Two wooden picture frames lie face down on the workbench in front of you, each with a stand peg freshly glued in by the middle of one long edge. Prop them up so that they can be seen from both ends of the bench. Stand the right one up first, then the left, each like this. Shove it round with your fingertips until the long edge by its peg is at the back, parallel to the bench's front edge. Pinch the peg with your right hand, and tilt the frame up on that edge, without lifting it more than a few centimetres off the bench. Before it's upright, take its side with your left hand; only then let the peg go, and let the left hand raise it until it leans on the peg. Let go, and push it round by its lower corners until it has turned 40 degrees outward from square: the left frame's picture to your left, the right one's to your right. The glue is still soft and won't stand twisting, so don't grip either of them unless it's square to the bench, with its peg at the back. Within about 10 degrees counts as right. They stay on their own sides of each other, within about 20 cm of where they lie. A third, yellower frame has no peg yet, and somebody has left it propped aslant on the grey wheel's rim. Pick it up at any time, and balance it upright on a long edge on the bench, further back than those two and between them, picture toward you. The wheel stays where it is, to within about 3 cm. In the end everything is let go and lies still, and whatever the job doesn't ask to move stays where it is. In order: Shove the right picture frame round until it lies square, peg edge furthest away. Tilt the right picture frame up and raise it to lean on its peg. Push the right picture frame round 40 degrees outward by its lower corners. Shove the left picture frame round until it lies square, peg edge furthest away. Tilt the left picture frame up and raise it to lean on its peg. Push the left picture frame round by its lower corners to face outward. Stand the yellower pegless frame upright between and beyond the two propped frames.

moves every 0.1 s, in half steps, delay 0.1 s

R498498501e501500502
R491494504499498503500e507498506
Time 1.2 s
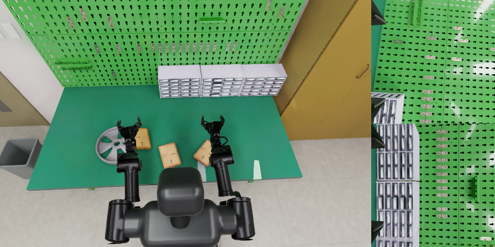C556 R543761457496495600600501504104e559776316 L414755446481483597598494518105e435778306

R477486507500494504500e513494512
R467476508500492504500e519490521
R457474510498490505500e524488525
R448472509496488506500e530484529
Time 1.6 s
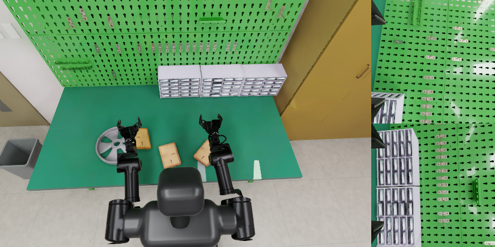C556 R538759458492497600600505508104e562775318 L414755446481483597598494518105e435778306

R440474506494486507500e534480534
R435478503491482505500e539476536
R433488498488482502500e542470538
R436498490484482497500e545466539
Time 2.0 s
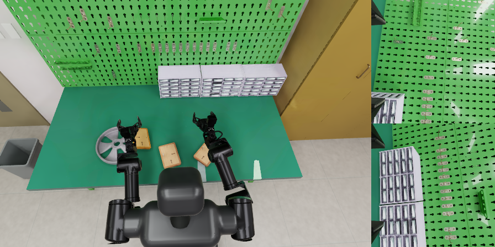C556 R526757458482504598598512518104e569771325 L414755446481483597598494518105e435778306

R436514484481482494500e548462537
R447524477478482493500e550458537
R454538468475482490500e549456533
R471548462473486485500e550454530
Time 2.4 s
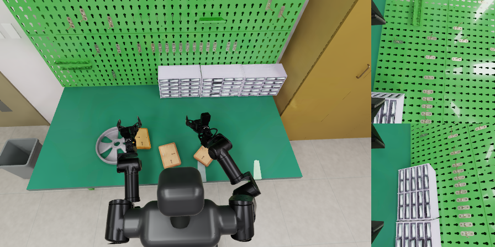C556 R513762454470521593595515528104e579763332 L414755446481483597598494518105e435778306

R483560455470488482500e549450528
R501564451469490480500e550448524
R516568447469490480500e549450518
R531568441469492480500e548450514
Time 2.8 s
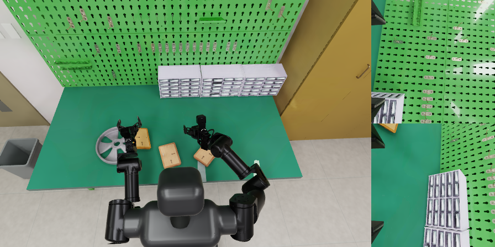C556 R511778442466549580594511533104e590753337 L414755446481483597598494518105e435778306

R546566440468496478500e544450509
R552560440470498477500e541452506
R555552441473498478500e537456503
R557546442474500482500e534460500
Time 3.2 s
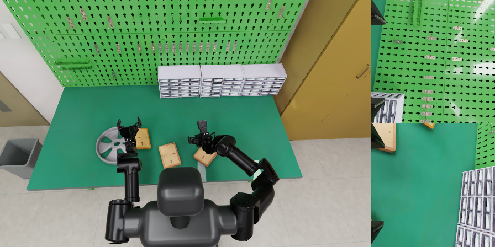C556 R519791430472569567594506533104e598745339 L414755446481483597598494518105e435778306

R556536449477502483500e529466498
R551530455482500486500e525470497
R540520464486500490500e520476497
R532514473488502492500e514482497
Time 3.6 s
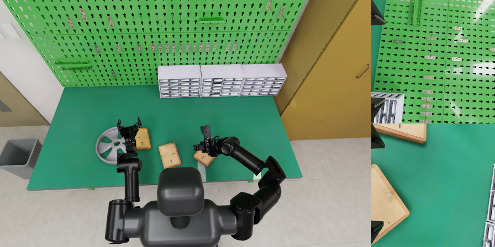C556 R531799418481583553595501532104e603738338 L414755446481483597598494518105e435778306

R518506487493500494500e506490500
R507500495e503494501
hold
hold
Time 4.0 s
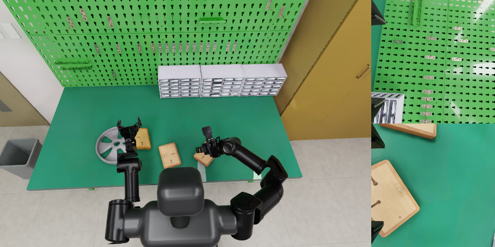C556 R533800416483585550595500532104e605736338 L414755446481483597598494518105e434778306

hold
hold
R501516525497500499460 L515508484498510507500
R499534549493500498460 L530516465495522515500
R496532546493502498460 L525520465495520515500e433500453
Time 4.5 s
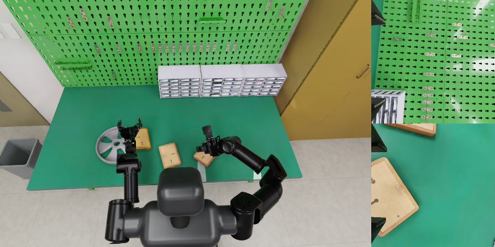C556 R533803419484586549595500532087e603736340 L417755444487483598599498513105e432778304

R495530549495502498460 L527518464495518515500e421492455
R493538556495500498460 L538520460494524519500
R494530547496500500460 L534520466495522515500
R495530544493500498464 L530520465495520515500
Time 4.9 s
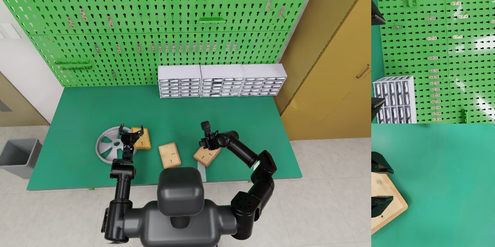C556 R533810429485588545595500531030e593737347 L423759437503486599600509498105e419777295

R497538555492500497477 L536518459496524517500e445482463
R494530547495500498493 L528518466495518515500e450482470
R494528547495500498500 L530520465496520517490
R497536555494500496500 L538520460494524517490
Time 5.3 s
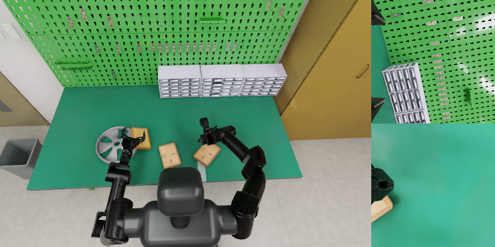C556 R532817439486590541595501532000e582736354 L429762430519490598597519483104e411775288

R496530546495500498500 L527520464495518515492
R498534522 L534520459496522517488
R502544506 L544524451493530522491
R510534486 L544526447491532523484
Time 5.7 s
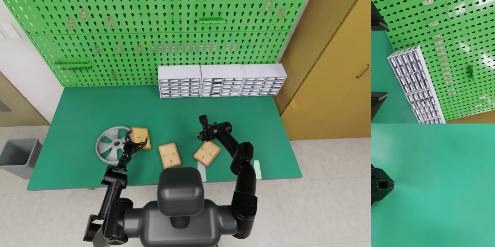C556 R532823447486591539595501532000e570734359 L436765422536497593589530466091e404771283

R521516475 L543526445493530522489
R547504478 L541526446493530522484
R565504480 L542526448493530522489
R549506483 L526516467497518514493
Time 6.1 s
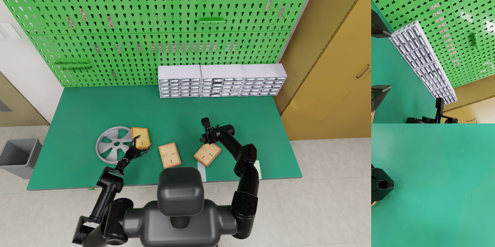C556 R540826443486591539595500532000e576736356 L446771409558510581571542444071e395765280

R547506478 L528516466497518514488
R553504469 L539522455494526519490
R548506475 L528514466497518514493
R544506470 L528514466496518512489
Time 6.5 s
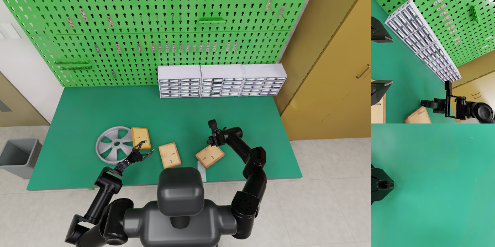C556 R549826440487591539595500532000e586736352 L451774403566518573560547435061e390761279

R547504461 L536522454494526517490
R544506468 L526516467497520514493
R540506464 L528514468497520514500
R541502455 L537520456494526519500
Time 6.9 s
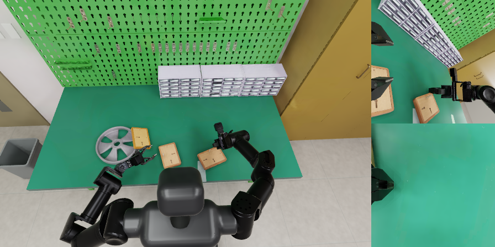C556 R558826433486591539595501532000e596735346 L457778395574529560542550424051e386757280

R539506462 L527510469497518514500
R535506457 L527512469497518514500
R536502448 L535520457494526519500
R536506459 L527512469496520512500
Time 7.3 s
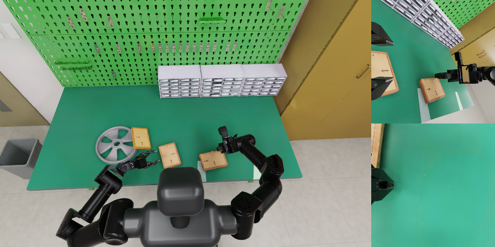C556 R565826426486591539595500532000e603734341 L463781388578539548525551418051e383754282

R514478491506504500500 L527510470498518511500
R496446517516506503500 L535518457496526519500
R496456517512504504500 L528510468497520514500
R496458500517506504514 L512500491500506504500
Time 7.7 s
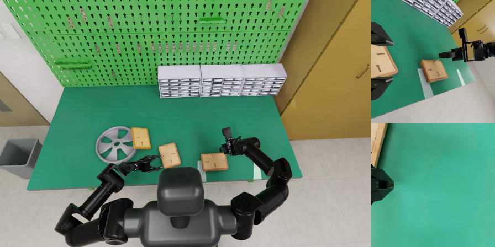C556 R568820425487588545596499529000e610732334 L469784380580548535507550414051e381752286

R492444490527512505508
R482456464530512506518
R469476441528510506512
R462494427526510507522
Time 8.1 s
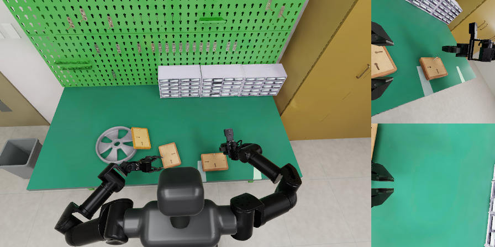C556 R566809423489576564598497520014e617730325 L470784380580549533505550414051e381751286

R462500429526510507516
R476512447512504504510
R478516453510504505510
R478502464519508504508
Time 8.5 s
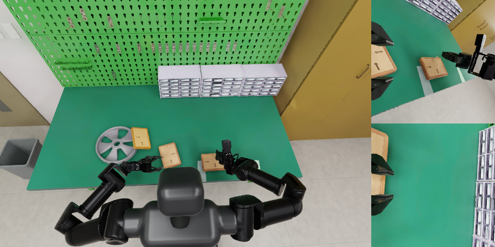C556 R560807413491564577599498513034e621732316 L470784380580549533505550414051e381751286

R471514451514506503505
R480512469508502503500
R483522483503500503500
R488522496505502502500
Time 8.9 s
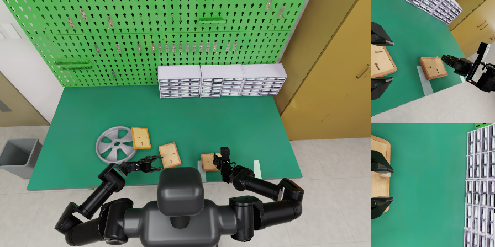C556 R556808407493554584600499509040e620736313 L470784380580549533505550414051e381751286

R490526495503502501500
R492522497503502501500
R492518497504502500500
R492520495504502500500
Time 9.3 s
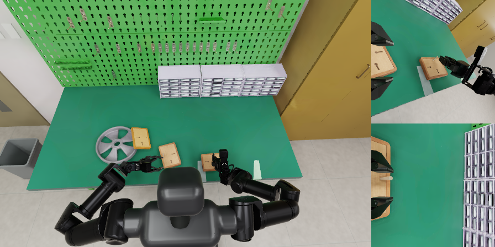C556 R555811407494552585600499507040e618739313 L470784380580549533505550414051e381751286

R492520495
R492518497503502501500
R496510500
R497510497
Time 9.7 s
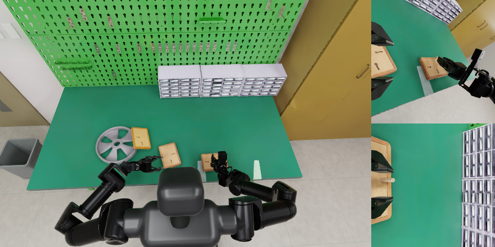C556 R554814407495549587600500506040e617742313 L470784380580549533505550414051e381751286

R499504498
R497502497
R497502497
R497502499
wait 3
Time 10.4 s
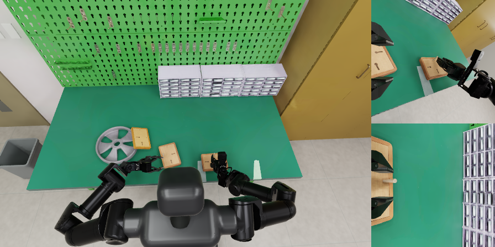C556 R554814407495550587600500506040e616743313 L470784380580549533505550414051e381751286

hold
R496512512500498500500
R490524525
R489526532500496500500
R487522535
R497510525502498499461
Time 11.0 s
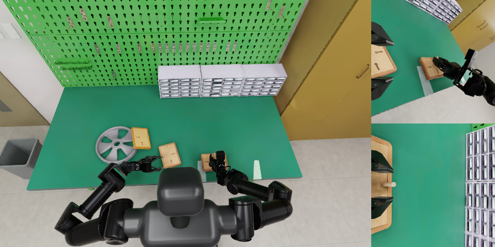C556 R551819411493550586600500508040e613746315 L470784380580549533505550414051e381751286

R500500511500500500461
R502498506500500500474
R501496504500500500493
R501496504502500499494
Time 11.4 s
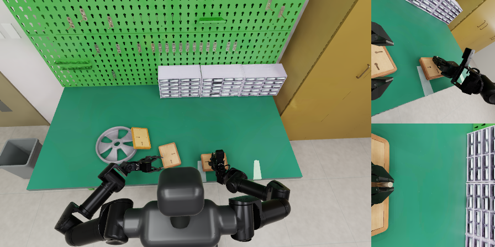C556 R551820413492550586600500509007e612747316 L470784380580549533505550414051e381751286

R501496504502500499494
R501496502500500500494
hold
hold
R500492506485502499494 L525510499
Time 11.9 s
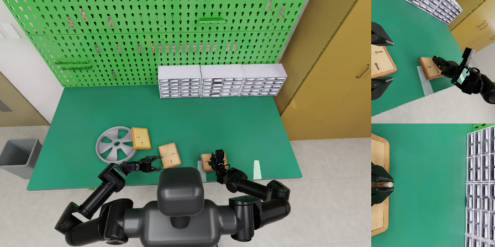C556 R551820413492550586600500509007e612746317 L470784380580549533505550414051e382752287

R500486511469502497494 L548522497
R497484508466500496494 L564522493
R494484502467498498494 L564522495
R489486493467500498494 L564522495
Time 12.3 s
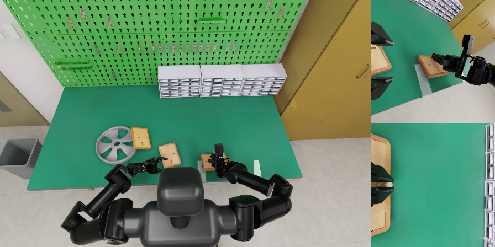C556 R550820412494571570600500508007e613742322 L480790379580550534505550414051e387758289

R489488487467500498494 L562524496
R481490479465500498494 L562524496
R486492475467502498494 L562524496
R484494474467500498494 L562524496
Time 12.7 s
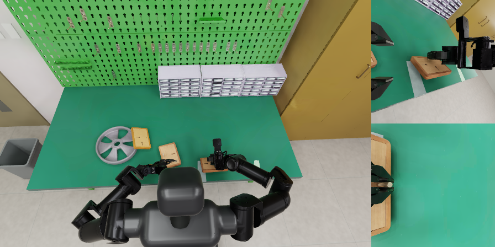C556 R548820406497588548600500507007e610739328 L492794379580550534505551414051e394764292

R485498471465500498494 L561526496
R484498476467500498494 L561526496
R487500477467500498494 L562526496
R489500489480500499494 L539516496
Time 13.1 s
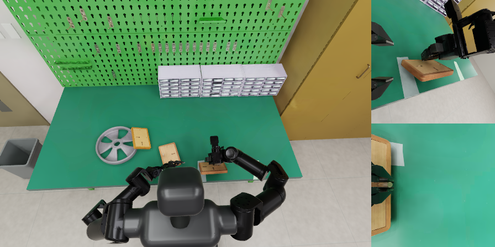C556 R546820399498597523600500506007e606739335 L504800378580550534505551414051e401769294

R494502496482500498494 L533514498
R494506489476500498494 L535516502
R494504496478500500494 L539516496
R496502500489500500494 L523510498
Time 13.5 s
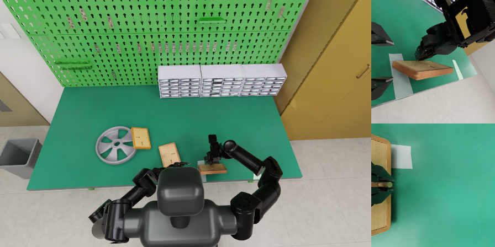C556 R545821397499599510600500506007e601739340 L510802378580550534505551414051e406772296

R499504503491500499494 L518508497
R497506499487500499494 L519508499
R499506503489500498494 L521508499
R498506501491500499494 L517508500
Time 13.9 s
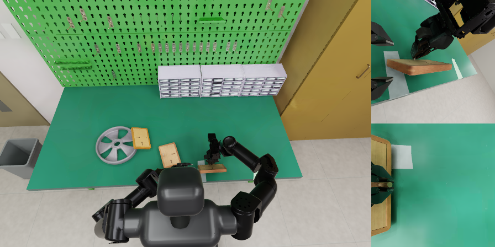C556 R545822397500600501600500506007e597738344 L515804378580550533505550414051e409773297

R497506499491500499494 L515508501
R499508498491500499494 L515508499
R499508498489500500494 L515506499
R499508496491500499494 L513506499
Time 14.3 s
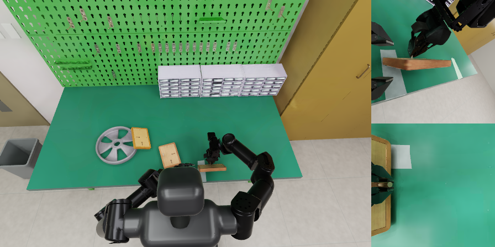C556 R544822398500600495600501505007e593738346 L517805377580550533505550414051e411774297

R499508496 L506504500
R500506494 L503502501
R500506494
R500506494
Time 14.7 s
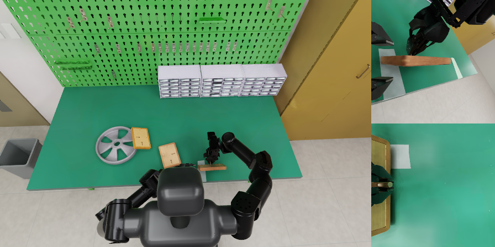C556 R544823398500600494600500505007e592738348 L518806378580550533505550414051e413774298

R499506492
R500504494
R500504494
R500504494
R500504494
R500504496
R500504496
R500504496
R500504496
R500504496
R500504496
R500504496
R500504496
R500504496
R500504496 L518510508
R500504496 L534520515
R500504496 L536520516
R500504496 L519512510
R500504496 L514510508
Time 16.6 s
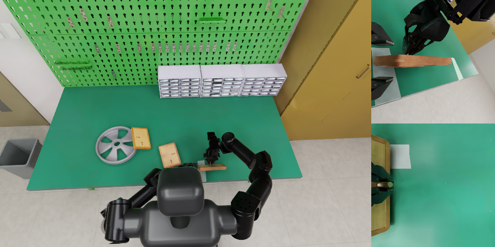C556 R544823398500600494600500505007e592738348 L524809380580549533505550414051e417776300

R500502496 L516512509
R500502496 L518512508500498500500
R500504496 L514508508
R500504496 L511508507
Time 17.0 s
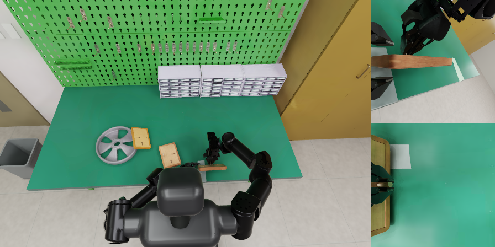C556 R544823398500600494600500505007e592738348 L527811382580549534506550414051e421776302

R500502496 L509508507
R500502496 L511508507
R500504496 L511508507
R500504496 L506504504502500499460
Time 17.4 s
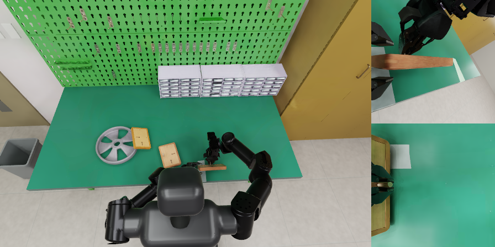C556 R544823398500600494600500505007e592738348 L529813383580549534506550414051e422777303

R500502496 L501502502502500499460
R500502496 L500502500500500500460
R499502496 L498500501500498500478
R499502496 L498500501500498500479
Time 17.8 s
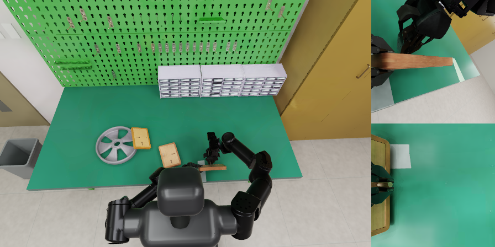C556 R544823398500600494600500505007e592738348 L530813383580549534506550414022e423777304

R499502496 L499500503500498500479e494496507
R499502496 Le494496507
R499502496
R499502496
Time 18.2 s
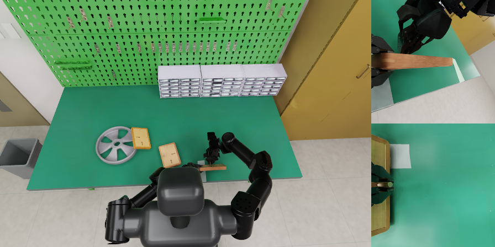C556 R544823398501600494600500505007e592738348 L530813383580549534506550414022e422776304

R499502496
R499502496
R499502496
R499502496
R499502496
R499502496
R499502496
R499502496
R499502496
R499502496
R499502496498500501524
R499502496498500501524
R500500500500500500518
R503500503502500499506
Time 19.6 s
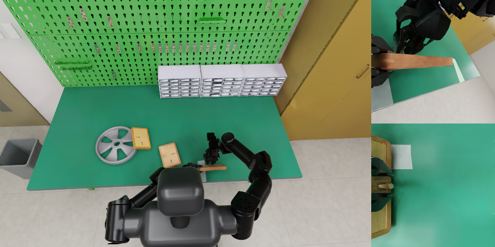C556 R544823397500600493600500506028e591738348 L530813383580549534506550414022e422776304

hold
hold
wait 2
R503468507
R507440512
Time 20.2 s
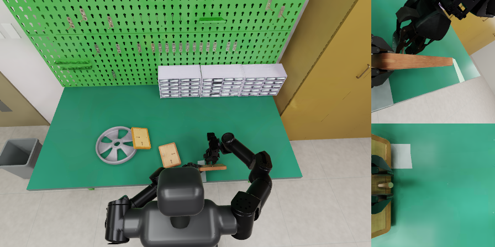C556 R544823397501600493600500506030e592738348 L530813383580549534506550414022e422776304

R505442519
R507438519 L500500496
R509430514 L502500495
R508440514e518456508 L503500497
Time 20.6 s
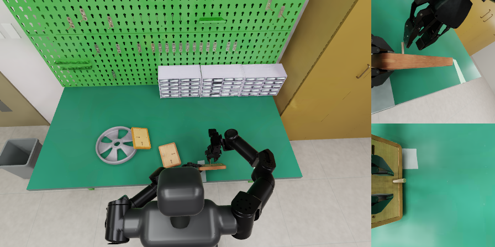C556 R547810399501600492600500506030e595732348 L529813384580549535507550414022e422776305

R511438511e520448507 L501496504487502499490e500494517
R519428506 L501490508476502498490e504492528
R516440509 L499488513480500499490
R513442506 L501490513480500499490
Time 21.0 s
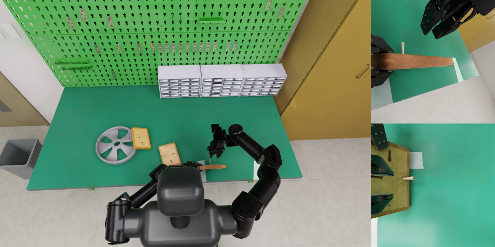C556 R549798399501600493600500506030e600724348 L529812384580552528506540408022e423775308

R515432501e521444499 L501490513474500499490
R515440505e520440501 L501490513480500499490
R518466491516492503495 L501490513478500498490
R517486470526484505495 L502492510469500497490e508486538
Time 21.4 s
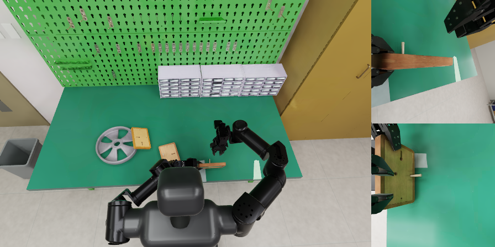C556 R552789398500600497600501508029e606717344 L529811385581556518506522403022e426774313

R518492457528482506490 L500490517469500497490e509482546
R515492454529482508492 L497494516470502499490
R515492454529482508489 L501496515467500498490
R515492454529482508492 L502494516467500498490
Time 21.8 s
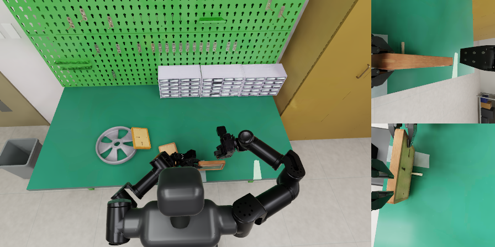C556 R556788390494598518598502522018e618715330 L529811387582557503506497400022e429771321

R516494453529482508491 L501494519467500498490
R516494453528482506494 L500494522467500498490e515470552
R516494451528482506489 L501500525467498498490e517466556
R516494451529482508493 L498506529468500499490
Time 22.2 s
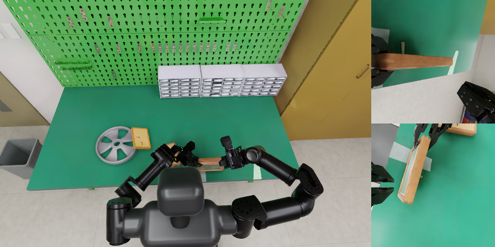C556 R559787382486592536594501534005e626711315 L529811390583555491506475403022e433768328

R511516468514490503500 L501504515481502501524
R504538483 L503498507496500500524
R496538500 L477482500501496502520
R496534501 L451470499500494504507e440492499
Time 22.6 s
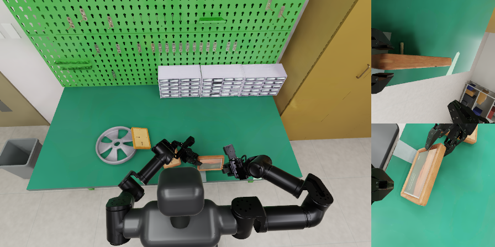C556 R561792377482588543592499540000e629709304 L527810393583554485507465407043e433764333

R496528501 L446468503501494504500e439488502
R496532501 L456480487505484513500
R495540504 L472484466505472518500
R495544504 L485492444505470518494
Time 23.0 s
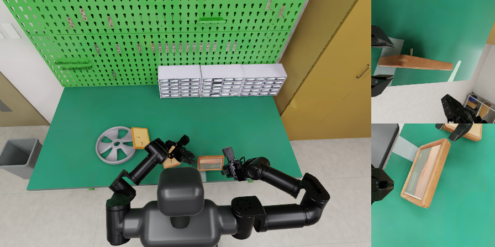C556 R561798378482588543592499540000e629711306 L518806393580560496519468407045e426765330

R497544503 L496498439505468518494
R497544503 L515504439504470516484
R496544501 L529504442506470515487e552540440
R496544501 L542510452504470516480e574534446
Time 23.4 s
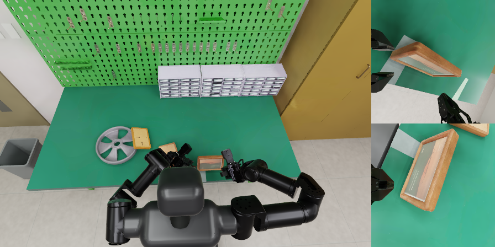C556 R561808379482588543592499540000e627715309 L518806382566572521549480415030e431773316

R497544503 L550514462502470516486
R497544503 L551522470501468515483
R495544504 L551532472501470515488
R495544504 L535548480502470516486
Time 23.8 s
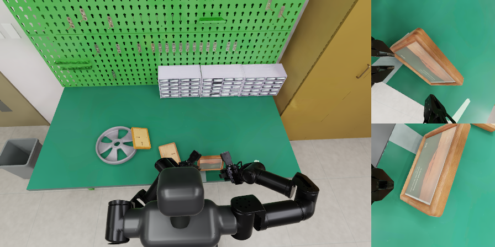C556 R561817379482588543592500540000e626718312 L527810377551578537569489428008e445778309

R497542503 L519556499504466522492
R496526501 L512542498502478516500e497494520
R496516501 L506540498499490509500
R496512506 L503536503
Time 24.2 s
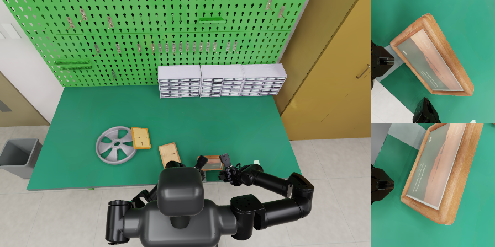C556 R561823379482589543592500540000e625721313 L530817378536581546581498441000e446777311

R497514503 L503534501499498503500e482494520
R497510503 L503526501e479492525
R497508503 L497524503502500506500
R496506506 L502520499
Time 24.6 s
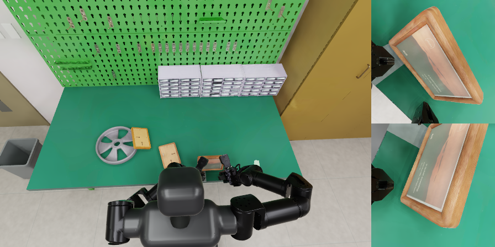C556 R561825379482589543592500540000e625723314 L530822379535581547581499442000e443776313

R495506504 L502518499
R495506504 L502516499498498501500e487492522
R497506503 L502518499e484490525
R497504503 L497516503
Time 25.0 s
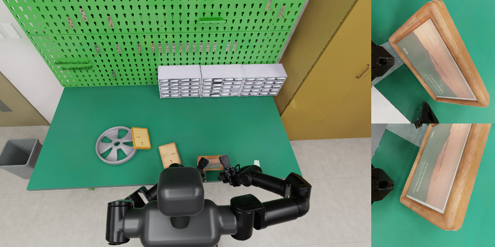C556 R561827380482589543592500540000e624723314 L531826379533581547582499443000e442775315

R497500503 L499508498
R495498504 L501504497
R496498506
R496498506
R498498505
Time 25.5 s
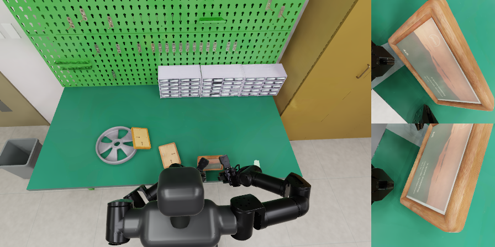C556 R561827379482589543592500540000e624724315 L531826379533582547582500443000e442775317

hold
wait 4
R498500507 L499500509
R497500516 L496500517
R496500519 L495498521
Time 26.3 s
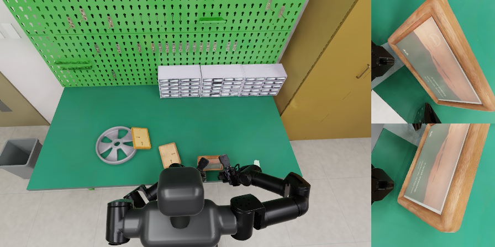C556 R560827381481588543592500540000e623724316 L531827380533582547582499443000e441774318

R497500520 L496498523e490486530
R499500532 L500498522e491484533
R504500544 L500500522
R502498551 L504500516
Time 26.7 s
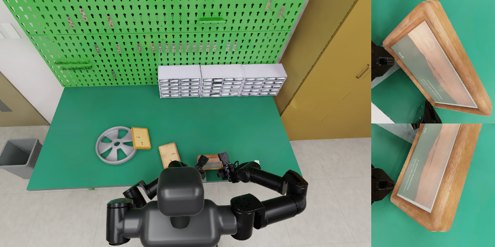C556 R560827388481588543592500540000e622726319 L530827384533582547582499443000e441772322

R500498551 L508498514
R496498551 L508498514e500486523
R494498552 L506498515e495484527
R489498549 L498500518
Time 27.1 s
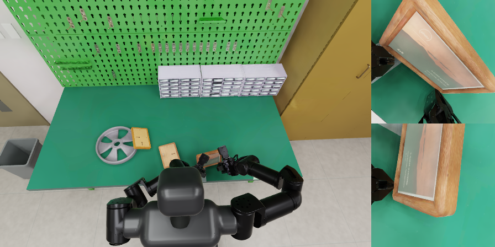C556 R560827398481588543592500540000e618727325 L532827386534582547582499443000e441770325

R486498548 L498500518
R484498547 L500500517
R482498548 L502498516
R478498545 L504498516e498484524
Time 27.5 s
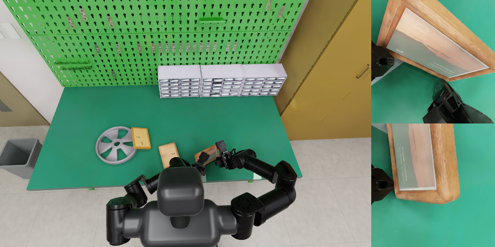C556 R557827407482588543592500540000e614729331 L532827389533582547582499443000e441768329

R476498543 L504498516e497482527
R506474504503496501500 L518472491
R536450465505494502500 L543446460
R531426456508490503514 L540410465501506497500
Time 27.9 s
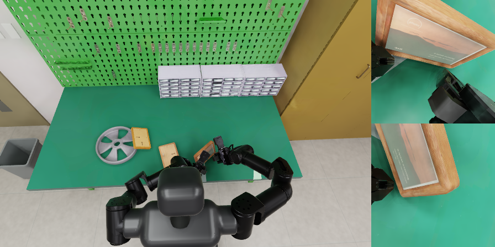C556 R555824410480588544591500542000e613728333 L534824389532582547583501444000e442766332

R497410465508486505508 L512394487500508500500e499476530
R465410460508484505518 L480386516500506500500e481464546
R451420450508484505512 L466388528503506501500
R449440449508486505522 L449418534504504500500
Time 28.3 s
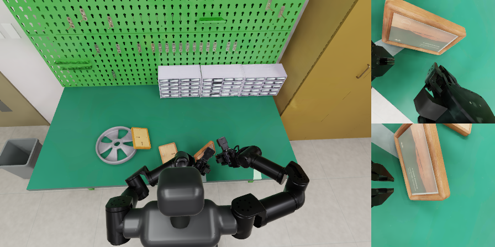C556 R553807401472584546586501550014e621720323 L535804385534584543579499439000e442762336

R456454457508490503516 L446446533502504499500
R458462458506490504510 L437462532501504502500e440460533
R476476475503494503500 L464472522e455464528
R478476476503494501508 L458486524
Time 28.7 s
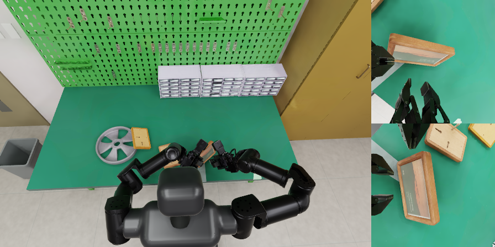C556 R544798393466581547582501557033e624717319 L525793390535584542577499437000e433756342

R466466468505492502507 L446496521500504500500
R457460461506490504505 L428496531501504502500
R475474473503494503500 L455492523
R476474475503494503500 L457494523503502501500e462476506
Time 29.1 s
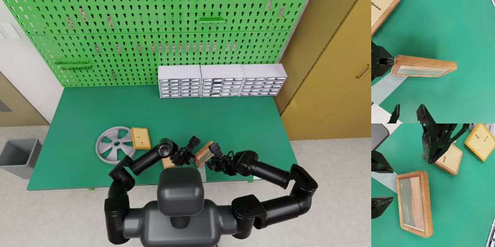C556 R537791386461579548579501562040e624716318 L513792395535584542576500435000e423752343

R466466468505492502500 L445496523500504500500e451470506
R457460461505490502500 L425496535501502504500
R476474475505494502500 L457496521
R493490492 L455496523503502501500
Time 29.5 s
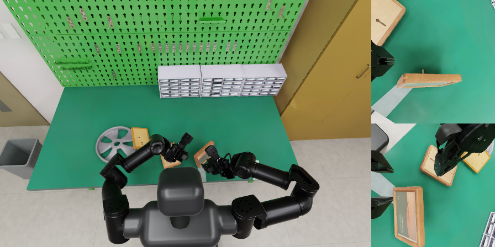C556 R531786381458577548575500566040e625715317 L504792399536584540574500433000e415747343

R503502497 L443498524500506500500
R502502495 L427496534
R502502495 L457494523
R500504496 L456496519501502502500e468470499
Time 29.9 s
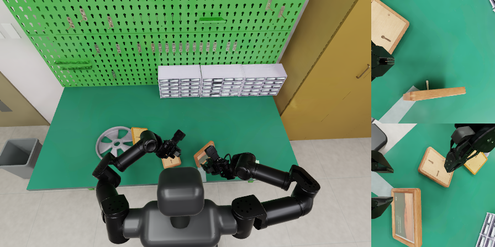C556 R530785380457576549575500566040e625715317 L492792404537584539573500431000e407743342

R501504497 L445496523501506502500e459462499
L424496535502504506500
L456498519
L456500519
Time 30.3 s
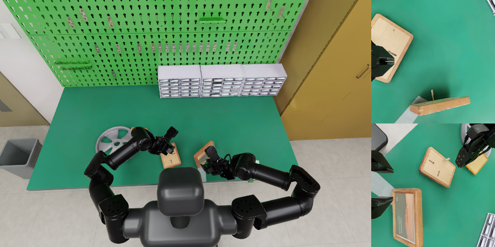C556 R530785380457576549575500566040e625715317 L482792408537585537570500429000e400737341

L444502521500504500500
L428498531501504502500
L454498520
L456506519501502502500
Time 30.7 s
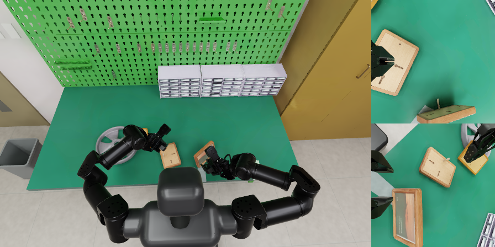C556 R530785380457576549575500566040e625715317 L472792412538585536568500427000e396734340

L445516523
L428518530499502503500
L457512516
L464526513501502502500
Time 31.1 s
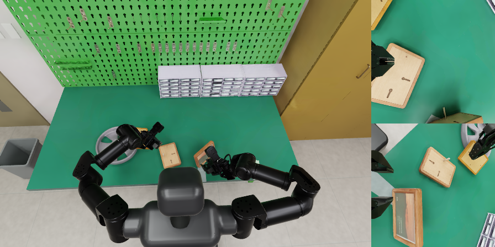C556 R530785380457576549575500566040e625715317 L462794416539585534566500425000e392731338

L463546514501504502500
L452556514497502503500
L471540507
L480536503499502503500
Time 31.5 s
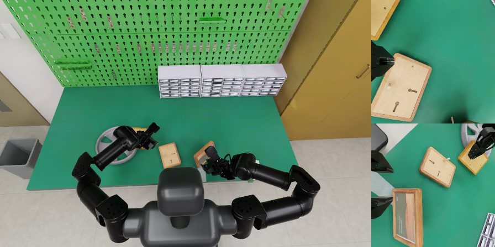C556 R530785380457576549575500566040e625715317 L455801420540586533564500423000e391731337

L488536502
L489540498
L491532499498502501500
L494526500
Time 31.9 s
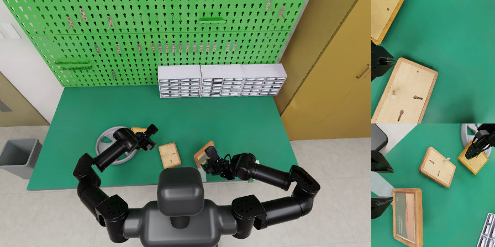C556 R530785380457576549575500566040e625715317 L452808421539586533563500423000e391732336

L496520500
L497520499
L497520499498502501500
L497518499
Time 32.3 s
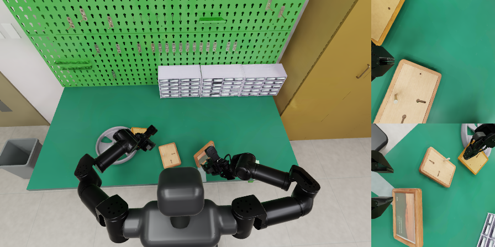C556 R530785380457576549575500566040e625715317 L450811421539586532563500422000e392733336

L498518501
L499512498
L500508496
L501504497
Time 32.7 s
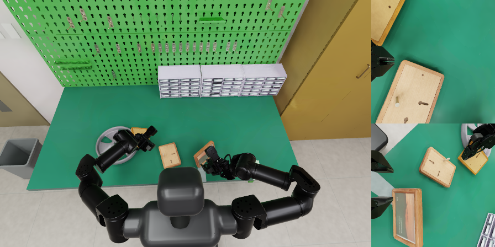C556 R530785380457576549575500566040e625715317 L450813422539586531563500422000e392734337

L501504497
L501504497
L501504497
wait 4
L502506499499486503500
L501512502497470503500
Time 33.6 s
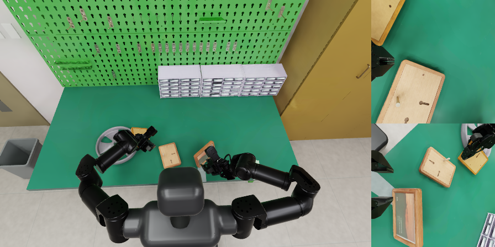C556 R530785380457576549575500566040e625715317 L449814421538587532564500423000e393734337

L506512500496464500500
L504512500494464500500
L500514500494464502500
L503512501496462501500
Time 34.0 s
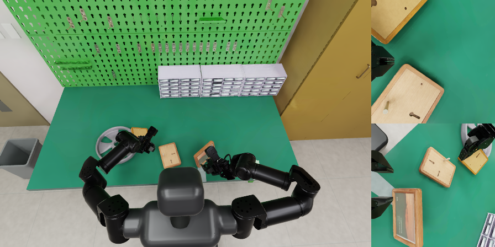C556 R530785380457576549575500566040e625715317 L450817422525589538584500445000e397740336

L501516497494462500500
L501516497494464500500
L500516500494462502500
L502516499494462502500
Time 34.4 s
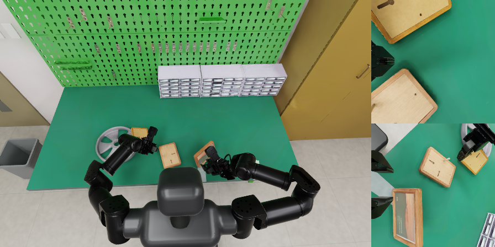C556 R530785380457576549575500566040e625715317 L449820421514590541594501467000e401746336

L504532499497478499500
L504548499e521524492
L511532502e524518502
L530510506
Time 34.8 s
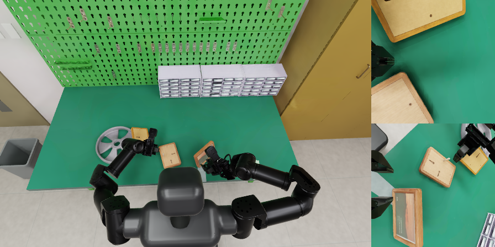C556 R530785380457576549575500566040e625715317 L450827421508591541598501480000e406751335

L543496529
L549496545
L539492535
L539494530
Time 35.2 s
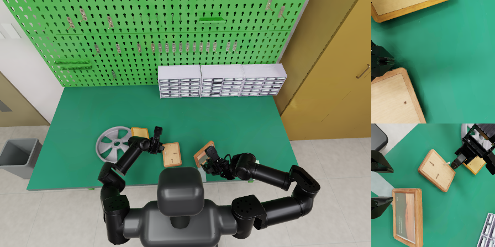C556 R530785380457576549575500566040e625715317 L459828426508591540598500480000e415751340

L548498535
L547494527
L546494525
L552498530
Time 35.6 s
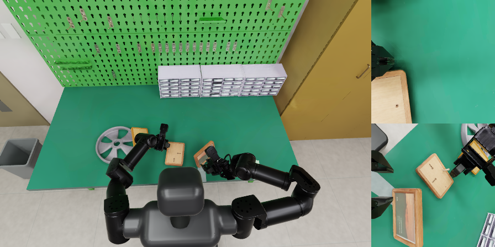C556 R530785380457576549575500566040e625715317 L467828432507591540598501480000e425749346

L546494521
L547494516
L554496518
L552494512
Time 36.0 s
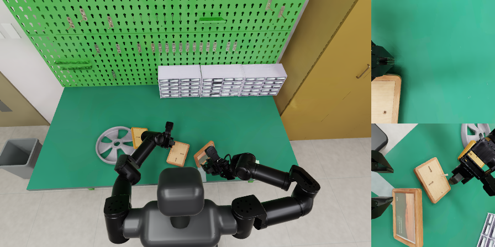C556 R530785380457576549575500566040e625715317 L479828436508591540598500480000e433746349

L509454512
L475418512
L490394502
L513394482
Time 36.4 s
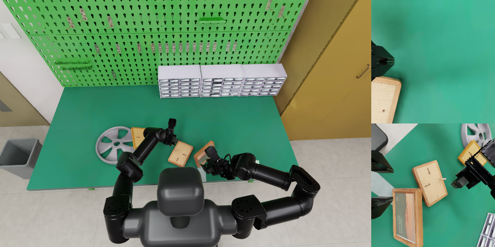C556 R530785380457576549575500566040e625715317 L479815436507591540598502480000e434744350

L530432461e474512488
L535468450e480524482
L532488443
L537494441
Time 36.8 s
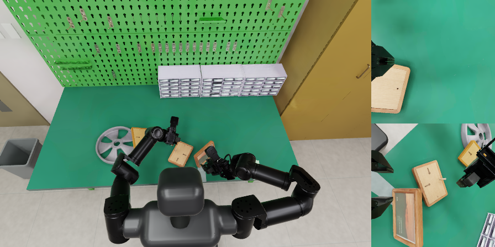C556 R530785380457576549575500566040e625715317 L485805428507591541598501480000e430747348

L537496441
L537500441
L539502440e492522479
L541500438e489516483
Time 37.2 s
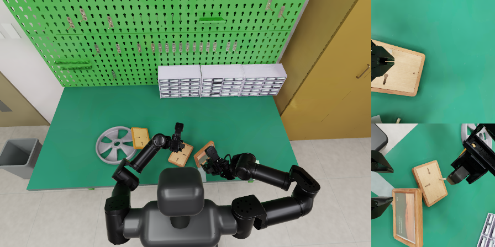C556 R530785380457576549575500566040e625715317 L494804415508591541598499481000e429755342

L532504439
L537510439
L539514438
L537514441e493506492
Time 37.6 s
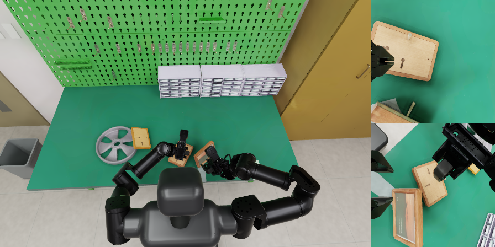C556 R530785380457576549575500566040e625715317 L501805403508591541598501480000e429759339

L524510463e485492506
L509514479
L509518484
L510522481
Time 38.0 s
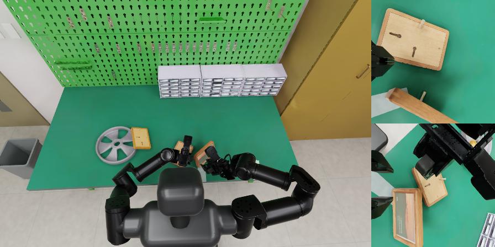C556 R530785380457576549575500566040e625715317 L505808397508591541598500480000e428759338

L510520481e491492505
L510514486e490486512
L502510493
L503508492
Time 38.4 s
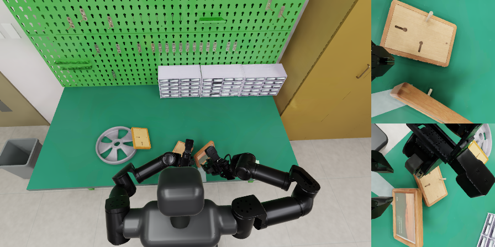C556 R530785380457576549575500566040e625715317 L507812394508591540598500480000e427759337

L503508492
L505510492e495490508
L505510492e492486512
hold
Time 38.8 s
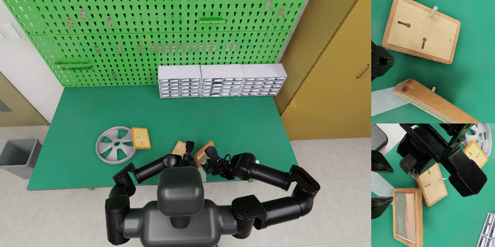C556 R530785380457576549575500566040e625715317 L508814392508591540598500480000e427759338

hold
L499496503
L499496503
hold
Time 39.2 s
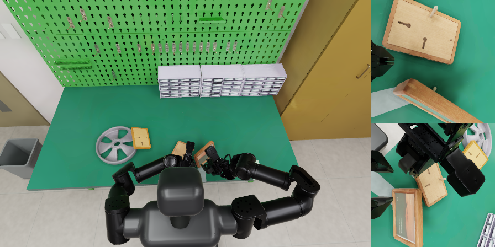C556 R530785380457576549575500566040e625715317 L508814392508591540598500480000e426758338

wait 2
L501530502
L504560505
L501548497
L500540494
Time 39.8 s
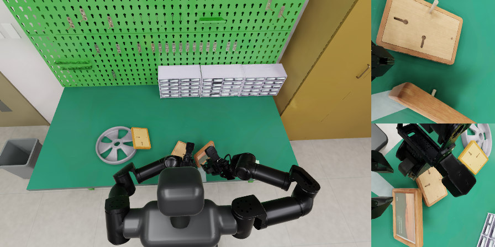C556 R530785380457576549575500566040e625715317 L508820393508591541598500480000e427759338

L502546499
L485538501
L474516505e483490506
L451504506e460486502
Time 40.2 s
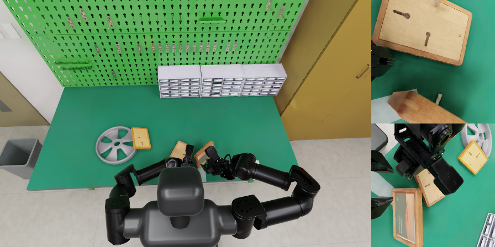C556 R530785380457576549575500566040e625715317 L507827393509591540598500480000e426760337

L435498503
L429500504
L430500507
L431500515
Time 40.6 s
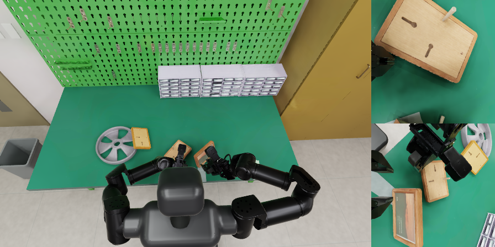C556 R530785380457576549575500566040e625715317 L494827394508591541598500480000e416757336

L432500519
L435498527
L435498531
L436498539
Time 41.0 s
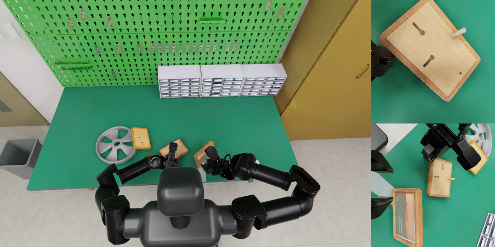C556 R530785380457576549575500566040e625715317 L481828398509591540598499479000e408753334

L435498544
L440496551
L443496554e494488507
L447496558e502490512
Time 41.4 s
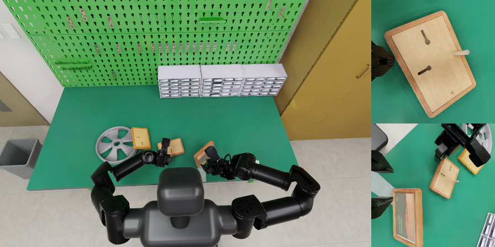C556 R530785380457576549575500566040e625715317 L470828406509591540598500479000e403749335

L454498558
L475470524504508500500
L493440492511516500500
L502458489506512500500
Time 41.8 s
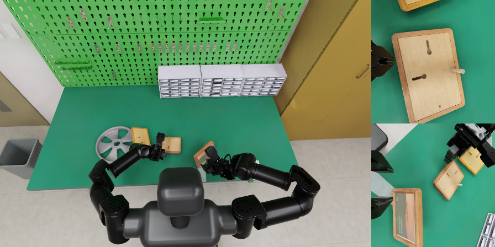C556 R530785380457576549575500566040e625715317 L463822412511590542597501474000e400745336

L494470489510516498500
L488466485516528498500
L476468477519532499500
L476472471517532500500
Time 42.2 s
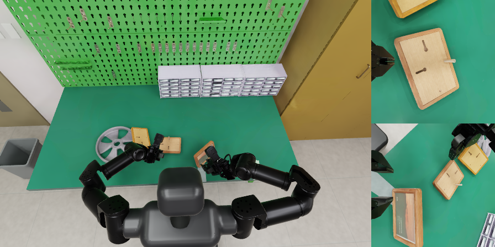C556 R530785380457576549575500566040e625715317 L461816410519586548592502460000e393741332

L475476467517530500514
L475478467517532500509
L473482463517532500514
L471484462516530498509
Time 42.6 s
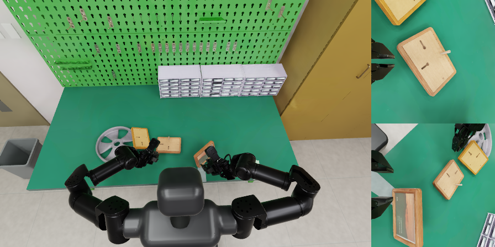C556 R530785380457576549575500566040e625715317 L456810405532578554580509440009e382735322

L472488459515530499515
L470488460517532500511
L471488462517532500515
L468490461515530499510
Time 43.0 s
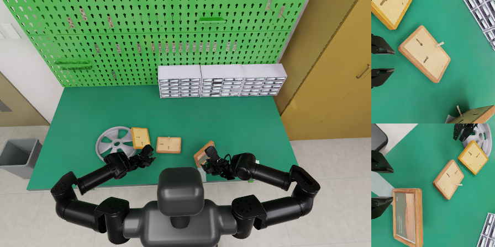C556 R530785380457576549575500566040e625715317 L450805398547569555561519423027e373727310

L471488462515530499515
L469490463515530501511
R480508520503504501500 L471492468513524499515
R461516543505508502500 L470496473511520500510
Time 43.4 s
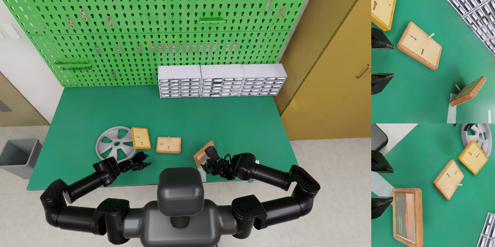C556 R530785381458576550576499565040e624715318 L446801392559562551545527415042e369722302

R449520545506508504500 L474496476511520500506
R451522544507508506500 L474496478511520500500
R449524545507510506500 L474496478511520500500
R452524544506510504500 L474496478511518500500
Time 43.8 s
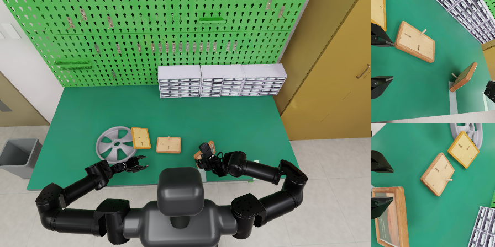C556 R521788391459571557580498560040e618722327 L442798387568557546531535412049e368719298

R450524543506508504500 L474496478511518500500
R449524547506510504500 L476494475511520500500
R451524544506508504500 L474496478511520500500
R449522545506508504500 L475496479511520500500
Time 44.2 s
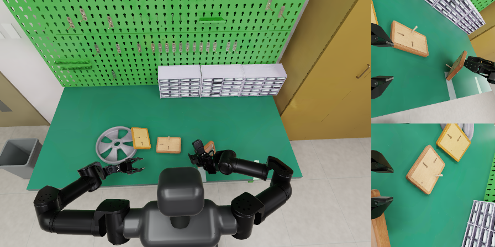C556 R512793401462567563585498553040e610730336 L438795382575552540518543412049e367718296

R449524547506510504500 L475494479511520502500
R451522546506510504500 L477494479511520500500
R453524546506510504500 L485498489504510500500
R449522547508510503500 L493506498
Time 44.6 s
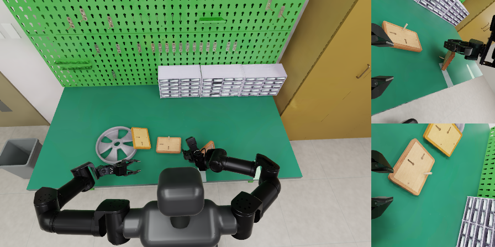C556 R501797413465562570589498546040e598738343 L433793378580549533505550414049e367718296

R451522544506510504500 L500504500
R449522545506508504500
R450522549508510503500
R451522546506510504500
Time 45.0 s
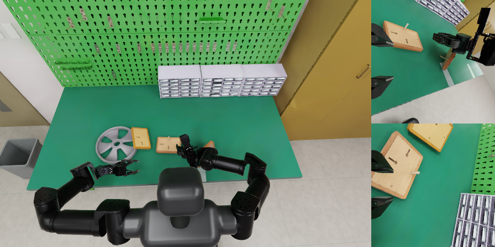C556 R493801421468557575592498540040e587743347 L434793378580549533505550414049e367718296

R452528544506510504500
R456528547508510505500
R457528540506508504500
R472522523
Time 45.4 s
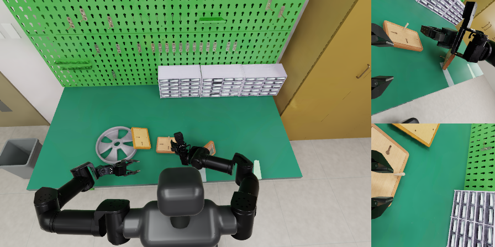C556 R483806432472552581595499533040e573748349 L434793378580549533505550414049e367718296

R481520518501502502500
R486522520
R486524518502502499500
R487520516e470514494
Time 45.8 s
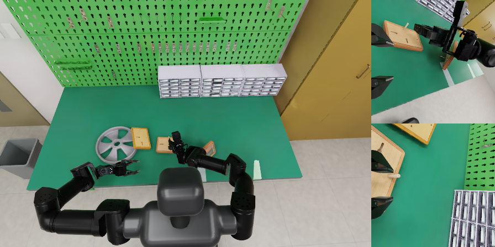C556 R480810436473551582595500531040e567751350 L434793378580549533505550414049e367718296

R489518511
R492514507499502503500
R493510509
R490510508
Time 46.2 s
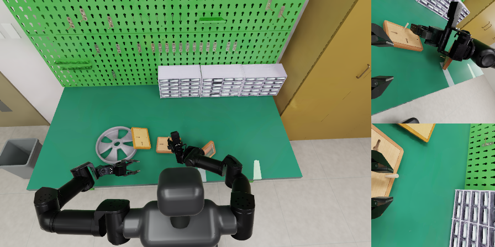C556 R479813438474550582595500531040e562752349 L434793378580549533505550414049e367718296

R493510509
R492508507
R495504504
R496500501
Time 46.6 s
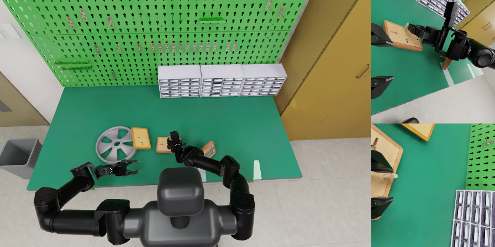C556 R478815440474550582595500530040e560753349 L434793378580549533505550414049e367718296

hold
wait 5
R487504501502506499500
R475508501500510500500
R471518502498510501500
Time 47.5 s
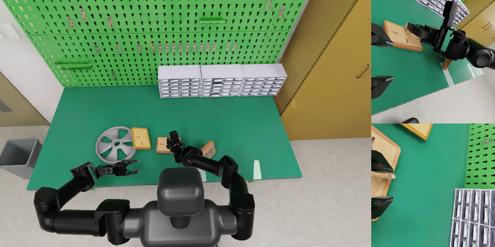C556 R476815440476550583596500528040e557753349 L434793378580549533505550414049e367718296

R482520513500510500500
R491524521500508500500
R493524522
R499514513499502498461
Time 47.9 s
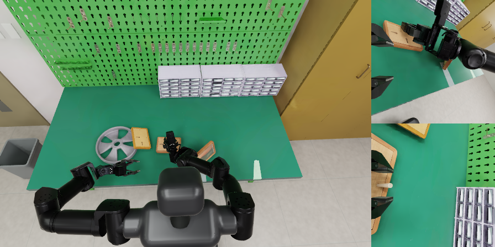C556 R472819443480550585597500523040e547754347 L434793378580549533505550414049e367718296

R501506504499502498461
R500500500500500500474
R503500501500500500493
R503500501500500500494
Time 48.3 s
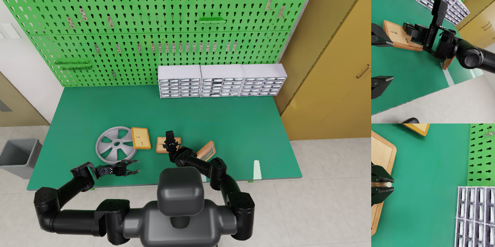C556 R472820444481550585598500522007e544754347 L434793378580549533505550414049e367718296

R501498502500500500494
R500498500500500500494
R502500499
hold
R501494504483500500494 L512506498
R500488506468498501494 L522512496
R505484492464498501494 L529514493
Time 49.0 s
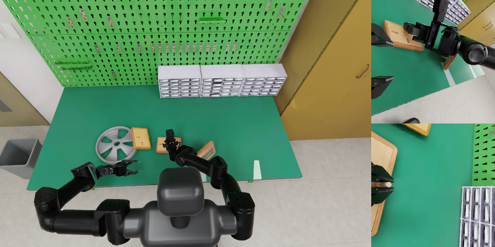C556 R472820444481557580597502522007e545752349 L434794378580550534505550414049e367718296

R507486474464498501494 L529516491
R508488454468498501494 L527514492
R510488443470498501494 L525514493
R508494452479496501494 L519510493
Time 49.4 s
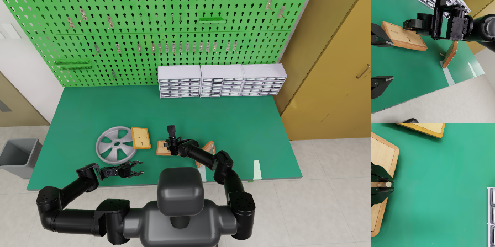C556 R474820436480577561597508522007e550748353 L440797377580550534505550414049e368720297

R506494453481498501494 L519508493
R510500436477498500494 L519510493
R507500433477496502494e533496502 L521510492
R511502434478498500494e530496501 L519510493
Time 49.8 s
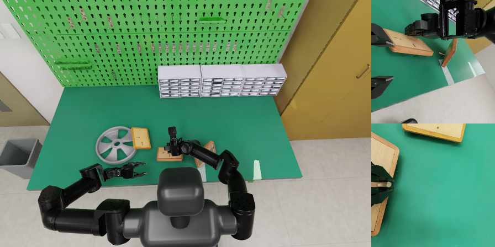C556 R475820423478586547597513522007e556748353 L443799376580550534505550414049e368721298

R514500435480496497494 L521510494
R507500435478496500494 L521510494
R509502434476498498494 L521510494
R510504436474498499494 L519510493
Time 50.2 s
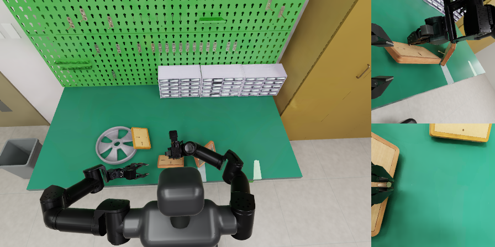C556 R478820409478592531596515522007e561748353 L446801376580550534505550414049e369723299

R507502446478498500494 L519510493
R505502468487498501494 L513506495
R502502471485498501494 L513506495
R504504471480500499494 L513508495
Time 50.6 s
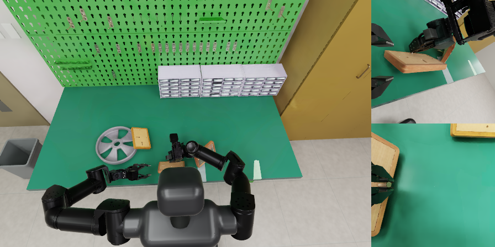C556 R479821400478596517596518521007e562749352 L449803375580550533505550414049e369724300

R506504476482500498494 L515508494
R501502480487498501494e497488510 L513506495
R501502487491500499494e499486509 L511504496
R505504496489500498494 L511504496
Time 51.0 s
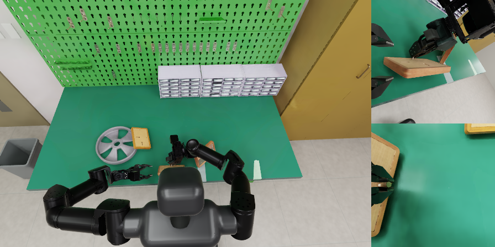C556 R479821394478597506596521519007e561747353 L451804375580550533505550414049e370725301

R504508500484500497494 L513506495
R501510502482500498494 L515508494
R500512500482498498494 L517508494
R501510497489498498494 L511504494
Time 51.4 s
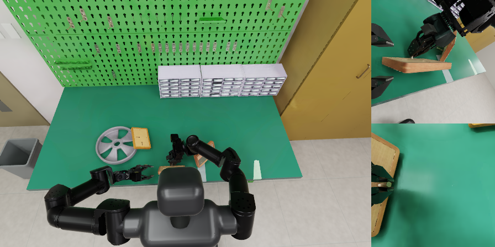C556 R480822394478597495596523517007e557745355 L453806375580550534505550414049e370726301

R503508497 L507502495
R502508495
R502508495
R502508495
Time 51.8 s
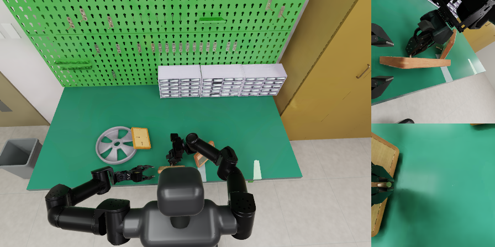C556 R480822395478597492596523516007e553743356 L454806374580550533505550414049e370727301

R502506495
R502506495
R503506497
R503504497
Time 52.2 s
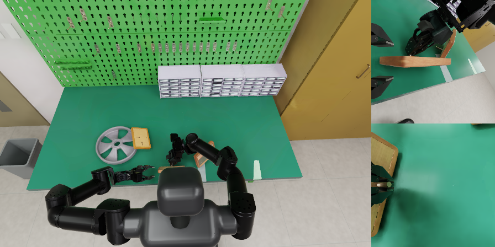C556 R480823394479597491596523517007e553743356 L455806374580550533505550414049e370727301

R501502497
R501502497
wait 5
L518510508
L531518514497498499500
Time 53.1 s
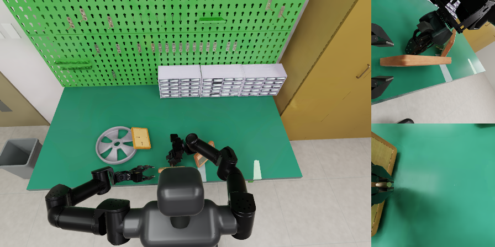C556 R480823394479597491596522517007e553743356 L456807375580550533505550414049e371728302

L534520515
L516512509
L514510508
L514512510
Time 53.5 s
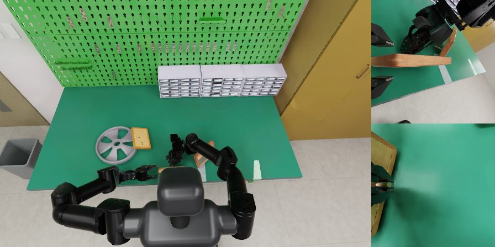C556 R480823394479597491596522517007e553743356 L461809376580549533506549413049e373731305

L515510507498500501500
L511508507
L509506507
L510506509499498498500
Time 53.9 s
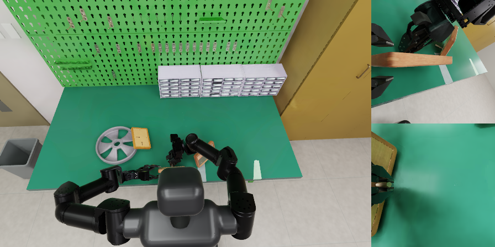C556 R480823394479597491596522517007e553743356 L464812377580550533506548413049e374733307

L510506509
L509506507
L504504505498500501460
L499502503498500501460
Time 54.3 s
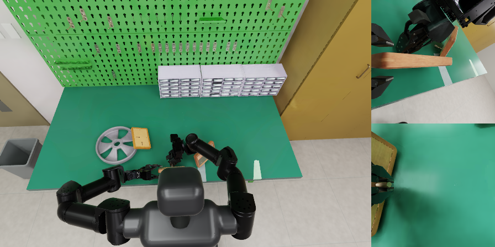C556 R480823394479597491596522517007e553743356 L466813378580550533506548412043e375735308

L497500503500498500463
L497500503500498500479
L497500503500500500479
L497500503500500500479
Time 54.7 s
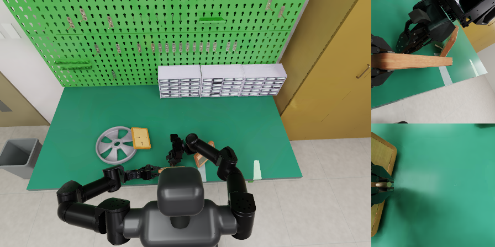C556 R480823394479597491596522517007e553743356 L466813378580550533506548412022e375735308

hold
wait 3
R501500502500500500524
R501500502500500500524
R500500500500500500519
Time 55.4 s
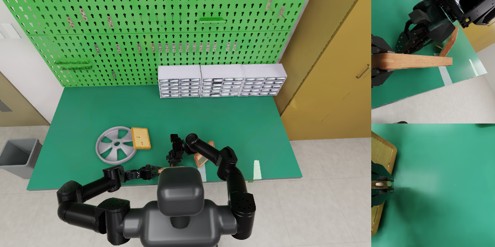C556 R480823394479597491596522517018e553743356 L466813379580550533507547412022e375735308

R497498499500500500506
hold
hold
hold
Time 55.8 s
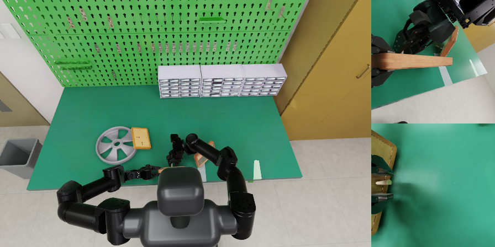C556 R480824394480597491596522517030e553743356 L466813379580550533507547412022e375735308

hold
R502470506
R507440512
R507442519
R508442516
R512434510
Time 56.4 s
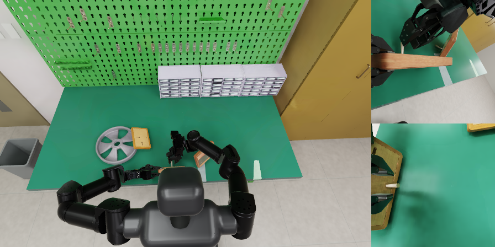C556 R481814395480597490596522516030e556741357 L466813379580550533507547412022e375735308

R511444511
R514444508e531466514 L500496506487500499490
R518436502e538456516 L499490513472500500490
R521446509 L501490515478500500490
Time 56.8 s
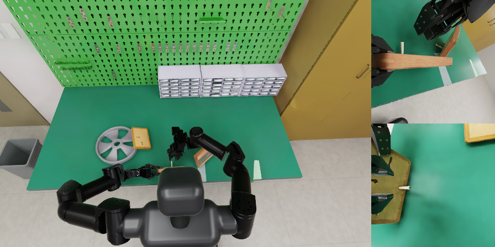C556 R484800395479597490596523516030e562736359 L465812380580553528507538408022e376735310

R519446506 L502490512480502497490
R519436499 L502490512471502496490
R516444503e530456510 L503490514478500498490
R514472491516492503496e546464502 L505492513478500498490
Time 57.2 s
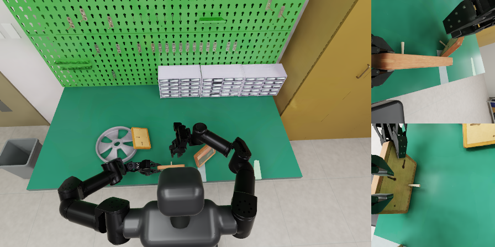C556 R486789395478597490596523516030e569731360 L465811382581556518507520402022e377735313

R521492477530482501500 L505492513469502497490
R518496463531478503492 L505492518464502496490
R517498459529480504493 L505492518464502496490
R515498460530480506490 L504492522466502496490
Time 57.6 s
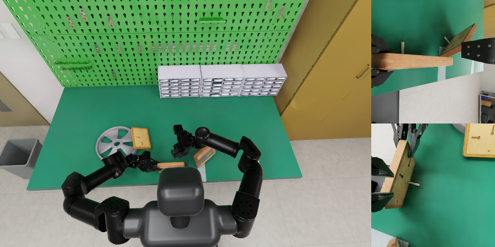C556 R490788391478597507593519532024e578728358 L465811383582557503506497400022e380736318

R515498460530478506493e554496478 L505494524466500496490
R517498459529478504491e551494476 L504500528465500498490
R519496461529478504494 L505504530465502498490
R517498459529480504494 L506502521482500498524
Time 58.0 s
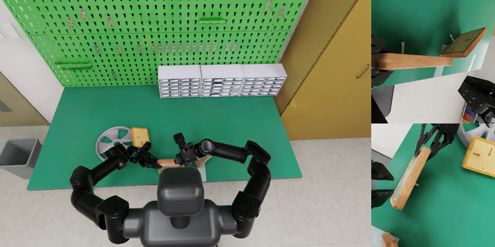C556 R493787383470591528585512552012e590729353 L464812388583554485505466406022e386738326

R517500459529480504500 L504500509497498499524e510510503
R512500459525480503491 L477482502500496500520
R514502463522482502493 L454466503499494503507
R510502470518486502500 L453466505501494504500
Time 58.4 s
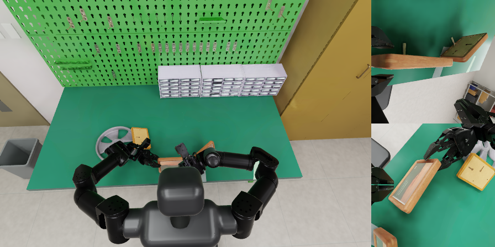C556 R495786377464584540578503563001e597730348 L461810389583554486508464407044e386738327

R508522482507494502500 L470472494502482510500
R502538495 L477480479501470515500
R504548499 L484484463502470516500
R503548503 L494492455500470517500
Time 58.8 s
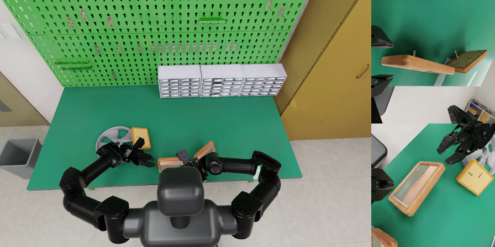C556 R496790374461581544575500566000e600733344 L453806388578562501527467410045e378731319

R501548502 L506496448497472516491
R500546500 L511498451498470518491
R500548500 L521502454500470517485
R500548500 L527504458500470517489
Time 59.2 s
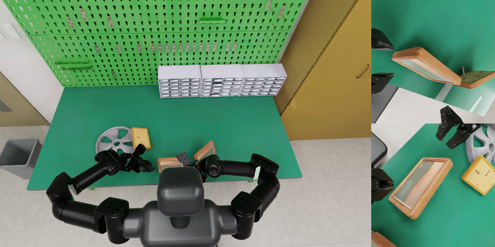C556 R496799375462581544575500566000e600736343 L453806380566573519554472420036e372725310

R500548500 L535508463499470515484
R500548500 L542508469499472515488
R500548500 L544512475497470516484
R500546500 L548514480499470515489
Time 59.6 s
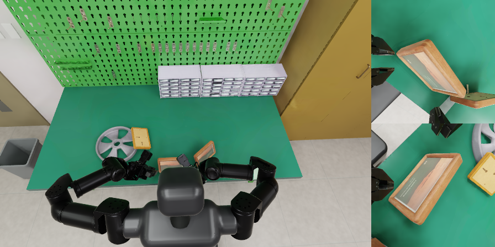C556 R496808376462581544575500566000e598740341 L457808375548581533575482437018e372727309

R500546500 L541524484499470515484
R500548500 L537532486499470515489e535564519
R502548499 L528538489497470516500e538568516
R502548499 L525540493497468514500
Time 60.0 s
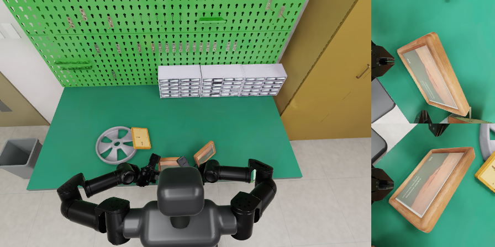C556 R496817376462581544575500566000e597743340 L463814374526586543590494457000e378736314

R500536500 L517540500499480509500
R499524498 L516538496498494501500
R500516500 L506532500
R500514500 L508524499498496501500
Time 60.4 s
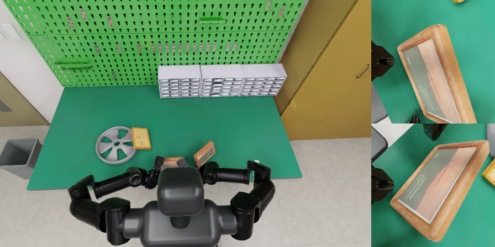C556 R496823377462581544575500566000e596745340 L465821374516588546595500468000e383744316

R500512500 L507518497
R500510500 L506516498
R500508500 L506516500
R500508500 L506516500500498500500
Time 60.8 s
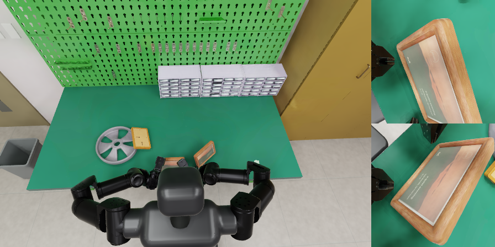C556 R496825377462582543575500566000e595746339 L465825375514588545595500470000e385746316

R498510501 L506516500
R500508500 L505512496
R500504500 L505506496
L505502496
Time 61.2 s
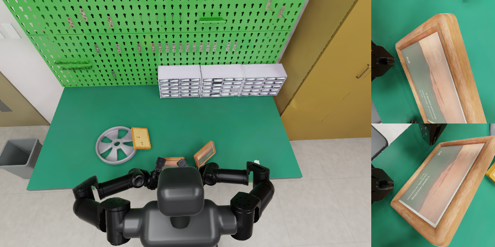C556 R496826377462582543575500566000e595746339 L466827375513588546596501471000e386748316

L506500498
L506500498
L506500498
L503500497
hold
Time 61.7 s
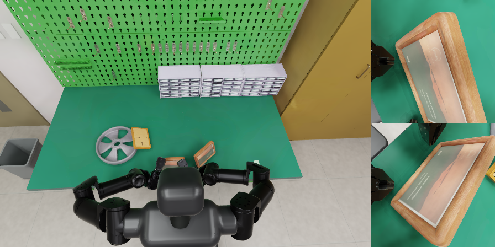C556 R496826377462582543575500566000e595746340 L466827375514588546596500471000e386748317

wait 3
R496500512 L498500511
R491500523 L494502524
R490498525 L490500540
R490496519 L488496552
R493496515 L490494557
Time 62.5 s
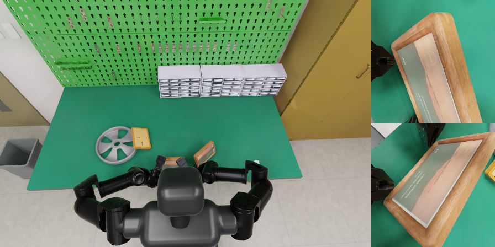C556 R495827380462582543575500566000e593747341 L465828380514588545595500470000e388748319

R493496515 L492494557
R494496517 L496494557
R493498515 L499494558
R496498517 L502494557
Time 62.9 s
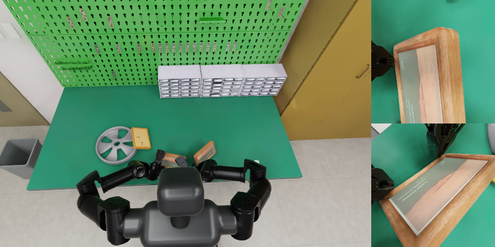C556 R493827382462582543575500566000e591747342 L464828389514588545595500470000e390747323

R496496517 L504494556
R496496519 L508494555
R498496518 L510494556
R498496518 L514494553
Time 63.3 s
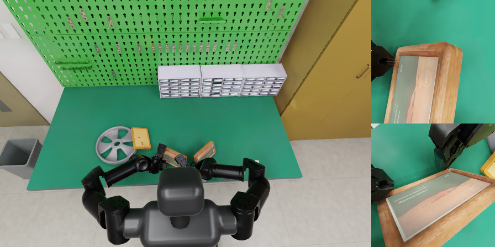C556 R493827385462582543575500566000e590746343 L466828400514588545595500470000e395748329

R496496517 L515494552
R476472488 L491474510503504503500e495496498
R460448457 L465452470507508506500e456484469
R479418461501496504500 L468446472513518512500
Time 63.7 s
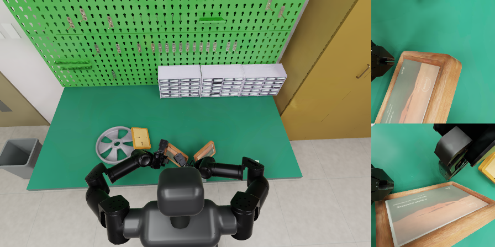C556 R489823383463582543576499565000e590745344 L465823402513588546595503468000e396746331

R514404482504496505500 L484446487517528517500
R558412501508500503500 L493440498518530519500
R578426498506500504500 L489440504518530519500
R580446497503500503517 L490448508516526515500
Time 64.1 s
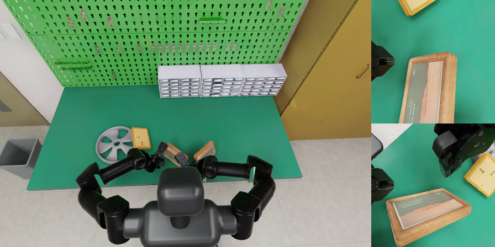C556 R495808379459580544574500567000e597739342 L463814400513584553586517452000e390741329

R571456501504500500517 L488456507514522514500
R564462499504500500514 L488462507513520512500
R564460499503500503526 L485464510513520512514
R566460499503500501523 L478466510514520514506
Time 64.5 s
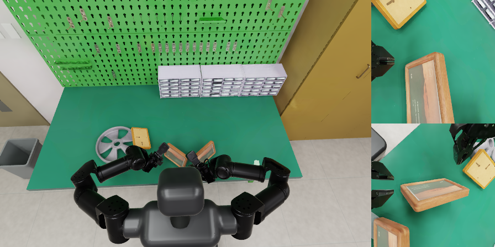C556 R508799378458579545574501568020e611731334 L461806401514580559575531441001e387736329

R566462500504500500515 L476466511513518512500
R565460501504500500526 L473474513511518513500
R568460500504500500523 L468480517512520515505
R565460501505500502515 L467482515511520513505
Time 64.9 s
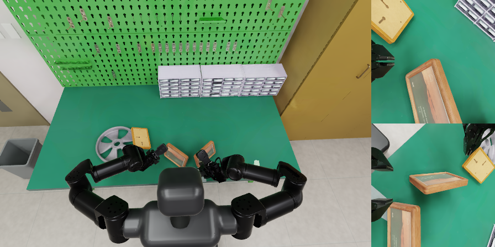C556 R523791377456577546573501569057e621720322 L456800404516575564560544433004e383730327

R566462499504502500526 L465486515511518513509
R568462498504502500523 L463490516514518514507
R566462499504500500515 L464494513511518513505
R566462500503500501526 L464496512511518513508
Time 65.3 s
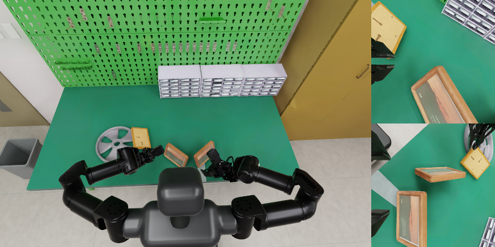C556 R534785376455576547573501569080e627712310 L450798407519571568547554430011e379726324

R566460500503500501523 L463496516513520512507
R566460500504502500516 L464500513511520513505
R540476500504502499505 L453500518513522517507
R514490503 L446500522515526518506
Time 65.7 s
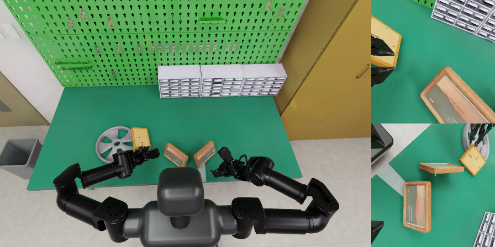C556 R546779376453575548572501569104e630705298 L444797410524566571530564430019e375723319

L440502523516524520510
L439502521516524520508
L440500523516526520511
L436502524516526520508
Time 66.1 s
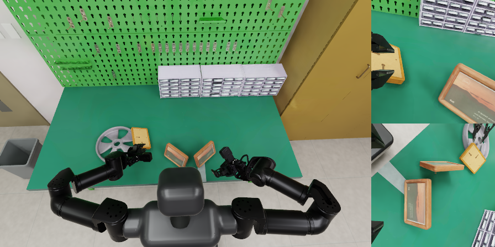C556 R547778376454574548573500569104e630704296 L433797414532560573502577436031e372720313

L439502525518526519511
L437500526518526519508
L437500526518526519509
L436500529519526521506
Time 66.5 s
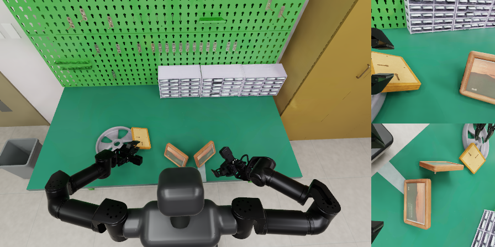C556 R547778376454574548573500569104e630704296 L425798418540556573482582447041e371719311

L440506527519526521500
L445508529518526519500e512516521
L463506520509514512500e507514512
L468510517507510508500
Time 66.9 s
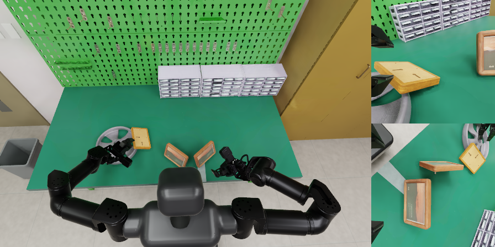C556 R547778376454574548573500569104e630704296 L414799422546553571461584462045e373720314

L473514514512518510500
L466516517511516513500
L480510510505508507500
L486506509504506505500
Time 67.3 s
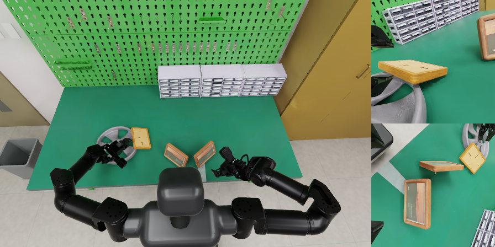C556 R547778376454574548573500569104e630704296 L409802424551552569452583473045e375722318

L488508509507508506500
L486508509507508506500
L488508507507508506500
L488508509507508506500
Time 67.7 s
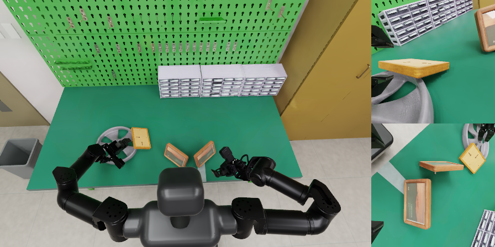C556 R547778376454574548573500569104e630704296 L407805425553551568447582480045e377724321

L490508508504506505500
L490508508504506505500
L493502505
L495498504
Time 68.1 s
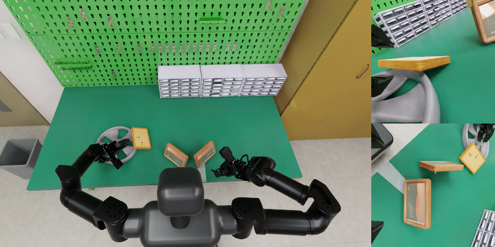C556 R547778376454574548573500569104e630704296 L406806426555551566444581484045e378725323

L497496503
L497496503
L497496503
L497496503
L499498503
hold
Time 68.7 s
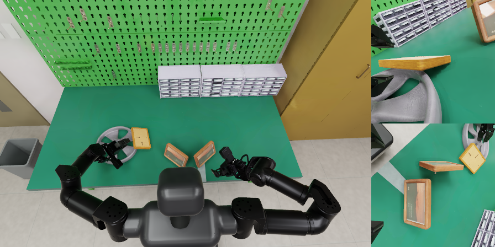C556 R547778376454574548573500569104e630704296 L406806426555551567444581485045e379725325

hold
L513512517
L525524533
L523520521
L516520515499500498500
L514522520
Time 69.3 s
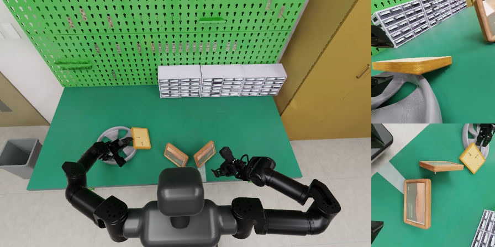C556 R547778376454574548573500569104e630704296 L409809431555550567443581486045e383728329

L522524519
L512516510
L507514508
L510514509
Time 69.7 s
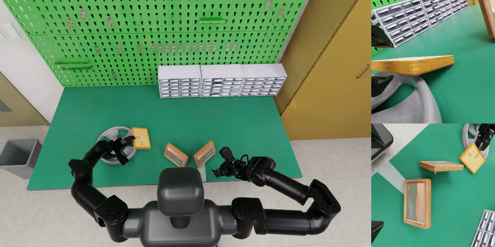C556 R547778376454574548573500569104e630704296 L412812435555550567444581486045e387730333

L512514508
L509512507
L508512505
L509512507
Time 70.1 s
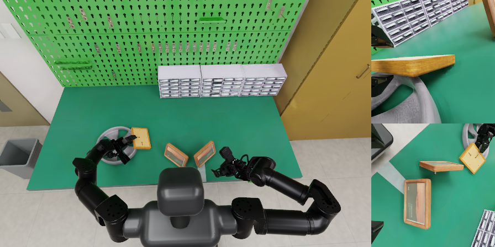C556 R547778376454574548573500569104e630704296 L414813437555550567444581486045e390732335

L508512505
L505508502499500498460
L501506497499500498460
L500504496499498498467
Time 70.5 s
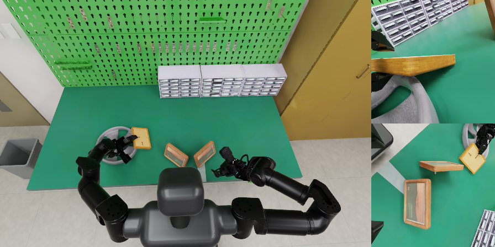C556 R547778376454574548573500569104e630704296 L415814439556549567444582486022e393733337

L503504497500498500479
L500506496498500501479
L500506496497500499479
L501504497
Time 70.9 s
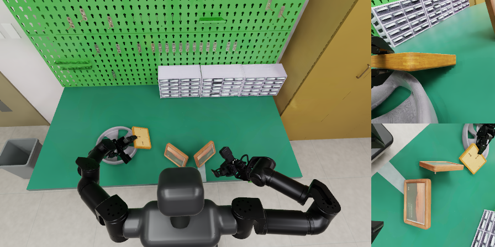C556 R547778376454574548573500569104e630704296 L415814439555549567445582485022e392733337

L501504497
L499504498
L499504498
L501504497
L501504497
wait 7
L509488501
L520474503
L532444494499500503490
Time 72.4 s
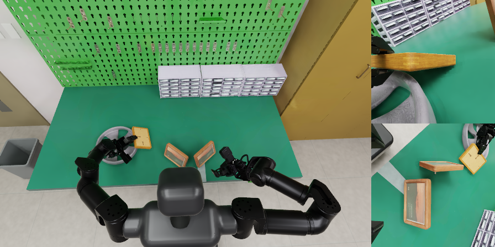C556 R547778376454574548573500569104e630704296 L416814438555550567444582484022e390732335

L537418486498496505490
L540418481495488510490
L543432479491484516490
L549452471487484518490
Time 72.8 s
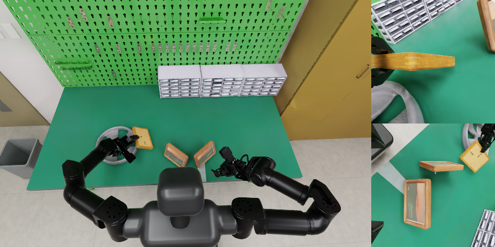C556 R547778376454574548573500569104e630704296 L421806433544561566438574474021e380724327

L547456472487482518490
L546462470487482518490
L546466468488482519490
L546468468488482519490
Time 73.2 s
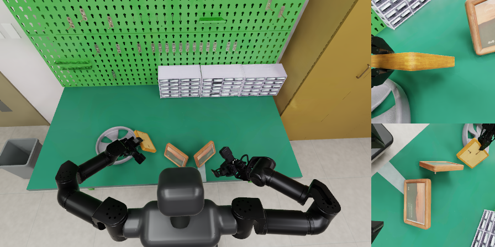C556 R547778376454574548573500569104e630704296 L429801424519577561432555452021e377721324

L547470467488482519490
L550472468488484519490
L547474467486484520490
L546476468486482520490e536516544
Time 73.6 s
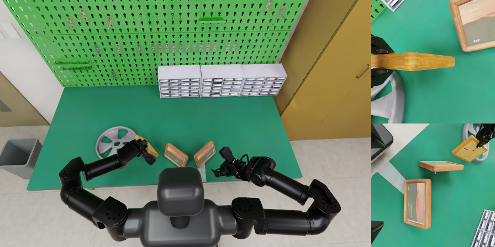C556 R547778376454574548573500569104e630704296 L436798415496586552432536436021e381722329

L548476469489482521490e544518548
L549480466486482520490
L547484465486484520490
L543486471488484519490
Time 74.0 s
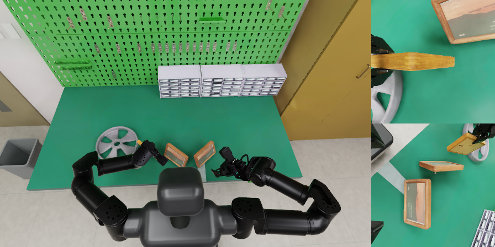C556 R547778376454574548573500569104e630704296 L444796405474589538438516423021e391725339

L538492477489486517490
L527494487492490514490
L516502496497494510490
L510508503500496506490e528482524
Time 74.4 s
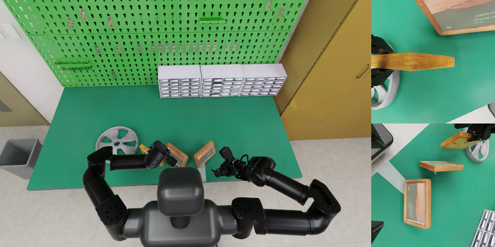C556 R547778376454574548573500569104e630704296 L449796400463588529444503417021e400726346

L506512500500496504490e526478522
L507502506
L507502506501498502490
L506504504501496502490
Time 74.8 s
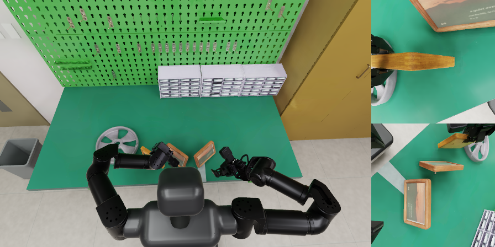C556 R547778376454574548573500569104e630704296 L451799398459587527446500416021e405724350

L505506502501496502490e523480517
L506510500500498504490e524476519
L504496509
L502492510
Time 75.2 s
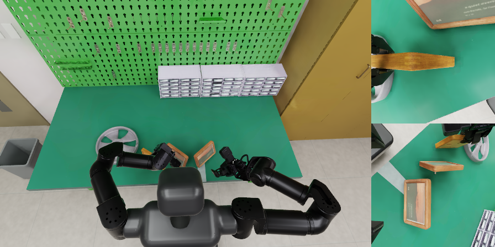C556 R547778376454574548573500569104e630704296 L452802397457587524447498415021e409722352

L497492510
L499492509
L499492509
L500492511
L500496506
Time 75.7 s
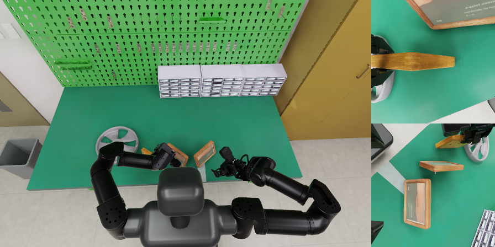C556 R547778376454574548573500569104e630704296 L452801397457587525447498415021e409722353

L500498504
L501498504
hold
hold
hold
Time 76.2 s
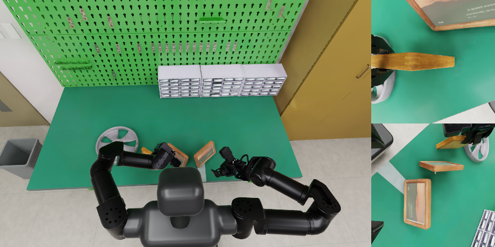C556 R547778376454574548573500569104e630704296 L451801398457587525447498415021e409722353

hold
L498506501499500498490
L496514500497500497490
L495516498
L497512497
L499508498e507484506
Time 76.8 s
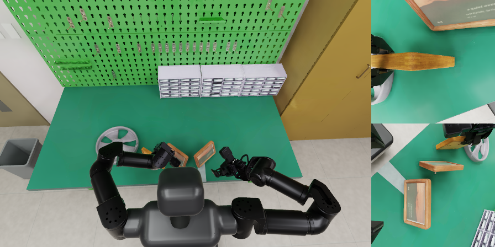C556 R547778376454574548573500569104e630704296 L451802399458587524447498415021e409722352

L499508498e507482508
L500500500501502502514
L499500498500502500512
L500502496500502500510
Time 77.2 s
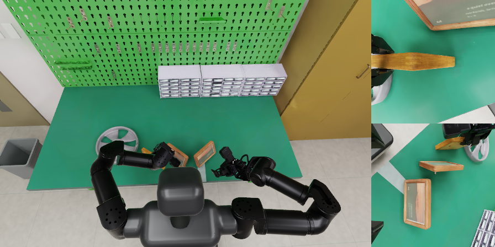C556 R547778376454574548573500569104e630704296 L451803399458587524447498415026e410721353

L499502496
L497502497
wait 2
L494504502491500488500
L489504506484498474500
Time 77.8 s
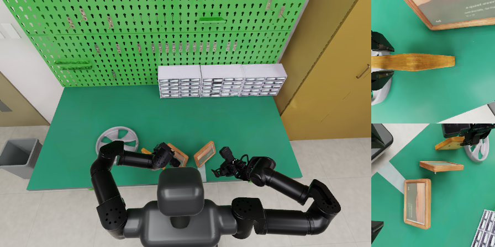C556 R547778376454574548573500569104e630704296 L451804398461589522446497416032e407721352

L486502509484496470500
L486502509484496470500
L486504509482498470500
L483502513482498470500
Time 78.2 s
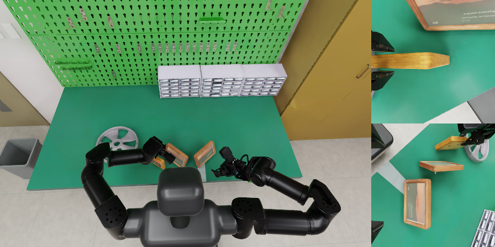C556 R547778376454574548573500569104e630704296 L449805399479597511446498416032e398721346

L483502513482496470500
L483502513482496470500
L483502513482496470500
L482504513483496472500
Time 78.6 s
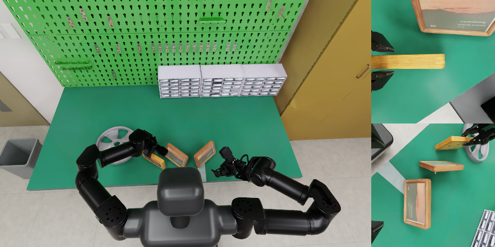C556 R547778376454574548573500569104e630704296 L447805401501600497446498416032e393721342

L481504512485496471500
L483504511482496470500
L486504508489496483500
L488506509492498486500
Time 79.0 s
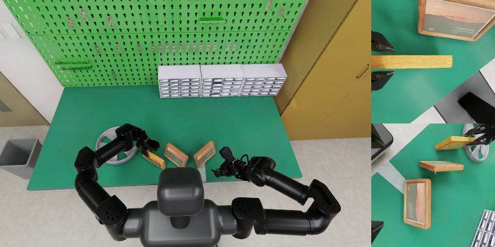C556 R547778376454574548573500569104e630704296 L443805403522596485448499415032e392724341

L495504504488500479500
L488506507487496483500
L492506507489498483500
L494504507487500477500
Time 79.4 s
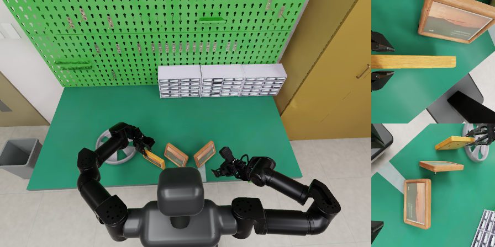C556 R547778376454574548573500569104e630704296 L442805404533592478447499415032e394726342

L489506506487498482500
L493508505493496494469
L501504502499498498468
L504500500499500498480
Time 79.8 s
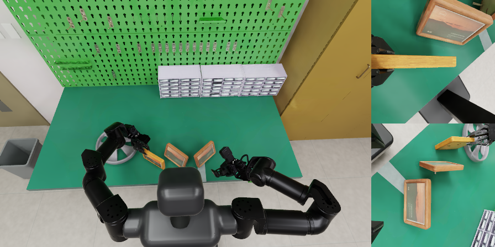C556 R547778376454574548573500569104e630704296 L441806405542587473447499415021e398729344

L504500500500500500480
L503500501500500500480
hold
hold
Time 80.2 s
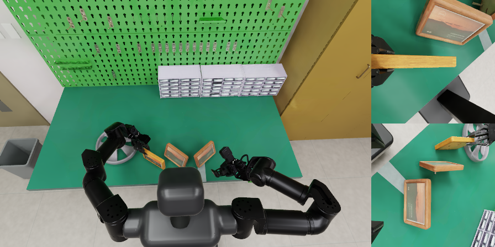C556 R547778376454574548573500569104e630704296 L441806405542587473447498415021e398729344

hold
hold
L504452500500498500490
L507406502
L511376513504490499490
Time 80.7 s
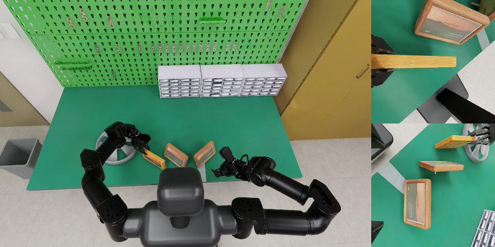C556 R547778376454574548573500569104e630704296 L442801404541586472448497415021e396727343

L515376516504482499490
L528384517504482499490
L543390524504482499490
L554420529502486499490
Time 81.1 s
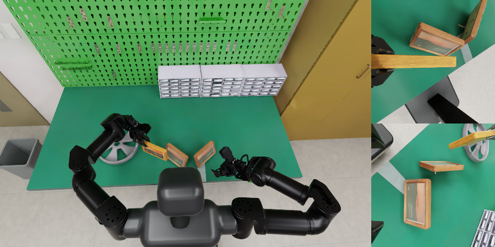C556 R547778376454574548573500569104e630704296 L447776408546586479461498408021e391717341

L560448533502488499490
L563464532502490499490
L539476519502494499490
L543486522502492499490
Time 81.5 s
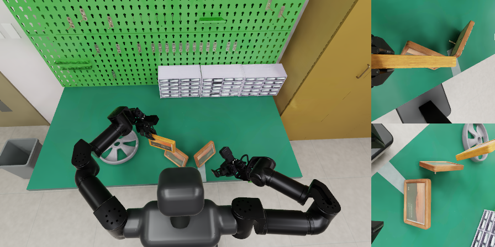C556 R547778376454574548573500569104e630704296 L458768413547586483468498405021e396714346

L554492531500488500490
L570488533502490499490
L541490523502494499490
L541494523500492500490e532508518
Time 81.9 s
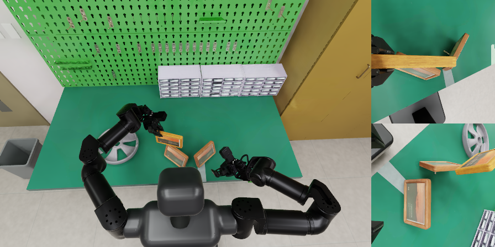C556 R547778376454574548573500569104e630704296 L468768418548587486474499403021e402713350

L553496531500488500490e545510523
L572498531501490497490
L543500522500492500490
L539506524500492500490
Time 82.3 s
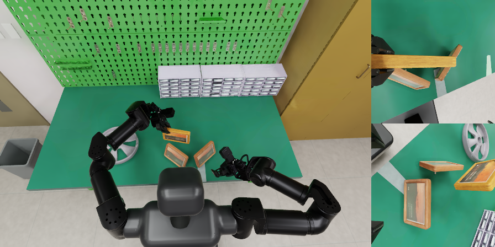C556 R547778376454574548573500569104e630704296 L479767424549587490481499402021e411714355

L550512530500488500490
L565516531500488500490
L542510520500492500490
L530526517500492500490
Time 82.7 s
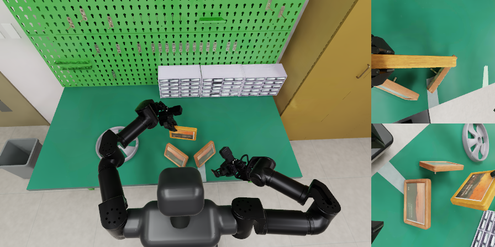C556 R547778376454574548573500569104e630704296 L489770429550587493488499401021e421715358

L530546523500486500490
L541560519498486501490
L525536510500492500490
L510542505500492500490
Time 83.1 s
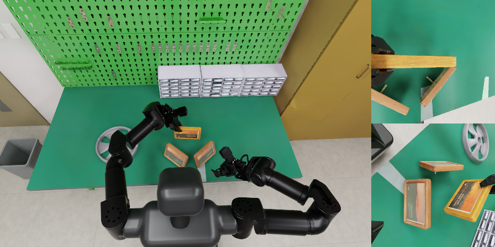C556 R547778376454574548573500569104e630704296 L496778433550587497496499400021e429719359

L507558508500490500490
L510576503498488501490
L509550501498492501490
L504544499
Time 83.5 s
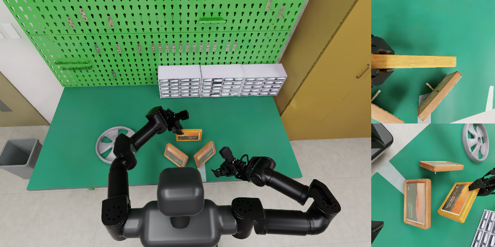C556 R547778376454574548573500569104e630704296 L498790434550587501503499400021e433724359

L503544503
L500548500500498500490
L500540500
L500532500
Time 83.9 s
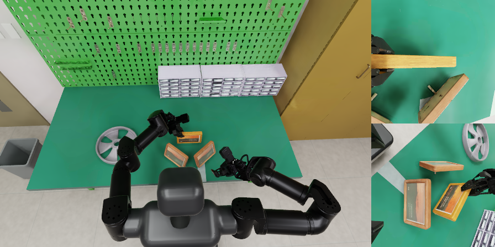C556 R547778376454574548573500569104e630704296 L498798435550586502505499400021e437728358

L503526501
L501518502
L498516501
L498516501
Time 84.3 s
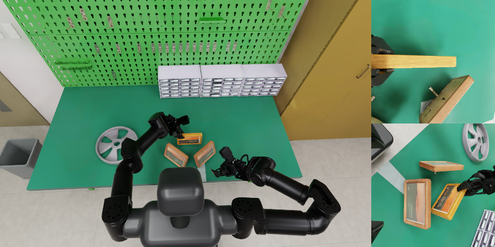C556 R547778376454574548573500569104e630704296 L499802435550586502505499400021e440730358

L498512501
L500512500
L500514500
L499512498
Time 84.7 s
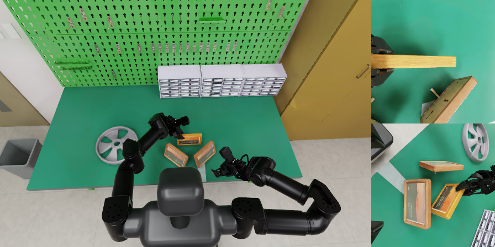C556 R547778376454574548573500569104e630704296 L499805435550586502505499400021e441730358

L497506499
hold
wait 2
L498502501500498500528
L498500501500498500528
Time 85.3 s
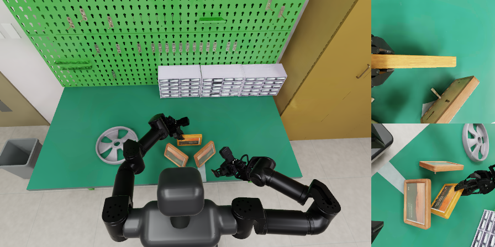C556 R547778376454574548573500569104e630704296 L499806435550586502505499400024e442731357

L498500501500500500523
L498500501500500500507
hold
hold
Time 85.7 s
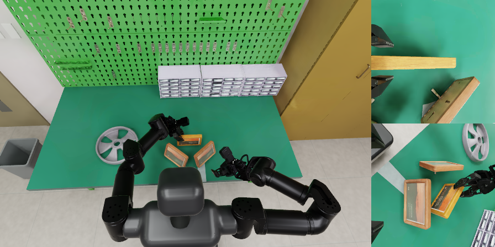C556 R547778376454574548573500569104e630704296 L499806435550586502505499400047e441731357

hold
L482468498
L463434497
L450418491502500499520
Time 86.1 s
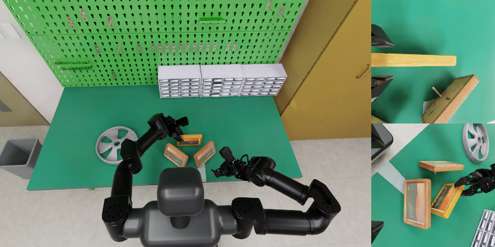C556 R547778376454574548573500569104e630704296 L495801434550587501506498400047e434729357

L455420477502500499520
L455430459502502499540
L454434453504502499540
L472460472502500499530
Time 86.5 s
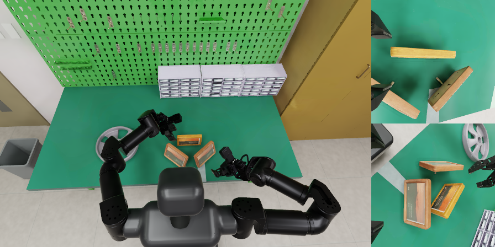C556 R547778376454574548573500569104e630704296 L486788427550587501506498400082e418725355

L493484494502500499514
L504496500
hold
hold
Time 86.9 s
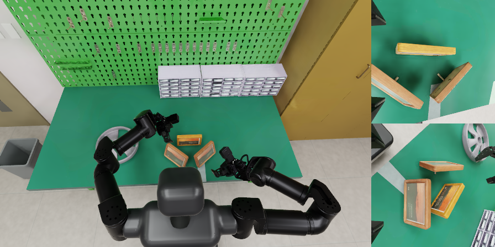C556 R547778376454574548573500569104e630704296 L484785425550586502506499400104e412724354

hold
hold
hold
hold
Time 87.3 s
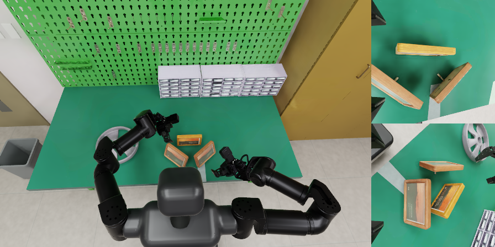C556 R547778376454574548573500569104e630704296 L484785425550586502506499400104e412724354

hold
hold
hold
hold
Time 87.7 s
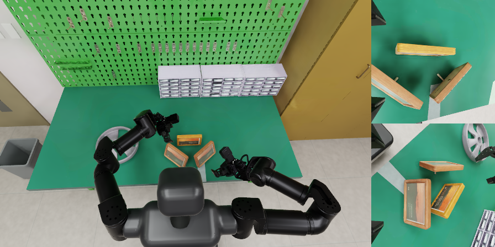C556 R547778376454574548573500569104e630704296 L484785425550586502506499400104e412724354

hold
hold
hold
hold
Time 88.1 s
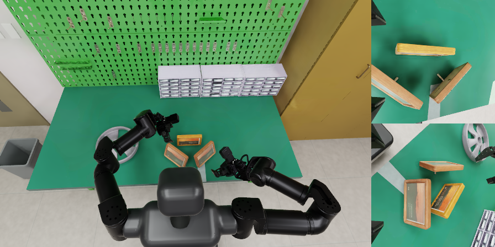C556 R547778376454574548573500569104e630704296 L484785425550586502506499400104e412723354

done
